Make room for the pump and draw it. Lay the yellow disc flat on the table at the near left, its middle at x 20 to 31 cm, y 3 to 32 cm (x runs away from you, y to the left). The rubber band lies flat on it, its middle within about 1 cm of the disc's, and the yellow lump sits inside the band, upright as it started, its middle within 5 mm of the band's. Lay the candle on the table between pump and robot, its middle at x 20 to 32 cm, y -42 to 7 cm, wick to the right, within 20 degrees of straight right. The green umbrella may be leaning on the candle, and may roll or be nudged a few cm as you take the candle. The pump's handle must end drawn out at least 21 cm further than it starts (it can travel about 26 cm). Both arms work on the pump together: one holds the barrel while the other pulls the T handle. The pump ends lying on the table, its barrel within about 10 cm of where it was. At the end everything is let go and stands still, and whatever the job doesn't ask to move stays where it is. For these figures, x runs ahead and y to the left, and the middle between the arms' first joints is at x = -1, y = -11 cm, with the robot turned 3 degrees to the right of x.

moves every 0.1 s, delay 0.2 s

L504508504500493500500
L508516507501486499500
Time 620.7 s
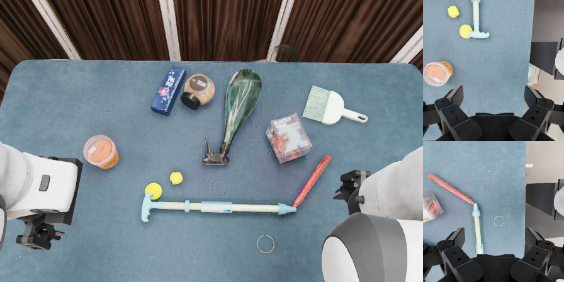C567 R563638273498600498493498400085e558553156 L435638278499600499498499400085e433553160

L517533515500476499481
L525550520499470499481
L532568526498465499482
L536579531497462499500
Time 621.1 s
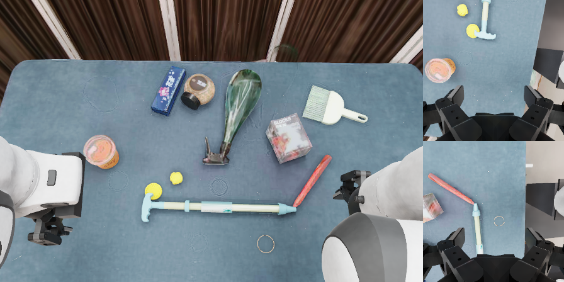C567 R563638273498600498493498400085e558553156 L438641281499600502512502401076e433551163

L538585534496459499500
L538587535495457498500
L539587536495457497500
L540585537496457497500
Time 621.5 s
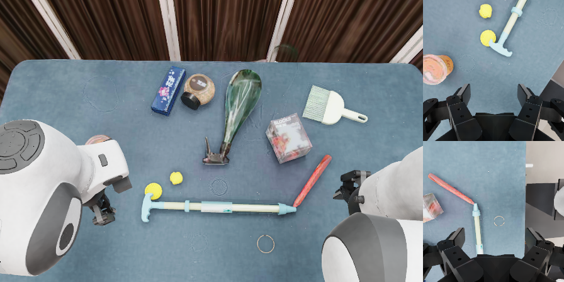C567 R563638273498600498493498400085e558553156 L448660289498600504548504412066e437546181

L536579536496460497500
L531576533497462498500
L520564524497467498500
L511553516497471498500
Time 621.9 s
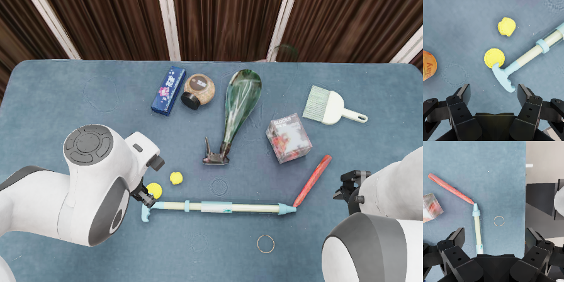C567 R563638273498600498493498400085e558553156 L459683298499600502580503440066e440545209

L504534509498481499500
L499518507499489500500
L498507505500494500500
L498502504500497500500
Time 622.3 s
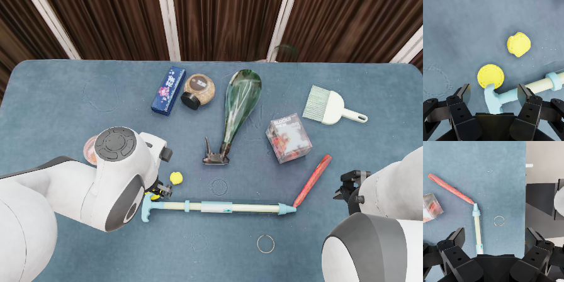C567 R563638273498600498493498400085e558553156 L463698302500600500593500463066e438550228

L499502503
L499503502
L499503501
L499503501
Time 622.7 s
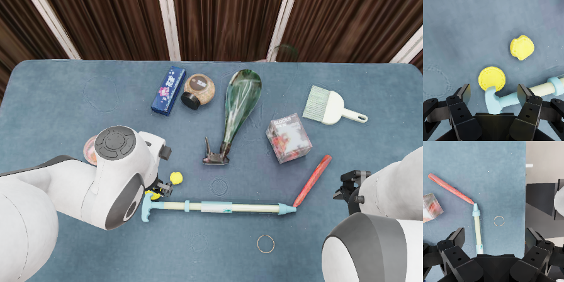C567 R563638273498600498493498400085e558553156 L463698303501600500594499466066e438551229

L499503501
L500503500
L501503500
L501502500
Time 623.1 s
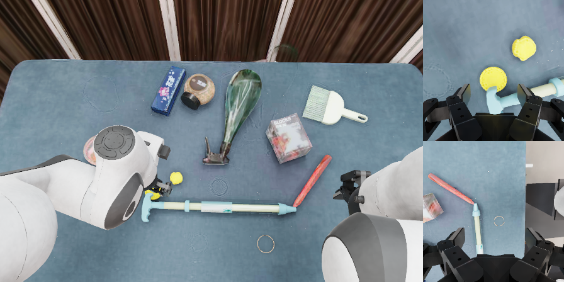C567 R563638273498600498493498400085e558553156 L462698303500600500594500467066e438551229

hold
hold
hold
hold
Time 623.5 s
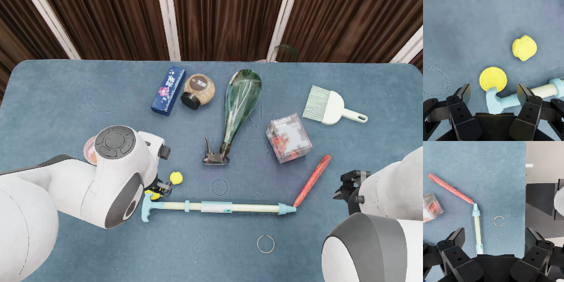C567 R563638273498600498493498400085e558553156 L462699303500600500594499467066e438551230

hold
L500507500
L500512501
L500517501
L501515501
L501514502
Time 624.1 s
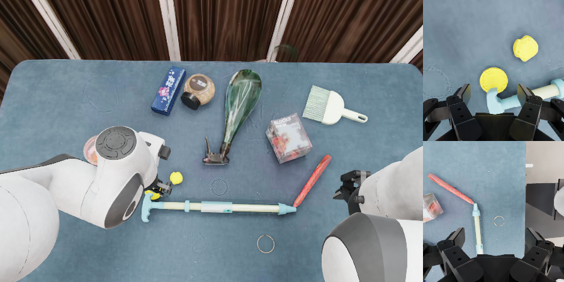C567 R563638273498600498493498400085e558553156 L462700303500600500594500466066e438552231

L502512502
L502510502
L502510502
L502510501
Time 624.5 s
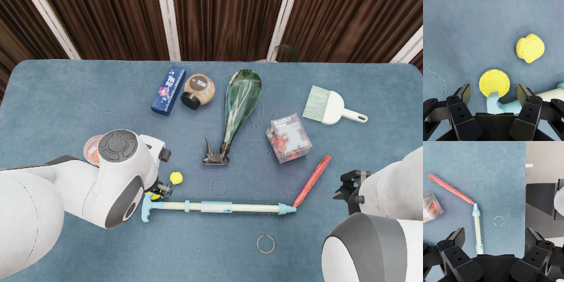C567 R563638273498600498493498400085e558553156 L462704303500600499594500466066e438554235

L501509501
L501507501
L501504502
L502501502
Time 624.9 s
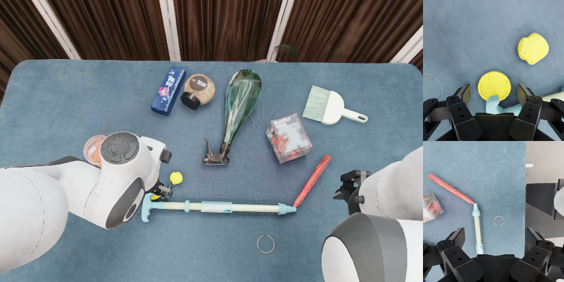C567 R563638273498600498493498400085e558553156 L462707303500600499594499466066e438555238

L502500502
L502499502
L501500501
hold
hold
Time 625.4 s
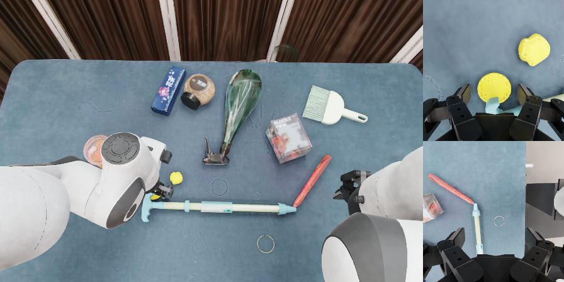C567 R563638273498600498493498400085e558553156 L462708303500600499594499466066e438555239

hold
hold
L500500499500500501460
L500500499500500501460
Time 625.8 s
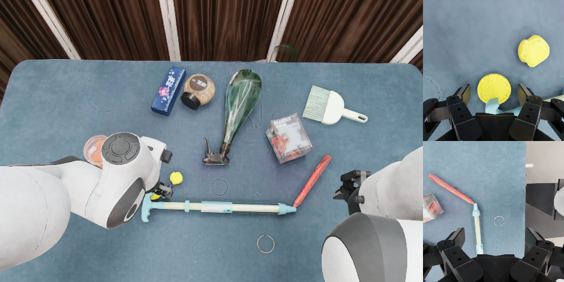C567 R563638273498600498493498400085e558553156 L462708304500600500594500466066e438555239

L500500499500500500460
L500500500500500500460
L497499507500500500460
L495496516500500500460
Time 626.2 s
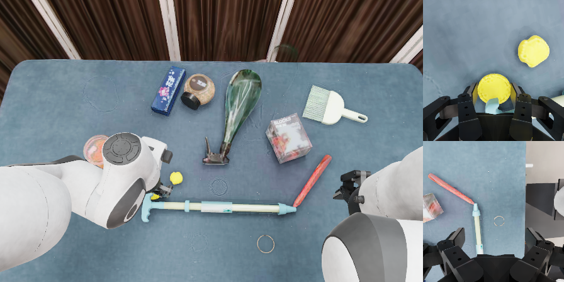C567 R563638273498600498493498400085e558553156 L462708304500600500594500466046e438555239

L493480521500505500460
L493464523499510500490
L491454497498517500490
L491445469498522500490
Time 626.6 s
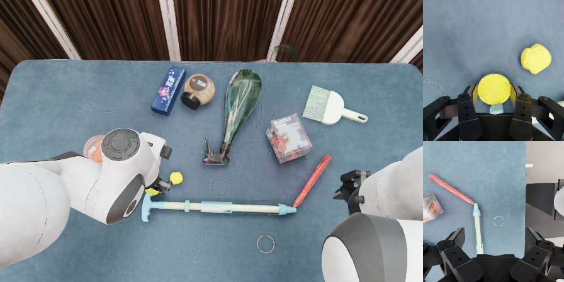C567 R563638273498600498493498400085e558553156 L462706308500600501594501465046e438555238

L489454437499526500490
L485465413499527501490
L481479399500527502490
L478489395500527502490
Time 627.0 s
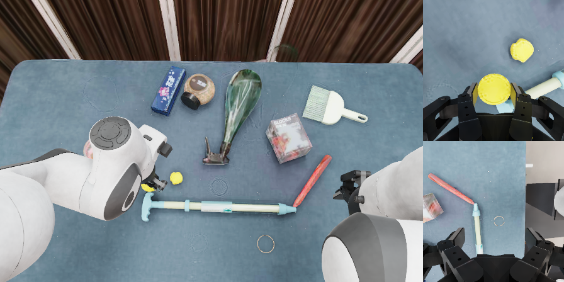C567 R563638273498600498493498400085e558553156 L461696304502600500584499446046e438550228

L480503409501524502490
L483514423503521501490
L487524450503514501490
L490530470502508500490
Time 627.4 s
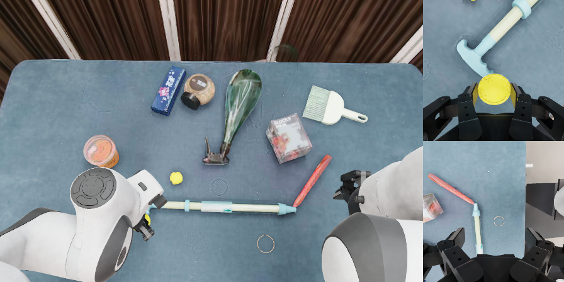C567 R563638273498600498493498400085e558553156 L458695278500600498567498426046e441545208

L493527486500504500490
L496525493499503500490
L497522496
L498519498
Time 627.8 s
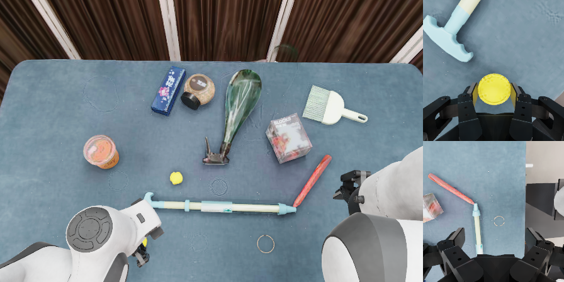C567 R563638273498600498493498400085e558553156 L456702268499600501559501420046e441545210

L499513499
L499507500
L498504501
L497501501
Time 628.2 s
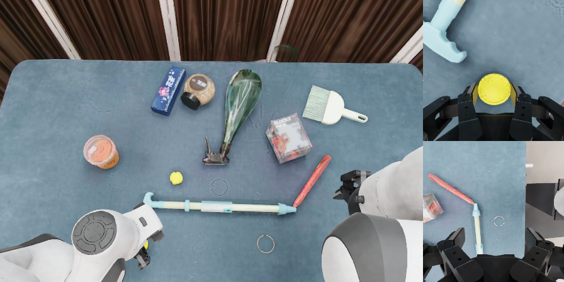C567 R563638273498600498493498400085e558553156 L456707267500600500559500419046e440547217

L497501501
L496501501
L497501500
hold
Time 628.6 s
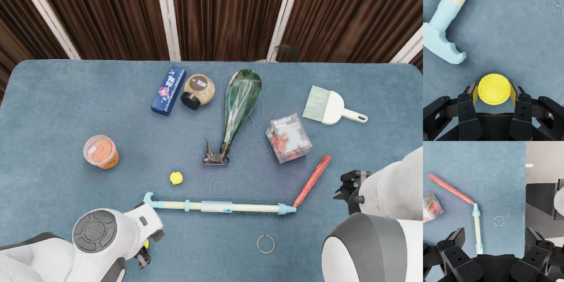C567 R563638273498600498493498400085e558553156 L456707267500600500559500419046e439547218

hold
L502501499
hold
hold
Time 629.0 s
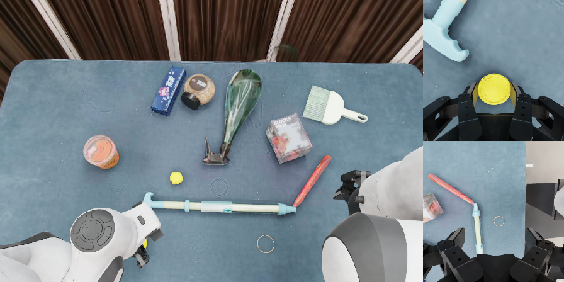C567 R563638273498600498493498400085e558553156 L455707268500600500560500420046e439547219

hold
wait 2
R497508499501500499500 L500499500500500500519
R494516499502500498500 L500500500500500500519
R488534497502500498477 L500499500500500500519
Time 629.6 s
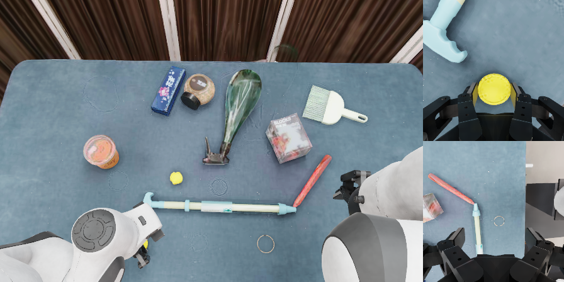C567 R563638273498600498493498400085e558553156 L455707267500600500559500420046e439547219

R483550494501500498477 L499499500500500500513
R476567491500501499479 L499490500
R471578490499501500495 L499482500
R467584490 L493464502500504500500
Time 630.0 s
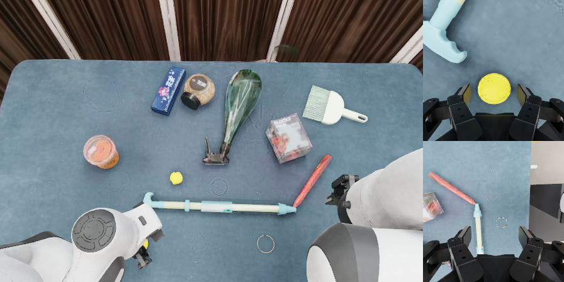C567 R561645273500600501494501400065e557552157 L456707268500600500560500420065e439547218

R467587490 L485448503501508501500
R467587490 L464442512502513502500
R467586491497501501500 L446443518503515501500
R469580491497501501500 L430453522503517500500
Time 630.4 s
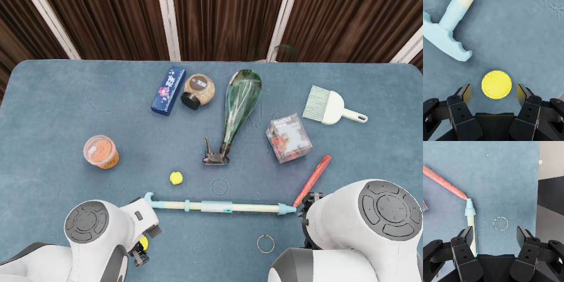C567 R553668271501600502495503400062e557549166 L454702269501600498557497418065e441545210

R471574492497501501500 L421465524501519500500
R476561493497502501500 L418474524500520500500
R481549494497502501500 L420480525498521500500
R487531495497502501500 L423482526498522500500
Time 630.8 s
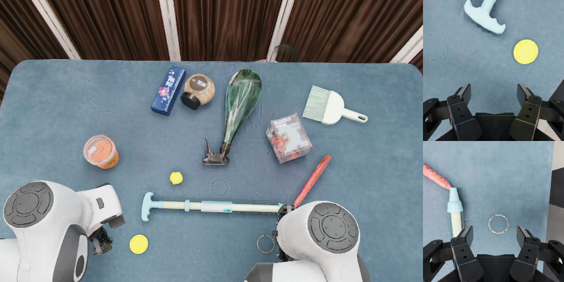C567 R546689269501600503496503400062e556544187 L434689277500600502543502410065e439544195

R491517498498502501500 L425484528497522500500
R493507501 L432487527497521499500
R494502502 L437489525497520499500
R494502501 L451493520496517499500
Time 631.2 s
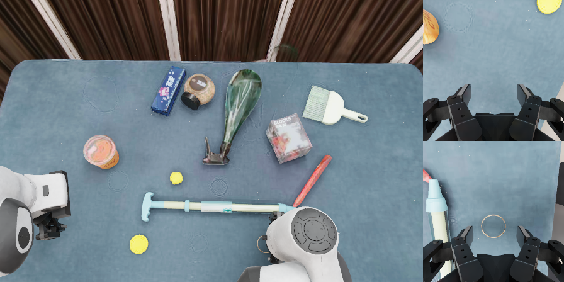C567 R543699267500600500496500400062e555544202 L409682285499600503523503403065e434544198

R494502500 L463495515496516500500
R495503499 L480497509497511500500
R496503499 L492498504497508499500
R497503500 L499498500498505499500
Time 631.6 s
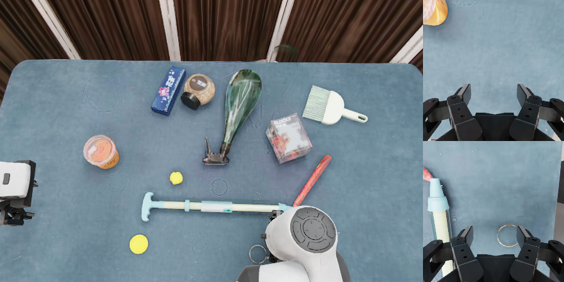C567 R542698268500600501495501400062e555545202 L393680291499600502508502400065e430544205

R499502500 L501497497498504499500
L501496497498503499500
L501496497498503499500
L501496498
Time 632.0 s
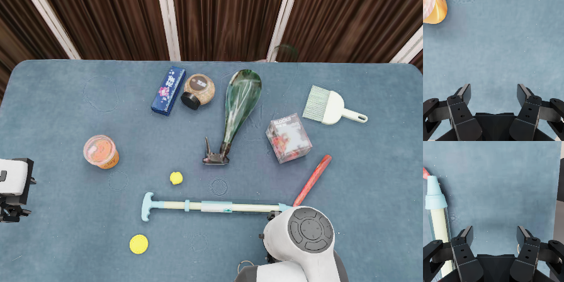C567 R542699268500600500494500400062e555545203 L392680292499600501505501400065e429545207

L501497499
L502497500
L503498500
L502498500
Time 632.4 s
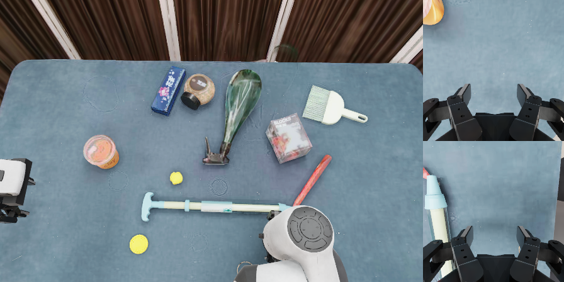C567 R541699268499600500494500400062e554545203 L392680292500600500503500400065e429545207

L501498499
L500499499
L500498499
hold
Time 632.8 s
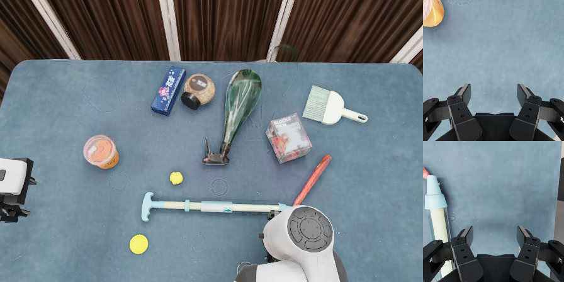C567 R541699268499600500494500400062e554545203 L392679292500600499502499400065e429545207

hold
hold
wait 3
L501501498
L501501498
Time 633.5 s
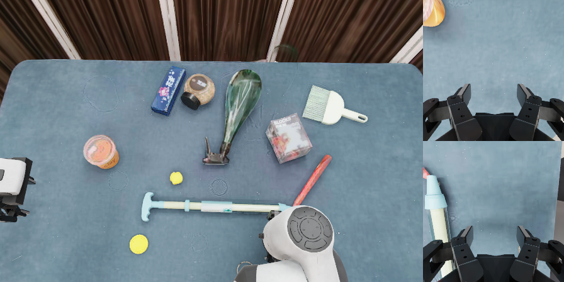C567 R541699268499600500494500400062e555545203 L392679292500600500502500400065e429545206

R501491500 L510503496
R501482500 L519504493
R504465503500498499500 L539507487
R507449506 L556508483
R523441520501497499500 L573510478
R538439533501496500500 L583510476503499501500
R553448543501496500500 L587511473504498501500
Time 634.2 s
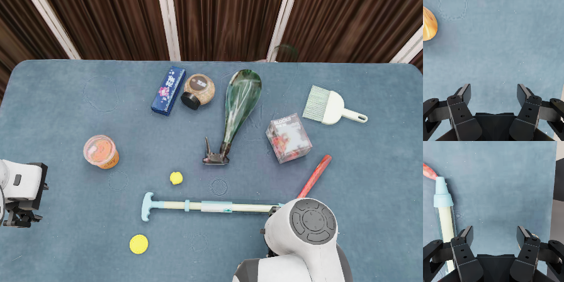C567 R542692270500600499494499400062e555544196 L402681288501600497502497400065e431544204

R563458549500496499500 L588511473504498500500
R566468552499496498500 L587511472504498500500
R565473553498496497500 L586511473504498499500
R563477554497496497500 L586512474504497499500
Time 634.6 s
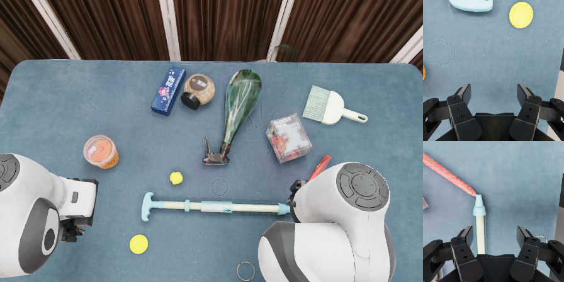C567 R554676283498600502496502400062e558544187 L428685281499600497501497400065e436544197

R562479556496495497500 L586512475503497499500
R558482552495495497500 L586513475503498499500
R555485549495496497500 L586514476503498499500
R545489538495496497500 L587516476502498498500
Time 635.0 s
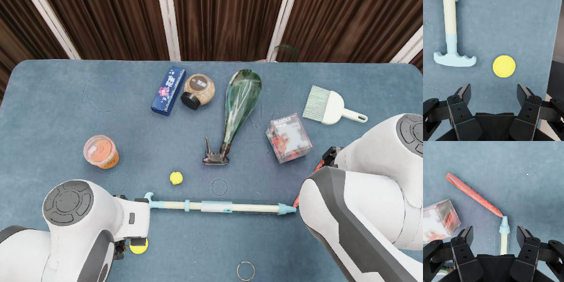C567 R571666299498600504498504400062e560544194 L455688272499600498501498400065e439544192

R537493529496496497500 L588519475501497498500
R525497516496497497500 L591521476499497497500
R517500507496497497500 L596522477498497496500
R511501500497498497500 L599522478497498496500
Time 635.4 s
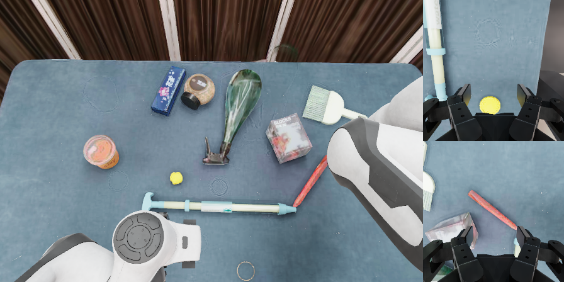C567 R582662311498600503500503400062e562545205 L478690264496600502501502400065e443545193

R510500497497498498500 L601523477497498496500
R509500496497498498500 L597523478496498495500
R509500496497498498500 L592522477495498494500
R509500498498498498500 L577520481494498494500
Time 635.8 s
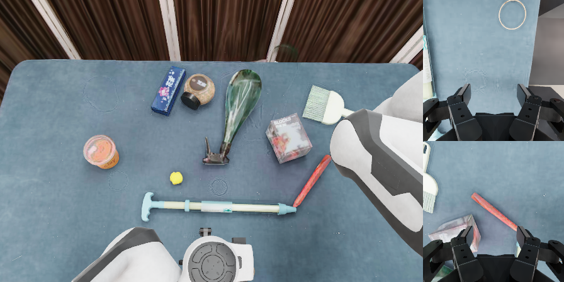C567 R584662312498600502501502400062e563545207 L503693257495600505501505400065e449546203

R506500499 L562518484494498495500
R504501500 L541514491495498496500
L525511496496498498500
L514508499496498498500
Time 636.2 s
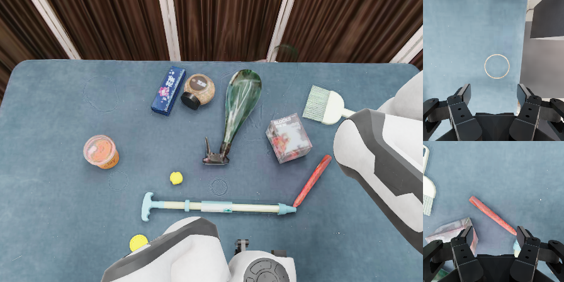C567 R586661312500600500502500400062e563545207 L523697252498600503501503400065e454549216

L510506499497498499500
L510505499497498499500
L510505498497498499500
L510505498497498499500
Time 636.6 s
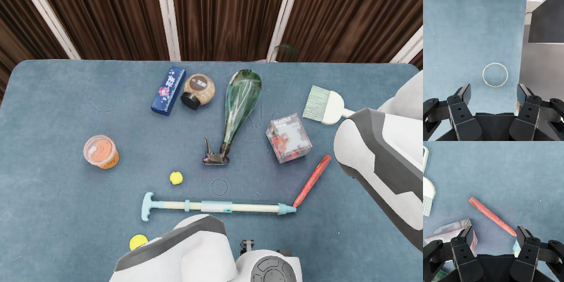C567 R586662312500600500503500400062e563545208 L525698251499600502501502400065e455550220

L508505498
L505504498
L502502498
hold
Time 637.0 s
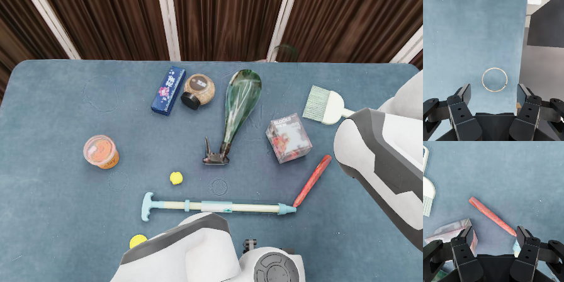C567 R586662312500600500503500400062e563545208 L527699251500600500503500400065e456551222

L499498500
L499497501
L499497501
L498498501
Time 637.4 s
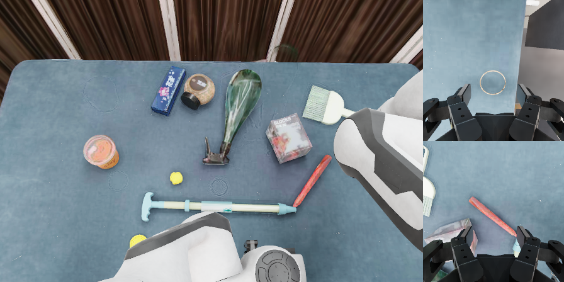C567 R586662312500600500503500400062e563545208 L528700251500600499503499400065e457552224

L498498501
L498498501
L498498501
L498498500
L498505500
L498510500
L498514500501501500500
L499514499
L501516497
L502517496
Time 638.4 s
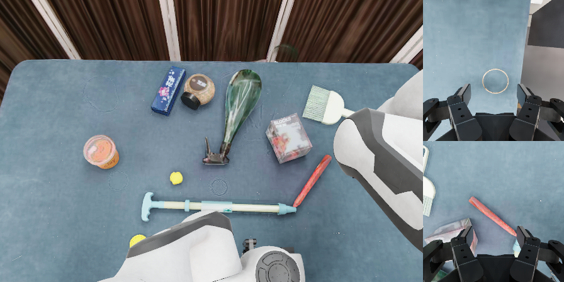C567 R586662312500600500503500400062e563545208 L527701252498600501504501400065e457552224

L504519496499501497500
L505519496499501497500
L505520496498501497500
L506519496498501497500
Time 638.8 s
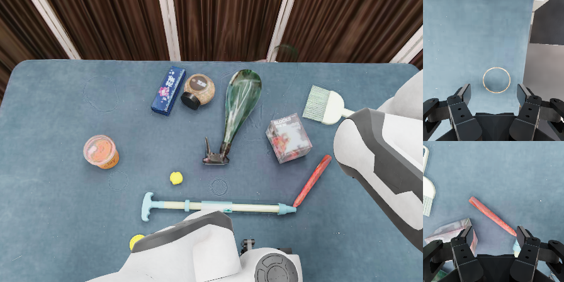C567 R586662312500600500503500400062e563545208 L526703252497600502503502400065e458553225

L506515496498501497500
L507512497498501497500
L508510497498501497500
L508508498499501497500
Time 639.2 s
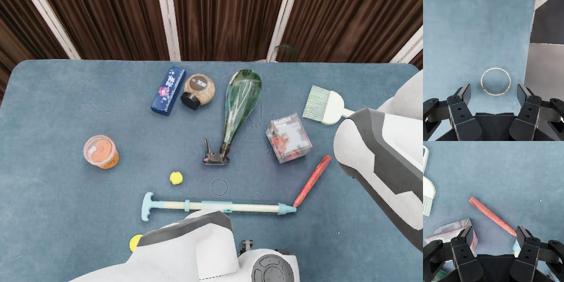C567 R586662312500600500503500400062e563545208 L525706252498600501503501400065e460554227

L508508498499501497500
L508508498499501497500
L506508498
L504507498
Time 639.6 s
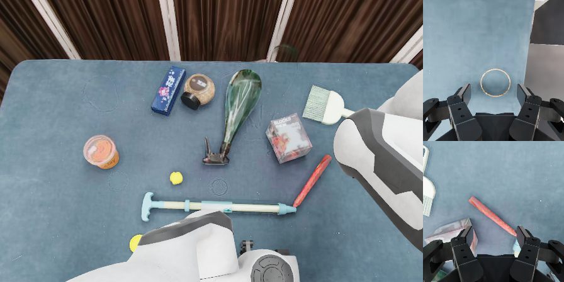C567 R586662312500600500503500400062e563545208 L526706251499600502503502400065e460554228

L503504499
hold
hold
L500497501
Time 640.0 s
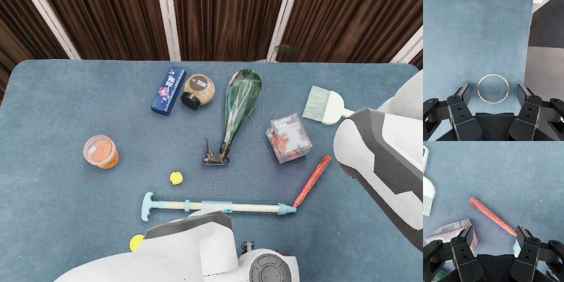C567 R586662312500600500503500400062e563545208 L527708251500600500503500400065e461556230

L499497501
L498498500
L498498500
L498498500
L498498500
L498498500
L498498500
L498498500500500501460
L498498500500500501460
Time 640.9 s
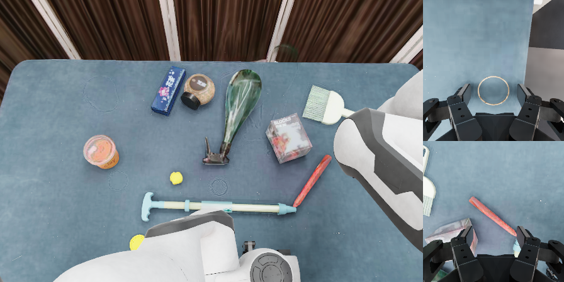C567 R586662312500600500503500400062e563545208 L528708251500600500503500400065e461556230

L498498500500500501460
L498499501500500501460
L496501504499499501460
L496502503499499501460
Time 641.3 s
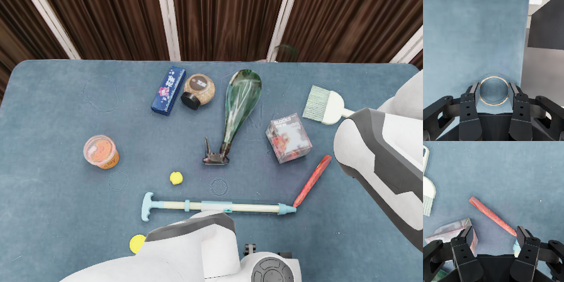C567 R586662312500600500503500400062e563545208 L528707250501600501502501400041e461555229

L497501502499500501460
L498501501
L498501501
L498501501
L498501501
L498501501
hold
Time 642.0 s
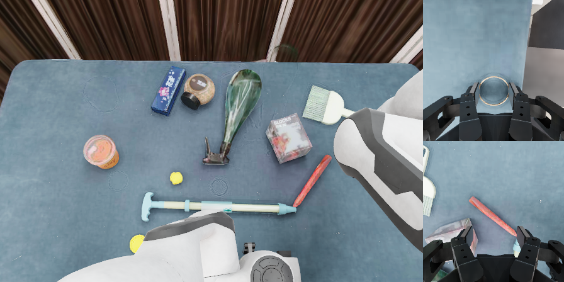C567 R586662312500600500503500400062e563545208 L527707251500600501503501400041e461555229

hold
hold
L502500498
L502500498
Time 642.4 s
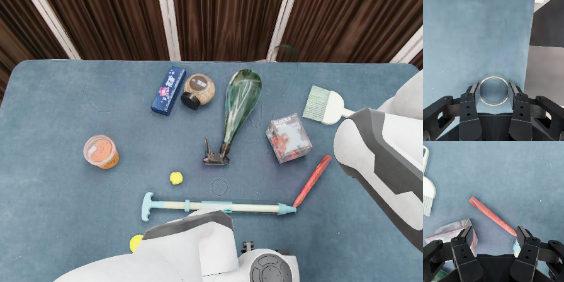C567 R586662312500600500503500400062e563545208 L527708251500600501503501400041e461555229

L502500498
hold
hold
hold
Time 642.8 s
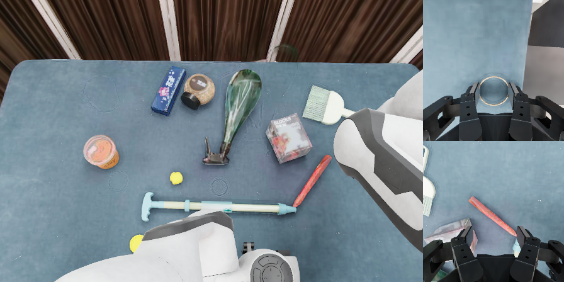C567 R586662312500600500503500400062e563545208 L527707251500600500502500400041e461555229

hold
L500492501
L500483500
L487472504500498500490
L472463509502496500490
L444468516504494500490
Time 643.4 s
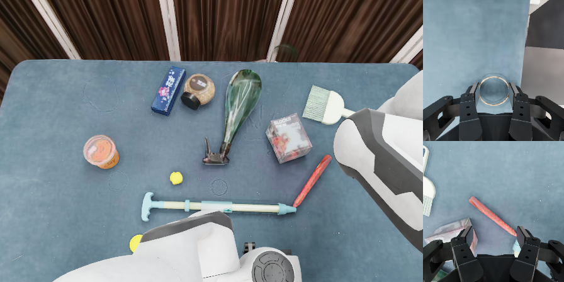C567 R586662312500600500503500400062e563545208 L528706250500600498503498400041e459555228

L420476520505492501490
L403486521506491502490
L399492521506490502490
L401494521507489502490
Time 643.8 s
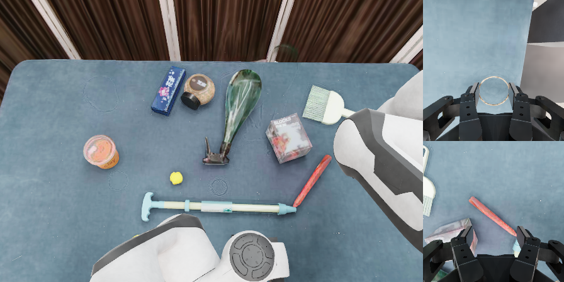C567 R586662312500600500503500400062e563545208 L517699254502600494509494401041e453549219

L404495522507488501490
L407496523507488501490
L408497523506488500490
L415501521506488500490
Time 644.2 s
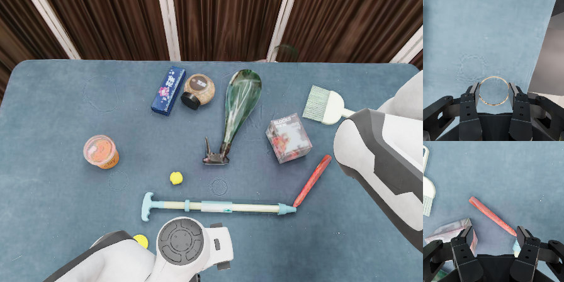C567 R586662312500600500503500400062e563545208 L489698259500600495520495402041e447546207

L423504519505489500490
L439505514504490501490
L453505510504492501490
L471503506504495501490
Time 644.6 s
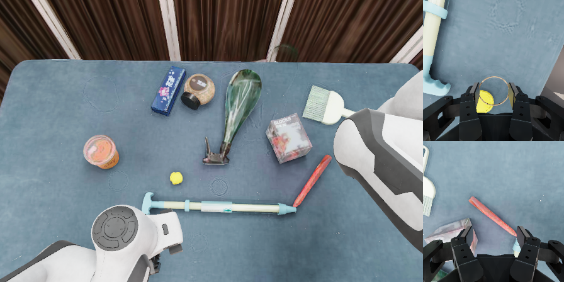C567 R586662312500600500503500400062e563545208 L465699265501600497532497405041e443545204

L484502504504498501490
L492501501503500501490
L494501501503501501490
L494501501503501501490
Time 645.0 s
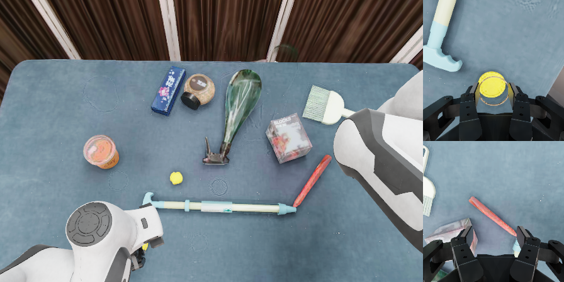C567 R586662312500600500503500400062e563545208 L457700267501600498537497407041e442545205

L494501501503501501490
L495501500
L497501499
hold
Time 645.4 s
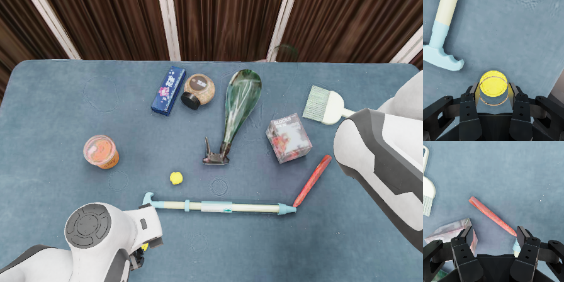C567 R586662312500600500503500400062e563545208 L456700268500600499536499407041e442545205

hold
L502500500
L502500500
hold
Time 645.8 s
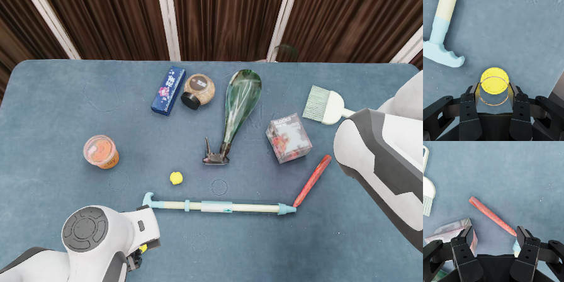C567 R586662312500600500503500400062e563545208 L455700267500600500536500407041e442545205

hold
hold
hold
L501505500
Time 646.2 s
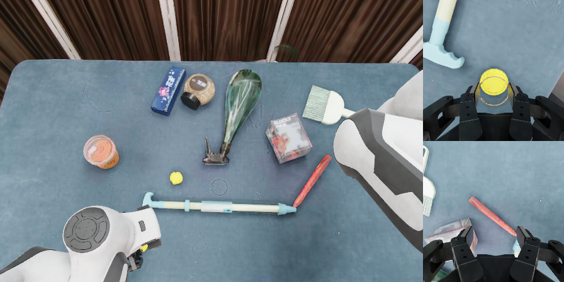C567 R586662312500600500503500400062e563545208 L456700267500600500537500407041e442545206

L502509500
L503512500
L502511500
L501512500
L500512501
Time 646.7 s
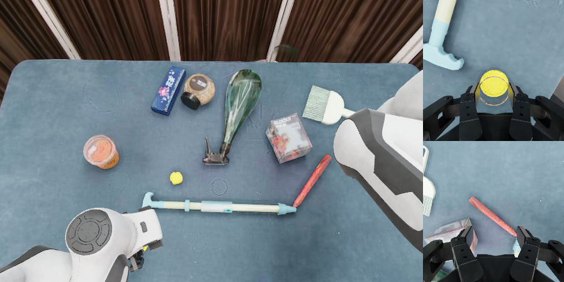C567 R586662312500600500503500400062e563545208 L456701267500600501536501407041e442545207

L499512502
L499513502
L500511502
L501508503
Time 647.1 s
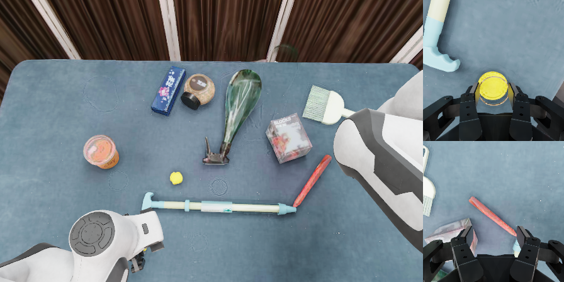C567 R586662312500600500503500400062e563545208 L456704267499600501536501407041e441546212

L501505503
L501503505
L501501505
L501501506
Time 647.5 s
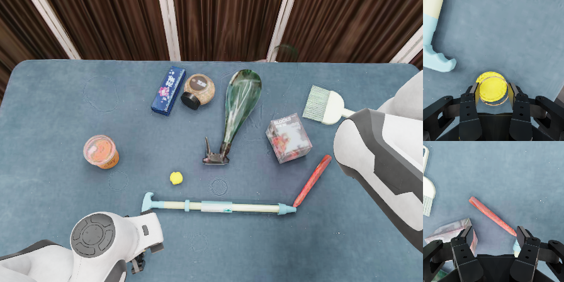C567 R586662312500600500503500400062e563545208 L456706266500600501536501407041e440546216

L502501505
L502502504
L502502502
hold
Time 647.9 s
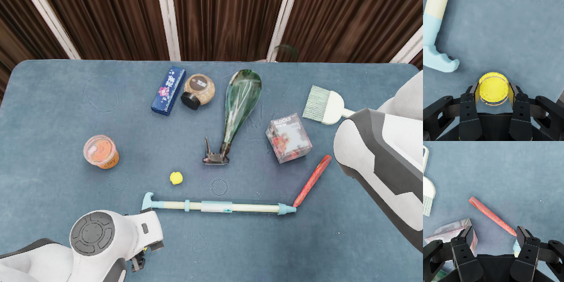C567 R586662312500600500503500400062e563545208 L456706267500600501537501407041e440546216

hold
hold
hold
L499499499
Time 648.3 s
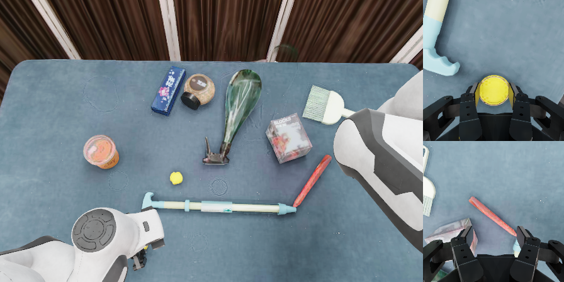C567 R586662312500600500503500400062e563545208 L457707268500600500537500407040e440547218

L498499499
L498499499
L498499499
L498499499
L498499499500500501518
L498499499500500501518
L498498499500499501518
L498498499500499500513
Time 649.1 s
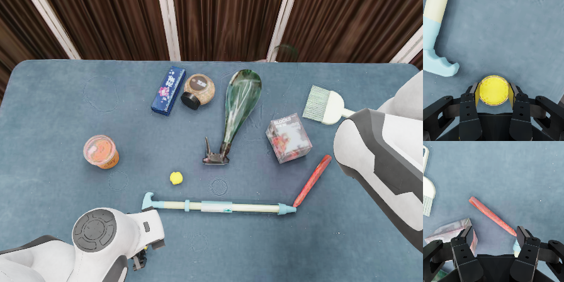C567 R586662312500600500503500400062e563545208 L457707268500600500536500407043e440547218

L499489499
L499481500
L504465505
L509450511
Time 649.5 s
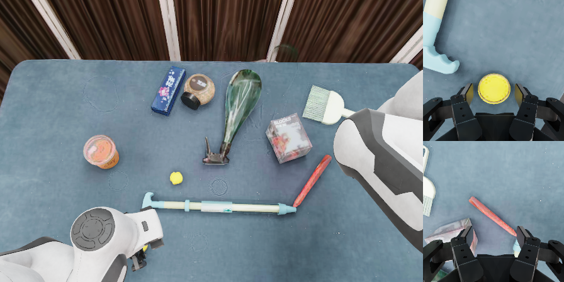C567 R586662312500600500503500400062e563545208 L456706267501600499538499407059e440546216

L521451533502502501500
L530458552503502500500
L538474566
L542490573
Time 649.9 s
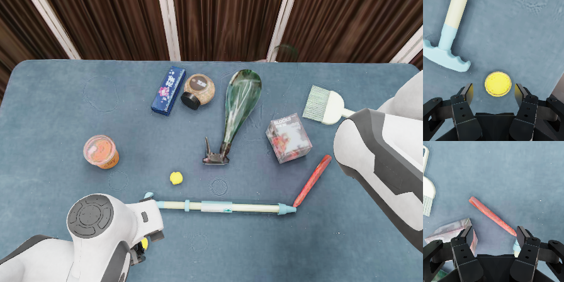C567 R586662312500600500503500400062e563545208 L458696272499600499537499407059e442545205

L544503576
L546512577496499497500
L545520572496499497500
L543525566496499497500
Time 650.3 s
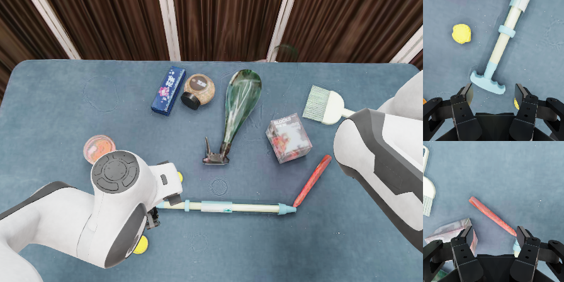C567 R586662312500600500503500400062e563545208 L467687293497600504536504407059e442546210

L531531546496499497500
L521534528497499498500
L514528512
L511518505
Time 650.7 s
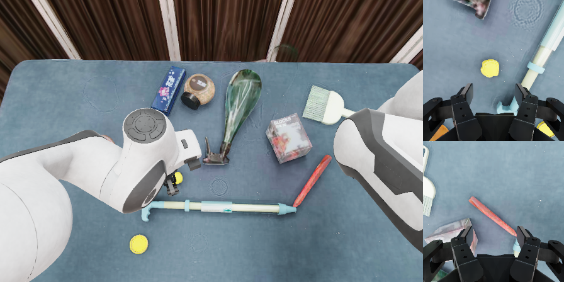C567 R586662312500600500503500400062e563545208 L476692310499600501537502407059e439551230

L512508504
L511502505
L510501505
L509502504
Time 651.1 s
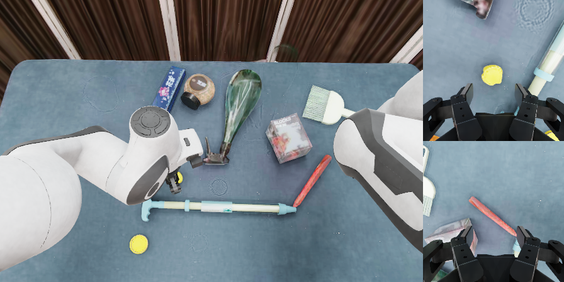C567 R586662312500600500503500400062e563545208 L476697311499600499537499407059e439555237

L508503503
L506503502
L504503501
L501503501
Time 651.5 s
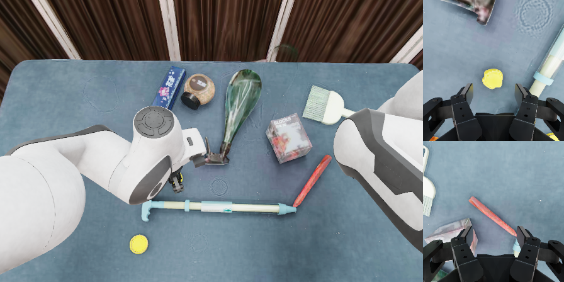C567 R586662312500600500503500400062e563545208 L478697312499600500537500407059e440555237

L500503501
L500502501
hold
hold
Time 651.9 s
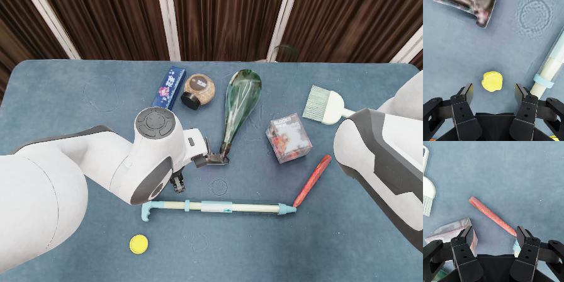C567 R586662312500600500503500400062e563545208 L479698312500600500537500407059e440555238

hold
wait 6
L500505500
L500511501
L500515501
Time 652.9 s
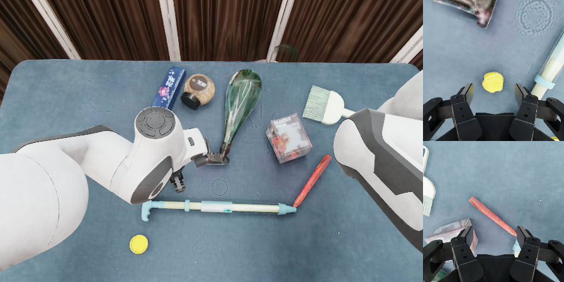C567 R586662312500600500503500400062e563545208 L479698312500600500537500407059e440555238

L500514501
L501514501
L501513502
L501512503
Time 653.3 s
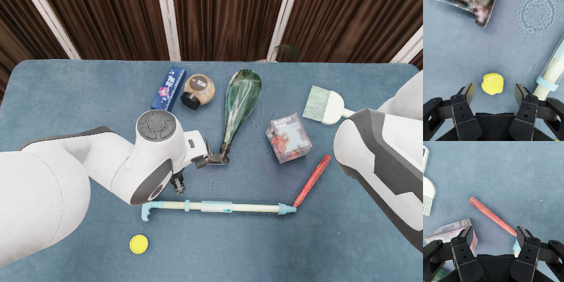C567 R586662312500600500503500400062e563545208 L479701312500600500537500407059e440556240

L501512503
L500512503
L500511502
L500508502
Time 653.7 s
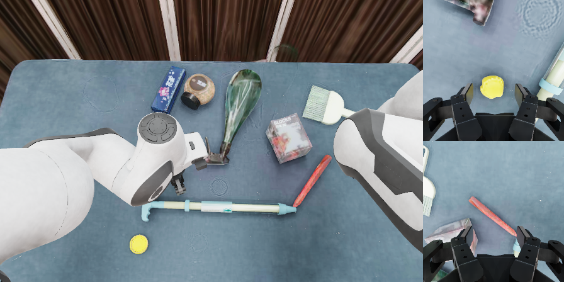C567 R586662312500600500503500400062e563545208 L479704312500600500537500407059e440558243

L500506502
L500503503
L500502503
L500502503
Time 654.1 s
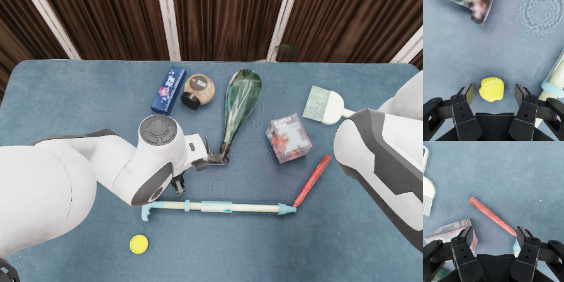C567 R586662312500600500503500400062e563545208 L479706312500600500537500407059e440559244

L500502502
L500502502
L500502501
hold
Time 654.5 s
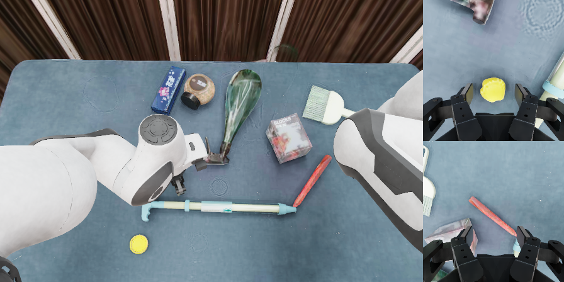C567 R586662312500600500503500400062e563545208 L479706313500600500537500407059e440559244

hold
L500500500499501500460
L500499500499501500460
L500499500499501500460
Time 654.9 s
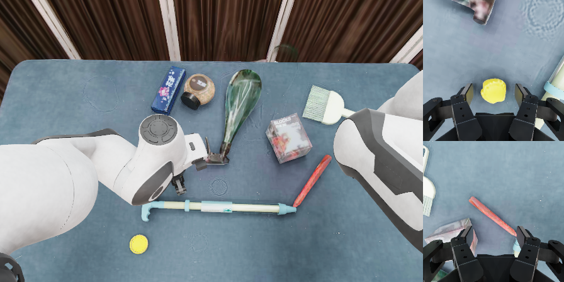C567 R586662312500600500503500400062e563545208 L479706313500600500537500407058e440559245

L500499499499501500460
L500491499499501500467
L500482499499501500467
L497466493499501500467
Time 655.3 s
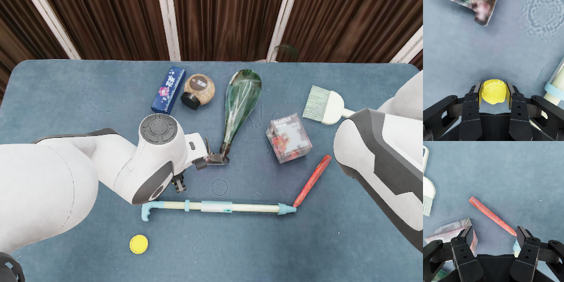C567 R586662312500600500503500400062e563545208 L479706313500600500537500407033e440559244

L493451485
L480451462
L466457440
L455471419
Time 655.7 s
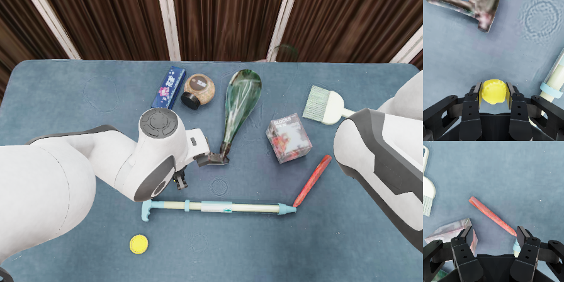C567 R586662312500600500503500400062e563545208 L480700314501600500537499407033e440557240

L448483408
L447490407
L447494410503500502490
L452501421504500502490
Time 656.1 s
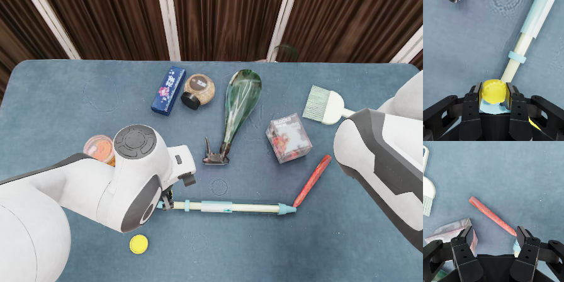C567 R586662312500600500503500400062e563545208 L472693296502600497536496407033e441549223

L457507430504500502490
L468514450504499502490
L476518466503499501490
L485514481
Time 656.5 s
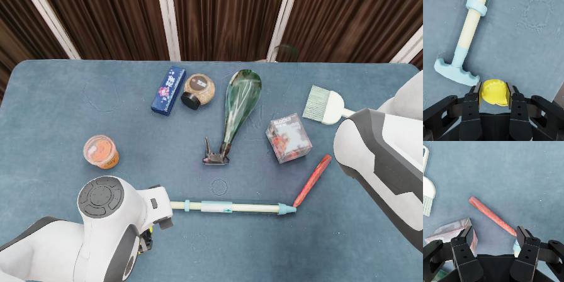C567 R586662312500600500503500400062e563545208 L461695274501600497536497407033e442545206

L490508489
L493505493
L494504494
L494503494
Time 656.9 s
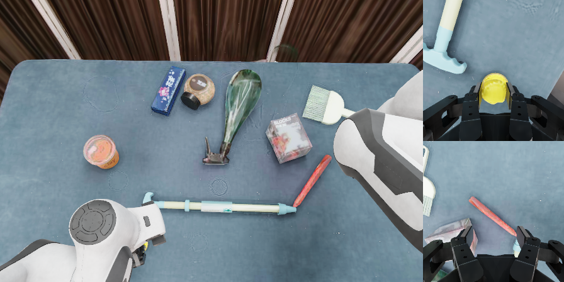C567 R586662312500600500503500400062e563545208 L458698269499600499536499407033e443545204

L494503494
L494503494
L496502495
L498501497
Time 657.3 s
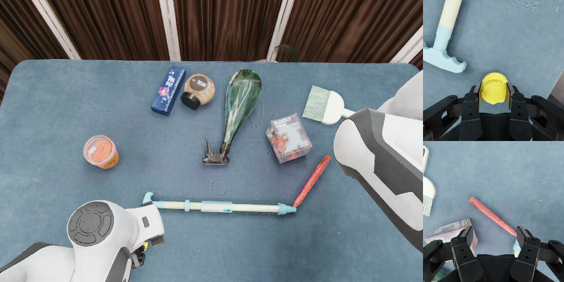C567 R586662312500600500503500400062e563545208 L457699268500600499537499407033e443545204

hold
hold
hold
hold
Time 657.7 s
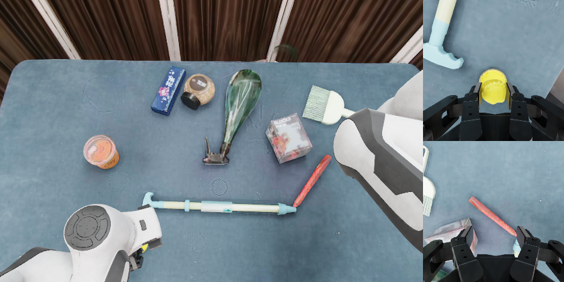C567 R586662312500600500503500400062e563545208 L456699267500600499537499407033e442545204

hold
L500502501
L501505501
L501507501
L501511500
L501513499
L500513499
L499511499
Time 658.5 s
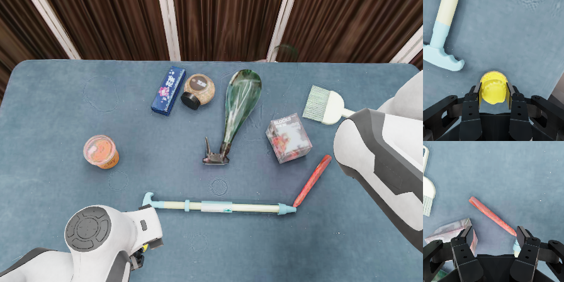C567 R586662312500600500503500400062e563545208 L457700268501600500536500407033e442545206

L499508500
L500505501
L500503501
L501502502
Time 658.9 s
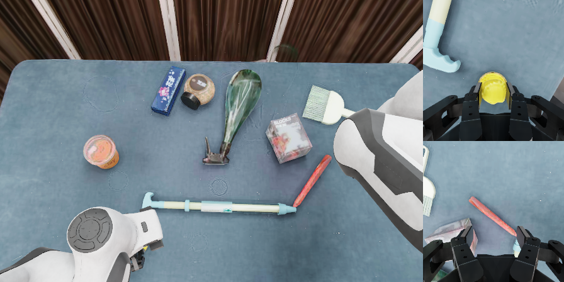C567 R586662312500600500503500400062e563545208 L456703267501600500536499407033e442545210

L501501502
L501501502
L502501502
L502501502
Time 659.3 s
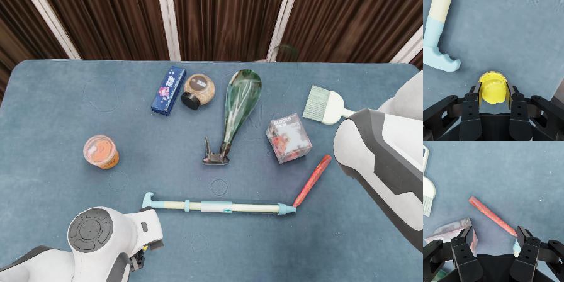C567 R586662312500600500503500400062e563545208 L456703267500600500536500407033e442545211

L502501502
L502501501
hold
hold
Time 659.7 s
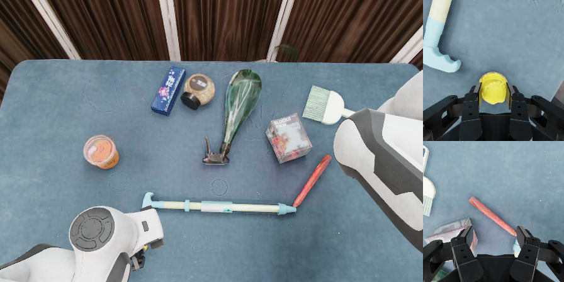C567 R586662312500600500503500400062e563545208 L456703267500600499537499407033e442546211

hold
hold
hold
R497508499500493500500 L499499500501500500521
R494515498500485500500 L499499500501501500521
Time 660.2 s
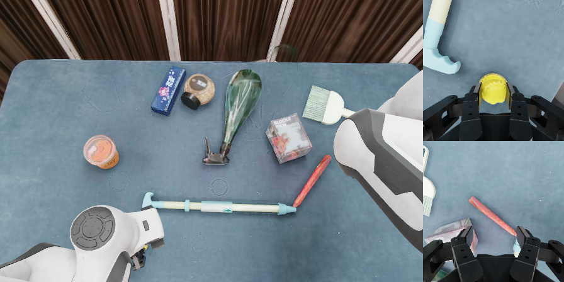C567 R586662312500600500503500400062e563545208 L457704267500600499537499407033e442546212

R489532495500474500482 L499499500501501500521
R484547493500468500482 L499499499500501500514
R479565490499463500484 L499490498500504501500
R475576489499460500500 L499481498500507501500
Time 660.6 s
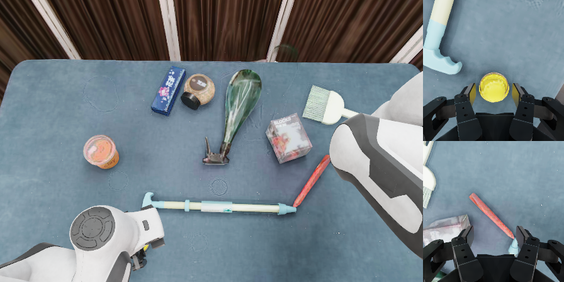C567 R585665311500600501518501402053e563546209 L457703268500600500537500407053e442546212

R475576489499460500500 L496463504500511501500
R477572491499460500500 L492445510500513500500
R482557493499465500500 L480437531501515500500
R486544496499468500500 L471437548502516499500
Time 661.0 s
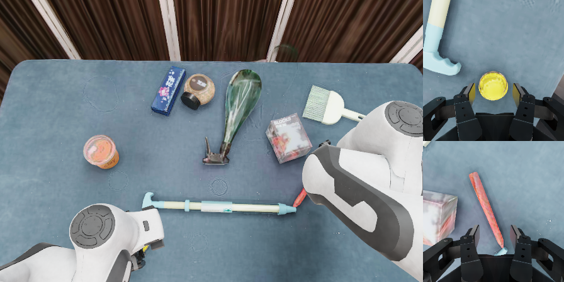C567 R578684307500600501555501416045e563548217 L457701268500600498530498405053e442545208

R492526499499479500500 L466448555502516499500
R496514501499488500500 L464462556500516500500
R499506502500494500500 L470476545498514500500
R500503503500496500500 L477486535497513499500
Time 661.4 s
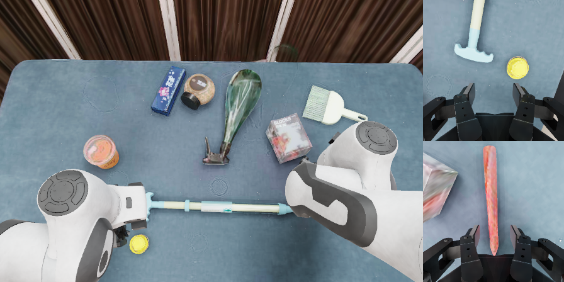C567 R574696305500600500576500435045e563551225 L449684282499600502515502401053e441544195

R500503502 L488495521496509499500
R500503502 L495500510496506499500
R500503502 L499501503496504500500
R500503502 L500500500497503500500
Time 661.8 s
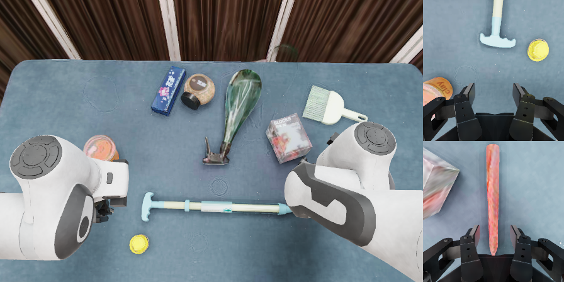C567 R573697305500600500578500438045e563551226 L442679293499600503505503400053e439544198

R500503502 L499498499497503500500
R500503502 L499497499498502499500
R500502502 L499497500
R500502502 L499498500
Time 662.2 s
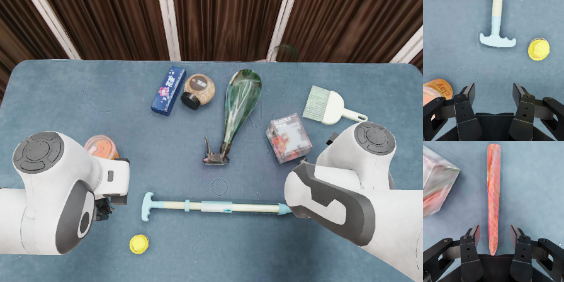C567 R573697305500600500579500439045e563551226 L442680293499600501504501400053e439544201

R500501502
hold
L502500499
L503500499
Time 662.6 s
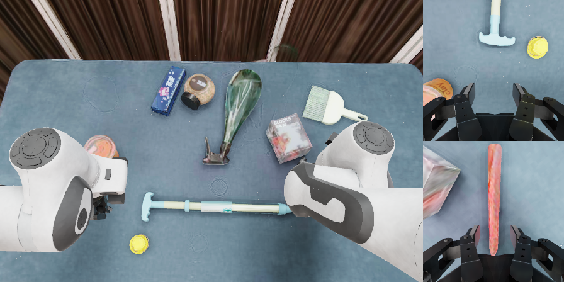C567 R573698306500600500579500439045e563552227 L441679293500600500502500400053e438544201

L503500500
L503500500
L502500500
hold
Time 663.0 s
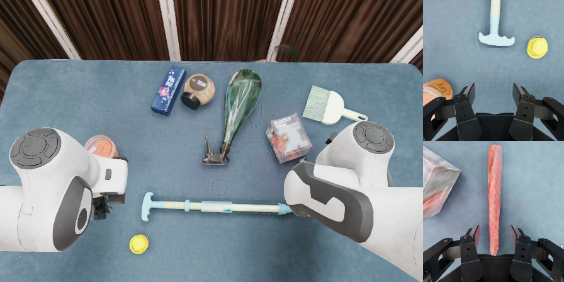C567 R573698306500600500579500439045e563552227 L441679293500600500502500400053e438544201

hold
hold
R499506499
R499511499
R499516499
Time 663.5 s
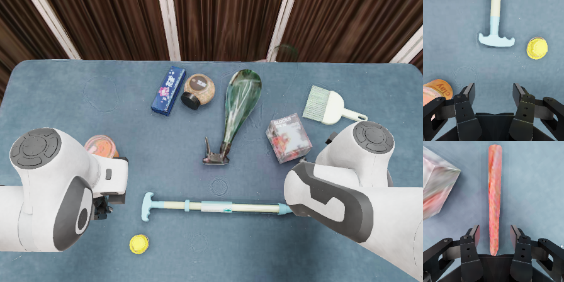C567 R573698306500600500579500439045e563552228 L441679293500600500502500400053e438544201

R499514499
R499514499
R499512500
R500511501
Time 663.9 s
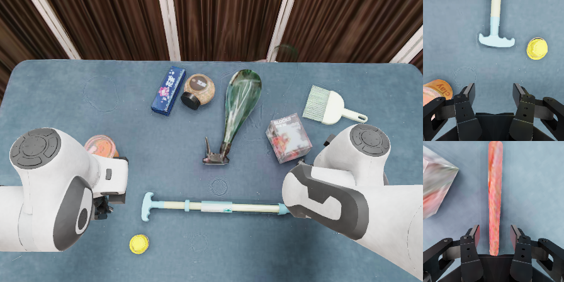C567 R573701306500600500579500439045e563553230 L442679293500600500503500400053e438544201

R500511501
R500511501
R500510502
R500507502
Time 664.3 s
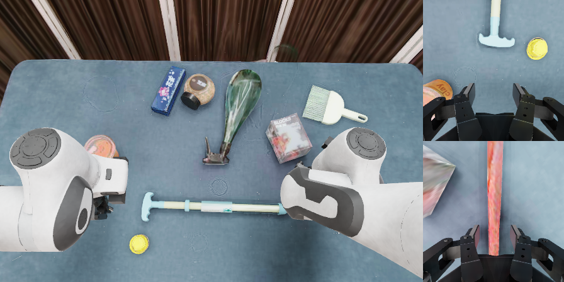C567 R573704305500600500579500439045e563554232 L442679293500600500503500400053e438544201

R500504502
R500502502
R500501502
R500501502
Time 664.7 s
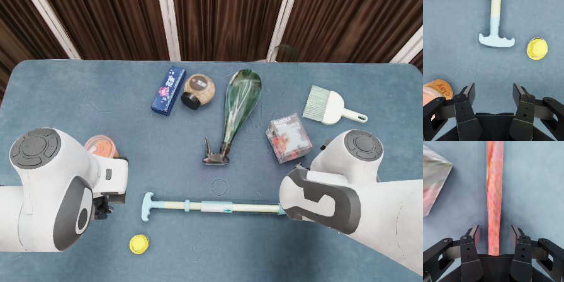C567 R573706305500600500579500439045e563555234 L442679293500600500503500400053e438544201

hold
hold
hold
hold
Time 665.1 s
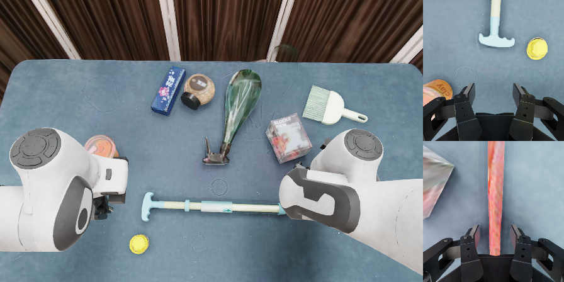C567 R573706306500600500579500439045e563555234 L442679293500600500503500400053e438544201

hold
hold
hold
R501499500500501500460
R500499500500501500460
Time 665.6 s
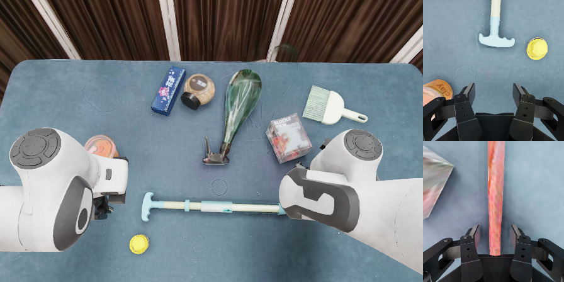C567 R573706306500600500579500439045e563555234 L442679293500600500503500400053e438544201

R500499500500501500460
R500500499500501500473
R506498506500501500483
R512496513500501500483
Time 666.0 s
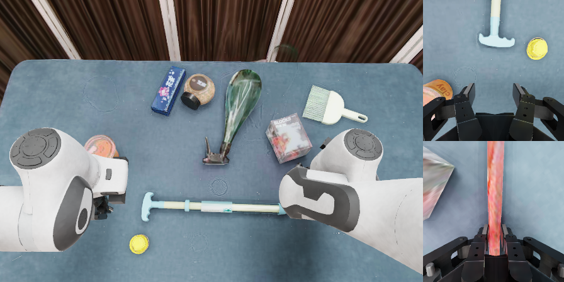C567 R573706306500600500579500438017e564555234 L442679293500600500503500400053e438544201

R516479518500501500483
R517463520
R513439514
R508419506
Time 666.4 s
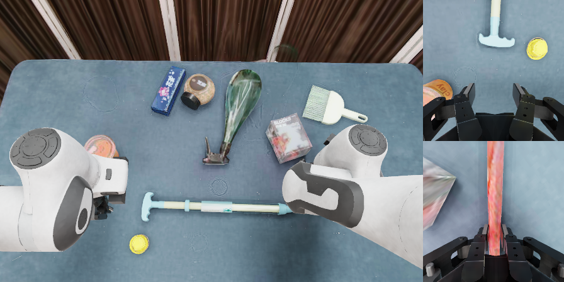C567 R575704309500600501578500437017e564555233 L442679293500600500503500400053e438544201

R489413489500487500490
R473416474500476499490
R451441458500463499490
R435466445500455499490
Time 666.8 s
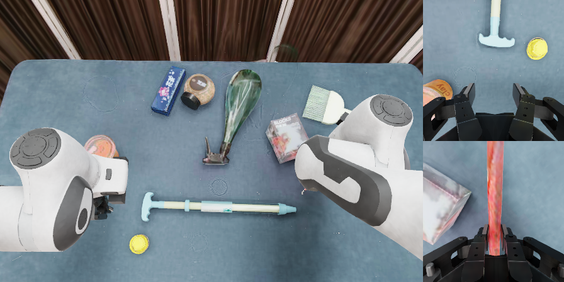C567 R576683314499600500582501443017e563550222 L442679293500600500503500400053e438544201

R427486437500448498490
R425496433500443498490
R426498435500438499490
R428496438501436499490
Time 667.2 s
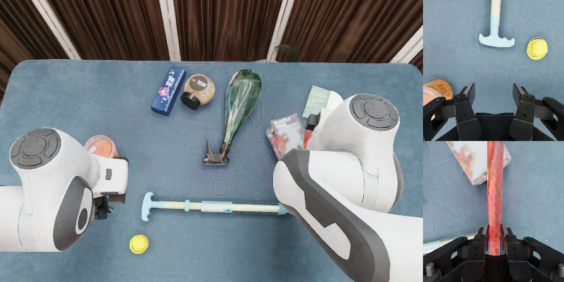C567 R555675301499600499600501490017e558545206 L442679293500600500503500400053e438544201

R430494441502435500490
R430493442502434501490
R431495442502435501490
R431496443502437501490
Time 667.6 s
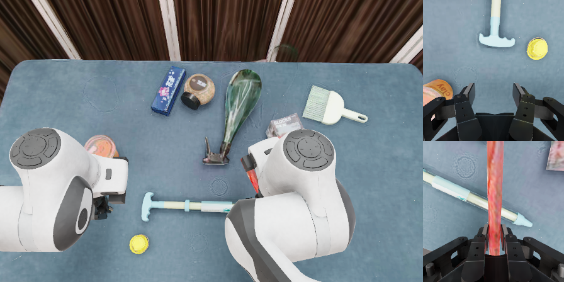C567 R534676288500600498588501547017e556544196 L442679293500600500503500400053e438544201

R441515449502441501490
R451532456502444501490
R473552470502451501490
R490567482500457500490
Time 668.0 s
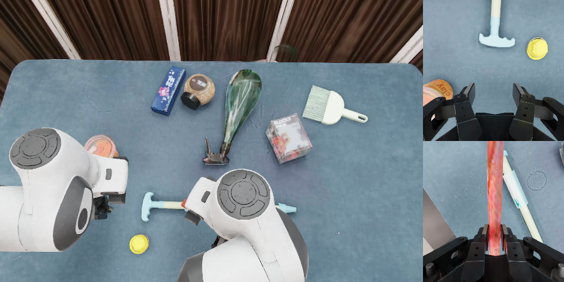C567 R512677273500600499541501591017e556544191 L442679293500600500503500400053e438544201

R500568491499472499490
R504562496498484498490
R504547499499492498490
R503532501499495499490
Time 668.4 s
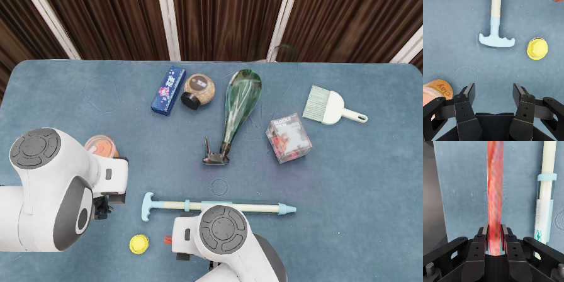C567 R507693267499600501504499600017e551545202 L442679293500600500503500400053e438544201

R501520503500496499490
R501513504501497499490
R502507504501497499490
R502504503
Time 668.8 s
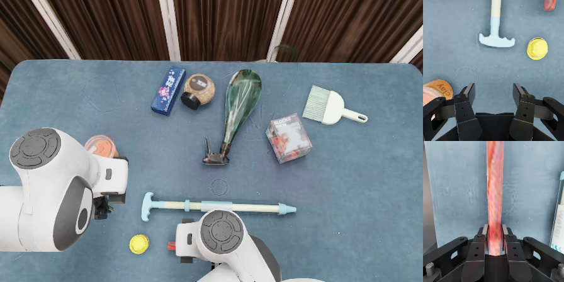C567 R507704266499600499500501600017e545548215 L442679293500600500503500400053e438544201

R502502502
R502501502
R502501502
R502501502
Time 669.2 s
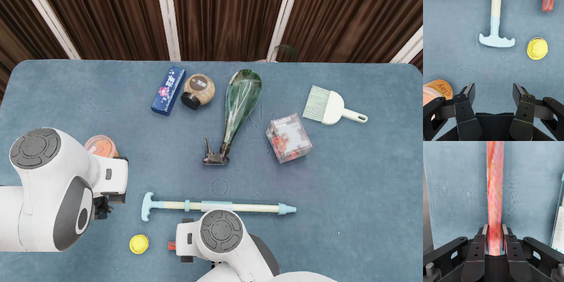C567 R507705267499600499499501600017e544549216 L442679293500600500503500400053e438544201

R502501501
hold
hold
hold
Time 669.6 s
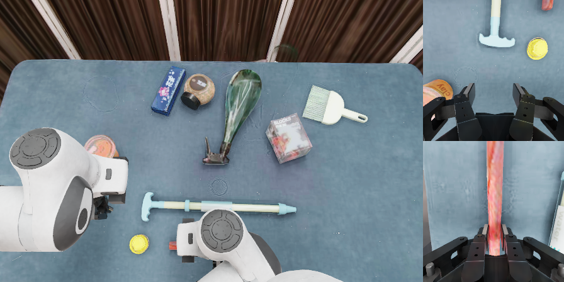C567 R508705267500600500497500600017e544549217 L442679293500600500503500400053e438544201

hold
hold
hold
hold
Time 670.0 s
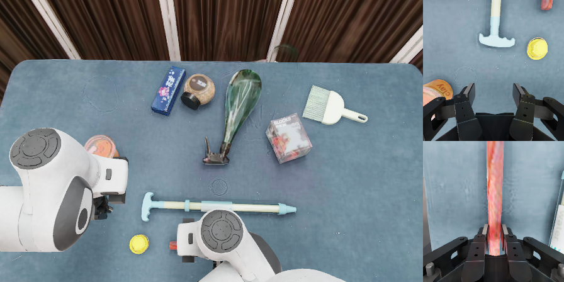C567 R508705267500600500497500600017e544549217 L442679293500600500503500400053e438544201

hold
hold
hold
R500499500500500500526
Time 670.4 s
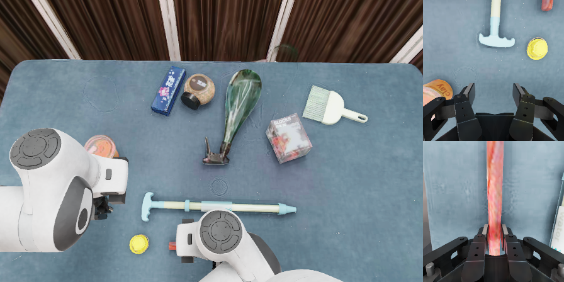C567 R508705267500600500497500600017e544549217 L442679293500600500503500400053e438544201

R500499500500500500526
R500499500500500500526
R500498500500500500516
R500491500
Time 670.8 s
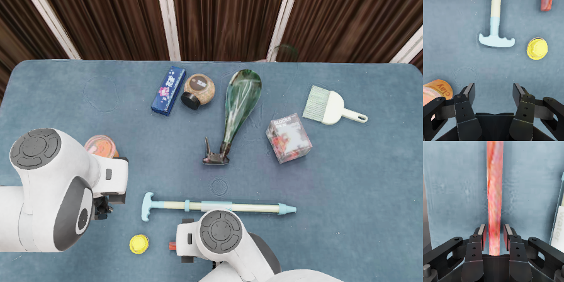C567 R508705267500600500498500600033e544549217 L442679293500600500503500400053e438544201

R500484499
R505469503
R510455505500501500500
R527455520500501500511 L509504500500501500500
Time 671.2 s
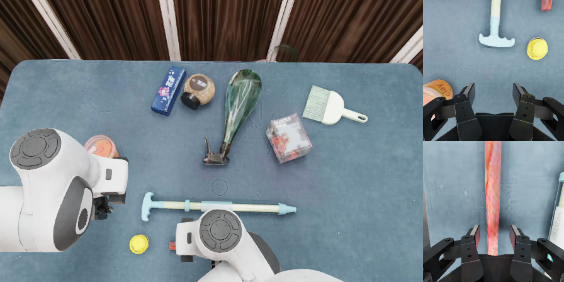C567 R507704268500600500498500600043e545549216 L442679293500600500503500400053e438544201

R543459533500501501511 L519508499
R558473543500501501510 L538518499499502500492
R565486548499502501500 L555526499499501500492
R559498543 L566535500499501500492
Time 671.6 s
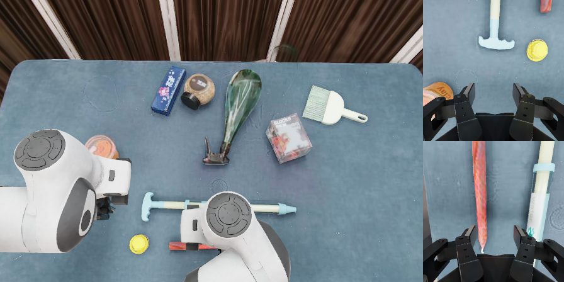C567 R513694275501600501500499600054e550546208 L444680293500600501501501400053e439544202

R550505539498501500500 L569540501
R531515526 L551540503498501500500
R517522515497500500500 L532538506
R506520506497499500500 L514527509
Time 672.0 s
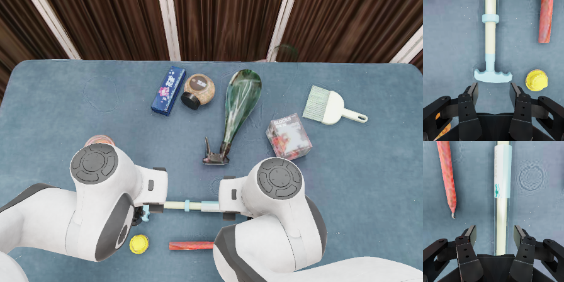C567 R531691289500600503503497600054e554546210 L462688291500600502498502400045e441545209

R502515503 L504516510
R501508502 L500507510
R501502502 L498501511
L497499510
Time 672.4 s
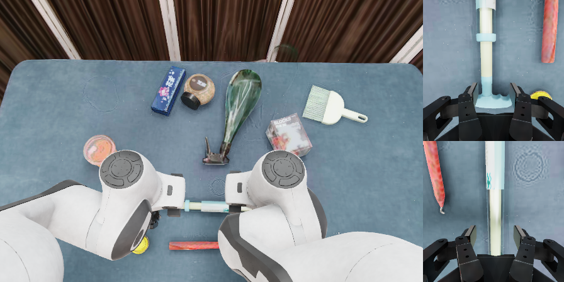C567 R534696291501600500504500600054e552548217 L469697290502600499497499400045e441547220

L496499509
L497500507
L498502504
L499503501
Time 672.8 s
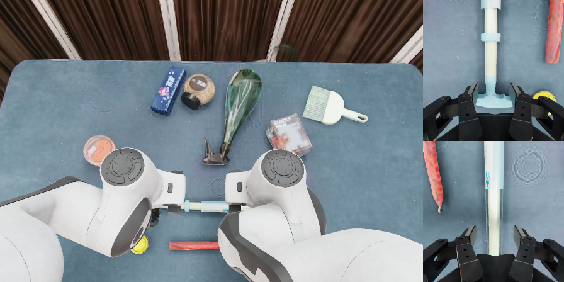C567 R534696291501600500503500600054e552548218 L468696292501600501498501400045e441548221

L500502499
hold
hold
hold
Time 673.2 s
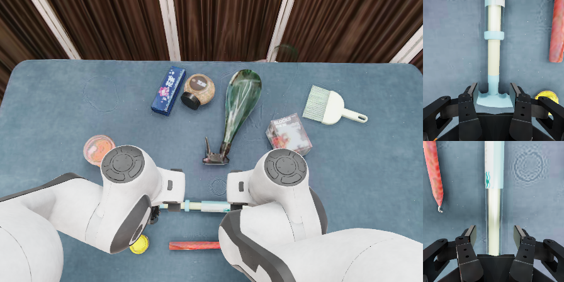C567 R534696292500600500503500600054e552548218 L468697293501600500498500400045e440548222

hold
hold
hold
R500508499 L500506501500501501500
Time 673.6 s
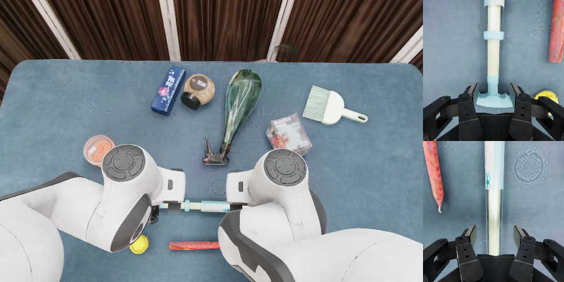C567 R534696291500600500503500600054e552548218 L468697293500600500498500400045e440548222

R500515499 L499514502500502501500
R500523499 L500521502
R500528500 L501528502
R500527500 L503527503
R500523501 L505524503
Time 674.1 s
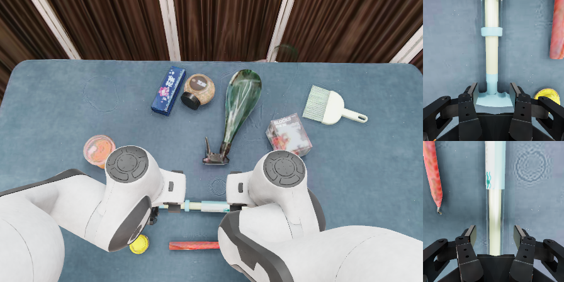C567 R534699291500600500503500600054e552549220 L467699293498600499496499400045e440549225

R499515502 L507516503
R499508504 L507508503
R499503504 L507503503502500498500
R499501504 L506501503503500498500
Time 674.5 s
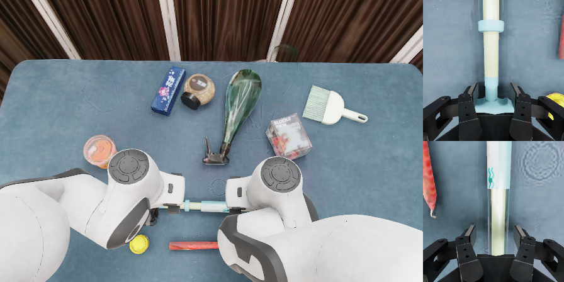C567 R534705290500600499503501600054e550551225 L466705292498600498497497400045e439552231

R499501503 L506501503503500498500
R499501503 L506501502
R499501502 L504501500
R500501502 L503502498
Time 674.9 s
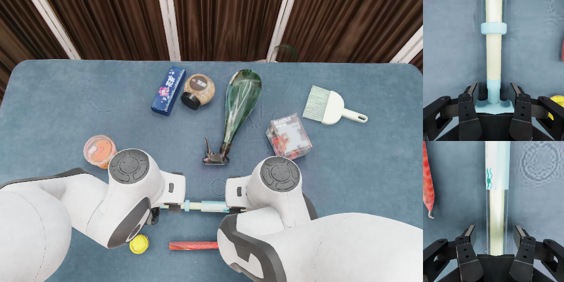C567 R534705291500600499503501600054e550552226 L467705293499600499497499400045e439552232

L501502498
L499502497
L499501498
L499500498
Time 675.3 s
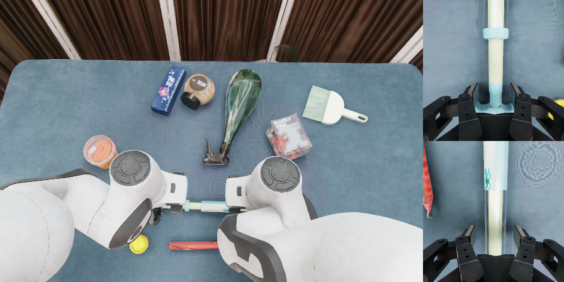C567 R534705291500600500503500600054e550552226 L468706294500600500496500400045e440552232

hold
hold
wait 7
R500500499500501500460 L500498500500500500460
R500500499500501500460 L500498500500500500460
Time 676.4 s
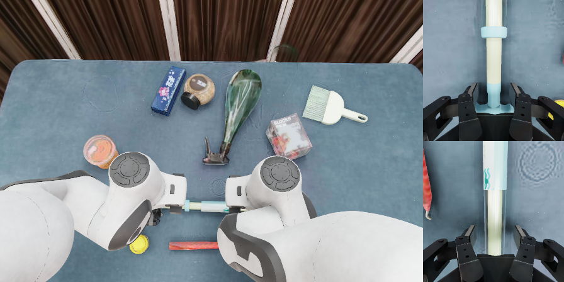C567 R534706291500600500503500600054e550552227 L468706293500600500497500400045e440552233

R500500499500501500460 L500498500500500500460
R500500499500500500464 L500498500500500500473
R500498499500501500472 L491497500500500500482
R500495499500501500472 L482495501500500500482
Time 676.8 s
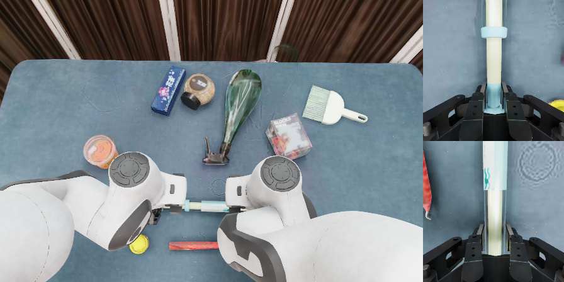C567 R534706291500600500503500600028e550552227 L468706293500600500497500400018e440552233

R500495499500500500472 L465495501500500500482
R500495499 L450495502
R501495499 L440495502
R502495498 L435496502
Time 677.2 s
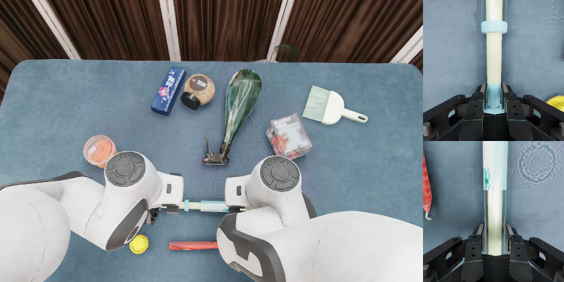C567 R533706291500600500503500600028e550552227 L465706294500600500497500400018e438552232

R502496498 L435496501
R502496498 L437496501
R502496498 L439496501
R502496498 L440496501
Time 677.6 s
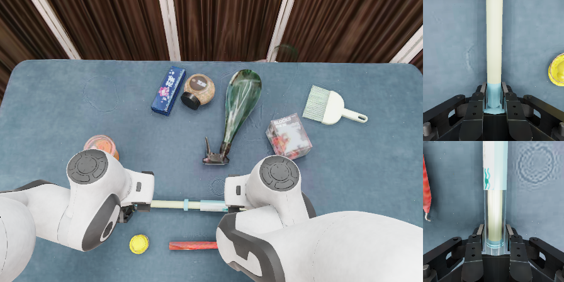C567 R533705292500600500503500600028e550552227 L447705294500600500497500400018e434551230

R502496498 L440497501
R502496498 L439497501
R502497498 L440497501
R502497498 L440498502
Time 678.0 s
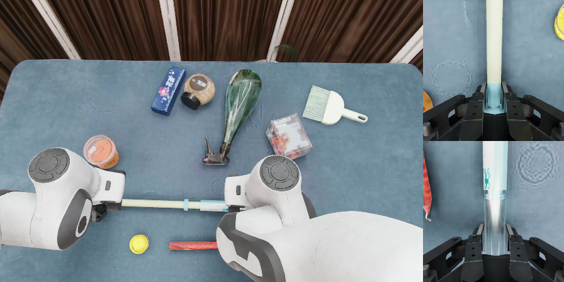C567 R533705292500600500503500600028e550552226 L431705295500600500497500400018e429551229

R502500499 L448500503
R502503499 L456502504
R502504499 L471503504
R502504499 L483504504
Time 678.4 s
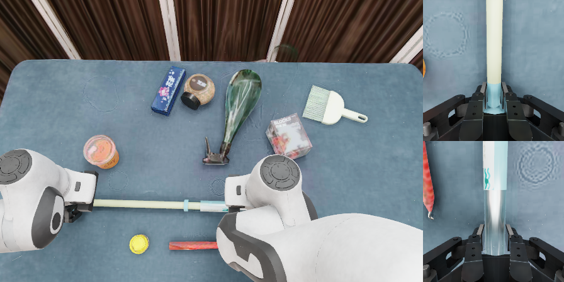C567 R533704291500600500503500600028e550551225 L415705294499600501498501400018e425551228

R502504500 L491504505
R502504500 L493504505
R501504500 L493504504
R501504500 L494504503
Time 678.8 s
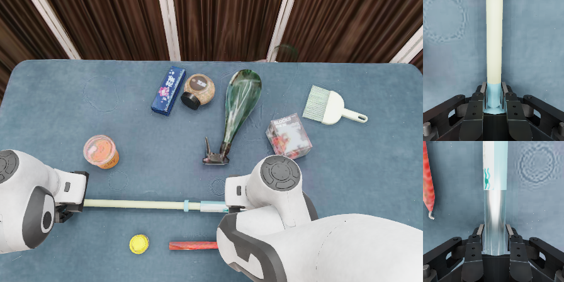C567 R534704291500600500503500600028e550551225 L411704294499600501497501400018e423551228

R500504500 L497503502
R500504500 L499502501
R499503501
R499503501
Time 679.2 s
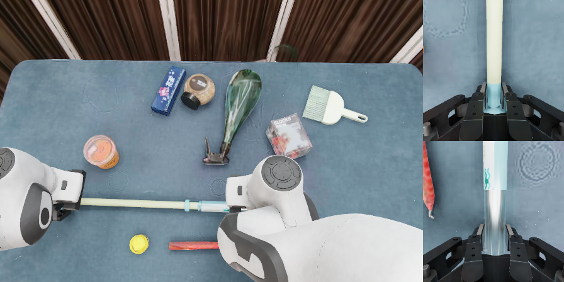C567 R534705291500600499503501600028e550551225 L409705295500600501497501400018e422552230

R499503502
R499503502 L501499499
R499502502 L501499498
R499502501 L501499499
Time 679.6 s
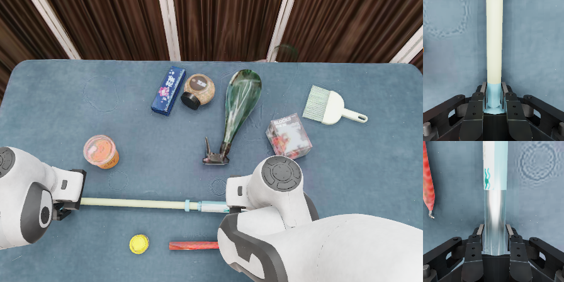C567 R534705291500600500504500600028e550551226 L409706296500600500496500400018e422552230

hold
hold
hold
hold
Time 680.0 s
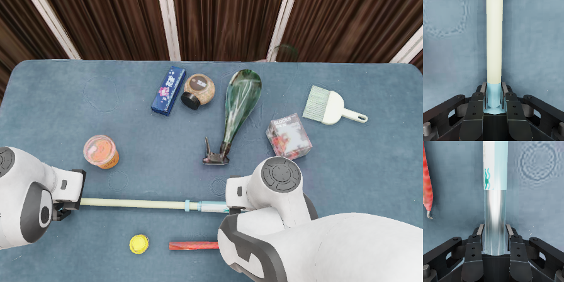C567 R534705291500600500503500600028e550552226 L409706295500600500497500400018e422552230

R499500501500500500525 L501499500500500501528
R499500501500500500525 L501499500500500501528
R499499501500500500525 L501498500500500501528
R499499500500501500517 L501498500500500501519
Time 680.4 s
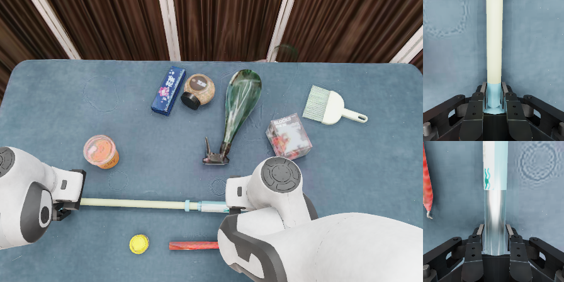C567 R534705291500600500503500600037e550552226 L409706295500600500497500400028e422552230

R499490500500501500505 L501489500500500501506
R499481500 L500480499
R499460500 L500460499
R500441499 L500442499
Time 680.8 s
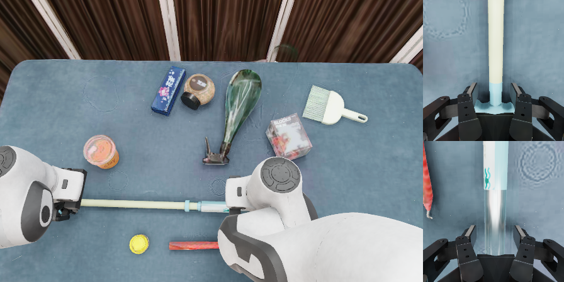C567 R534705291500600500502500600054e550551225 L409705295500600499496499400047e423551229

R500425499 L502429498
R501417497 L503423497
R501427495 L504434496
R502441493 L504448495
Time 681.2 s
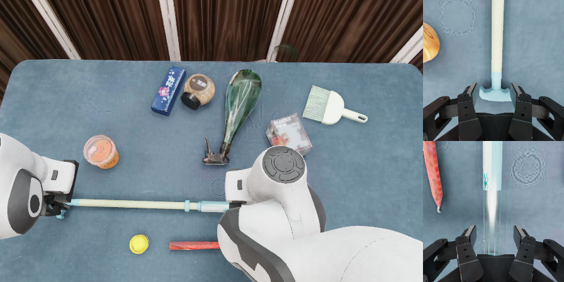C567 R533693293500600500502500600054e553548216 L408691296499600498498498400047e428547219

R502464493 L505471495
R502482493 L504489496
R502494493 L504500496
R502499493 L504505497
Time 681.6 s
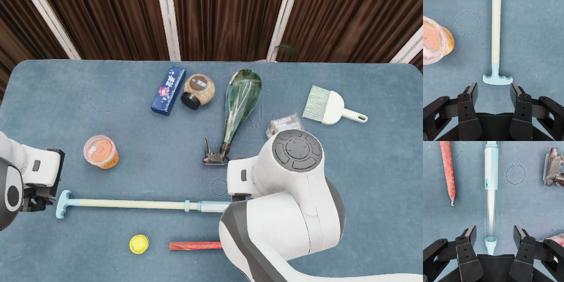C567 R533676293500600502502498600054e557544201 L408675296498600500498499400047e435544204

R502499494 L504505497
R502498495 L504505497
R501498496 L503505497
R501497498 L502504498
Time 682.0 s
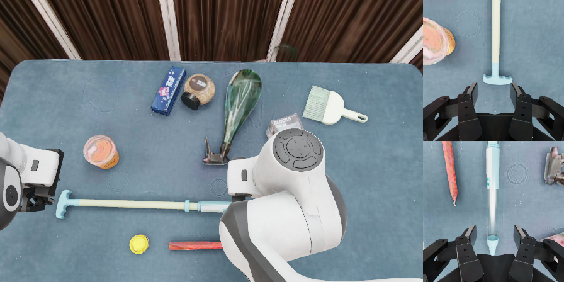C567 R533676292500600501503499600054e557544200 L408674296498600500497500400047e435544203

R501497499 L501503499
R501497499
R501497499 L499501501
R500498499 L498500502
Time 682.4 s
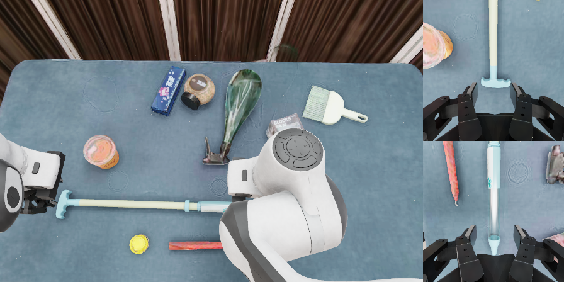C567 R534676291500600500503500600054e558544199 L410675295500600499496499400047e436544203

L497500502
L497500501
L498500501
hold
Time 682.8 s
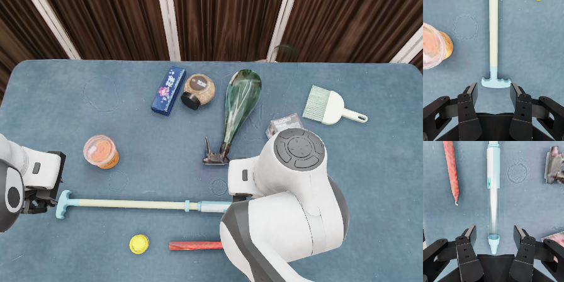C567 R534675291500600500504500600054e558544198 L409675295500600499496499400047e436544203

hold
hold
hold
hold
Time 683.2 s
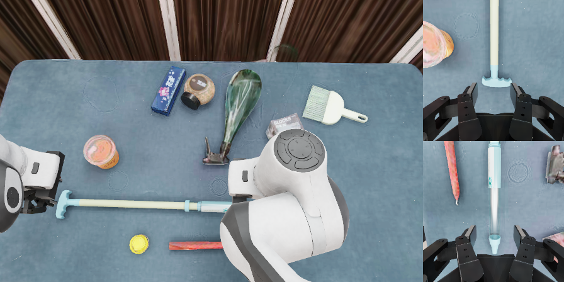C567 R534675291500600500504500600054e558544198 L409675295500600500497500400047e436544203

hold
hold
hold
hold
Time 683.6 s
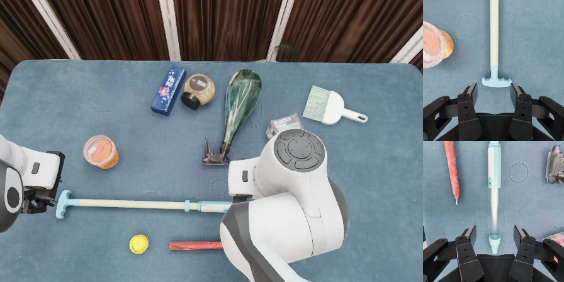C567 R534675291500600500504500600054e558544198 L409675295499600500496500400047e436544203

hold
hold
hold
hold
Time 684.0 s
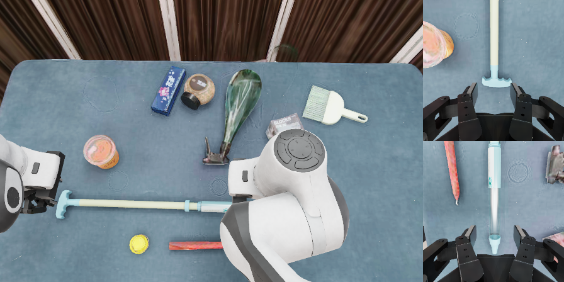C567 R534675291500600500504500600054e558544198 L409675295499600500496500400047e436544203

hold
hold
hold
hold
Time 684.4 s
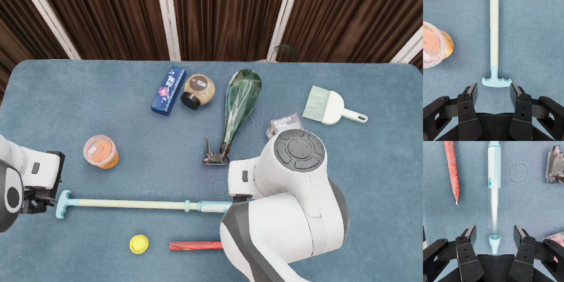C567 R534675291500600500504500600054e558544198 L409675295500600500496500400047e436544203

done
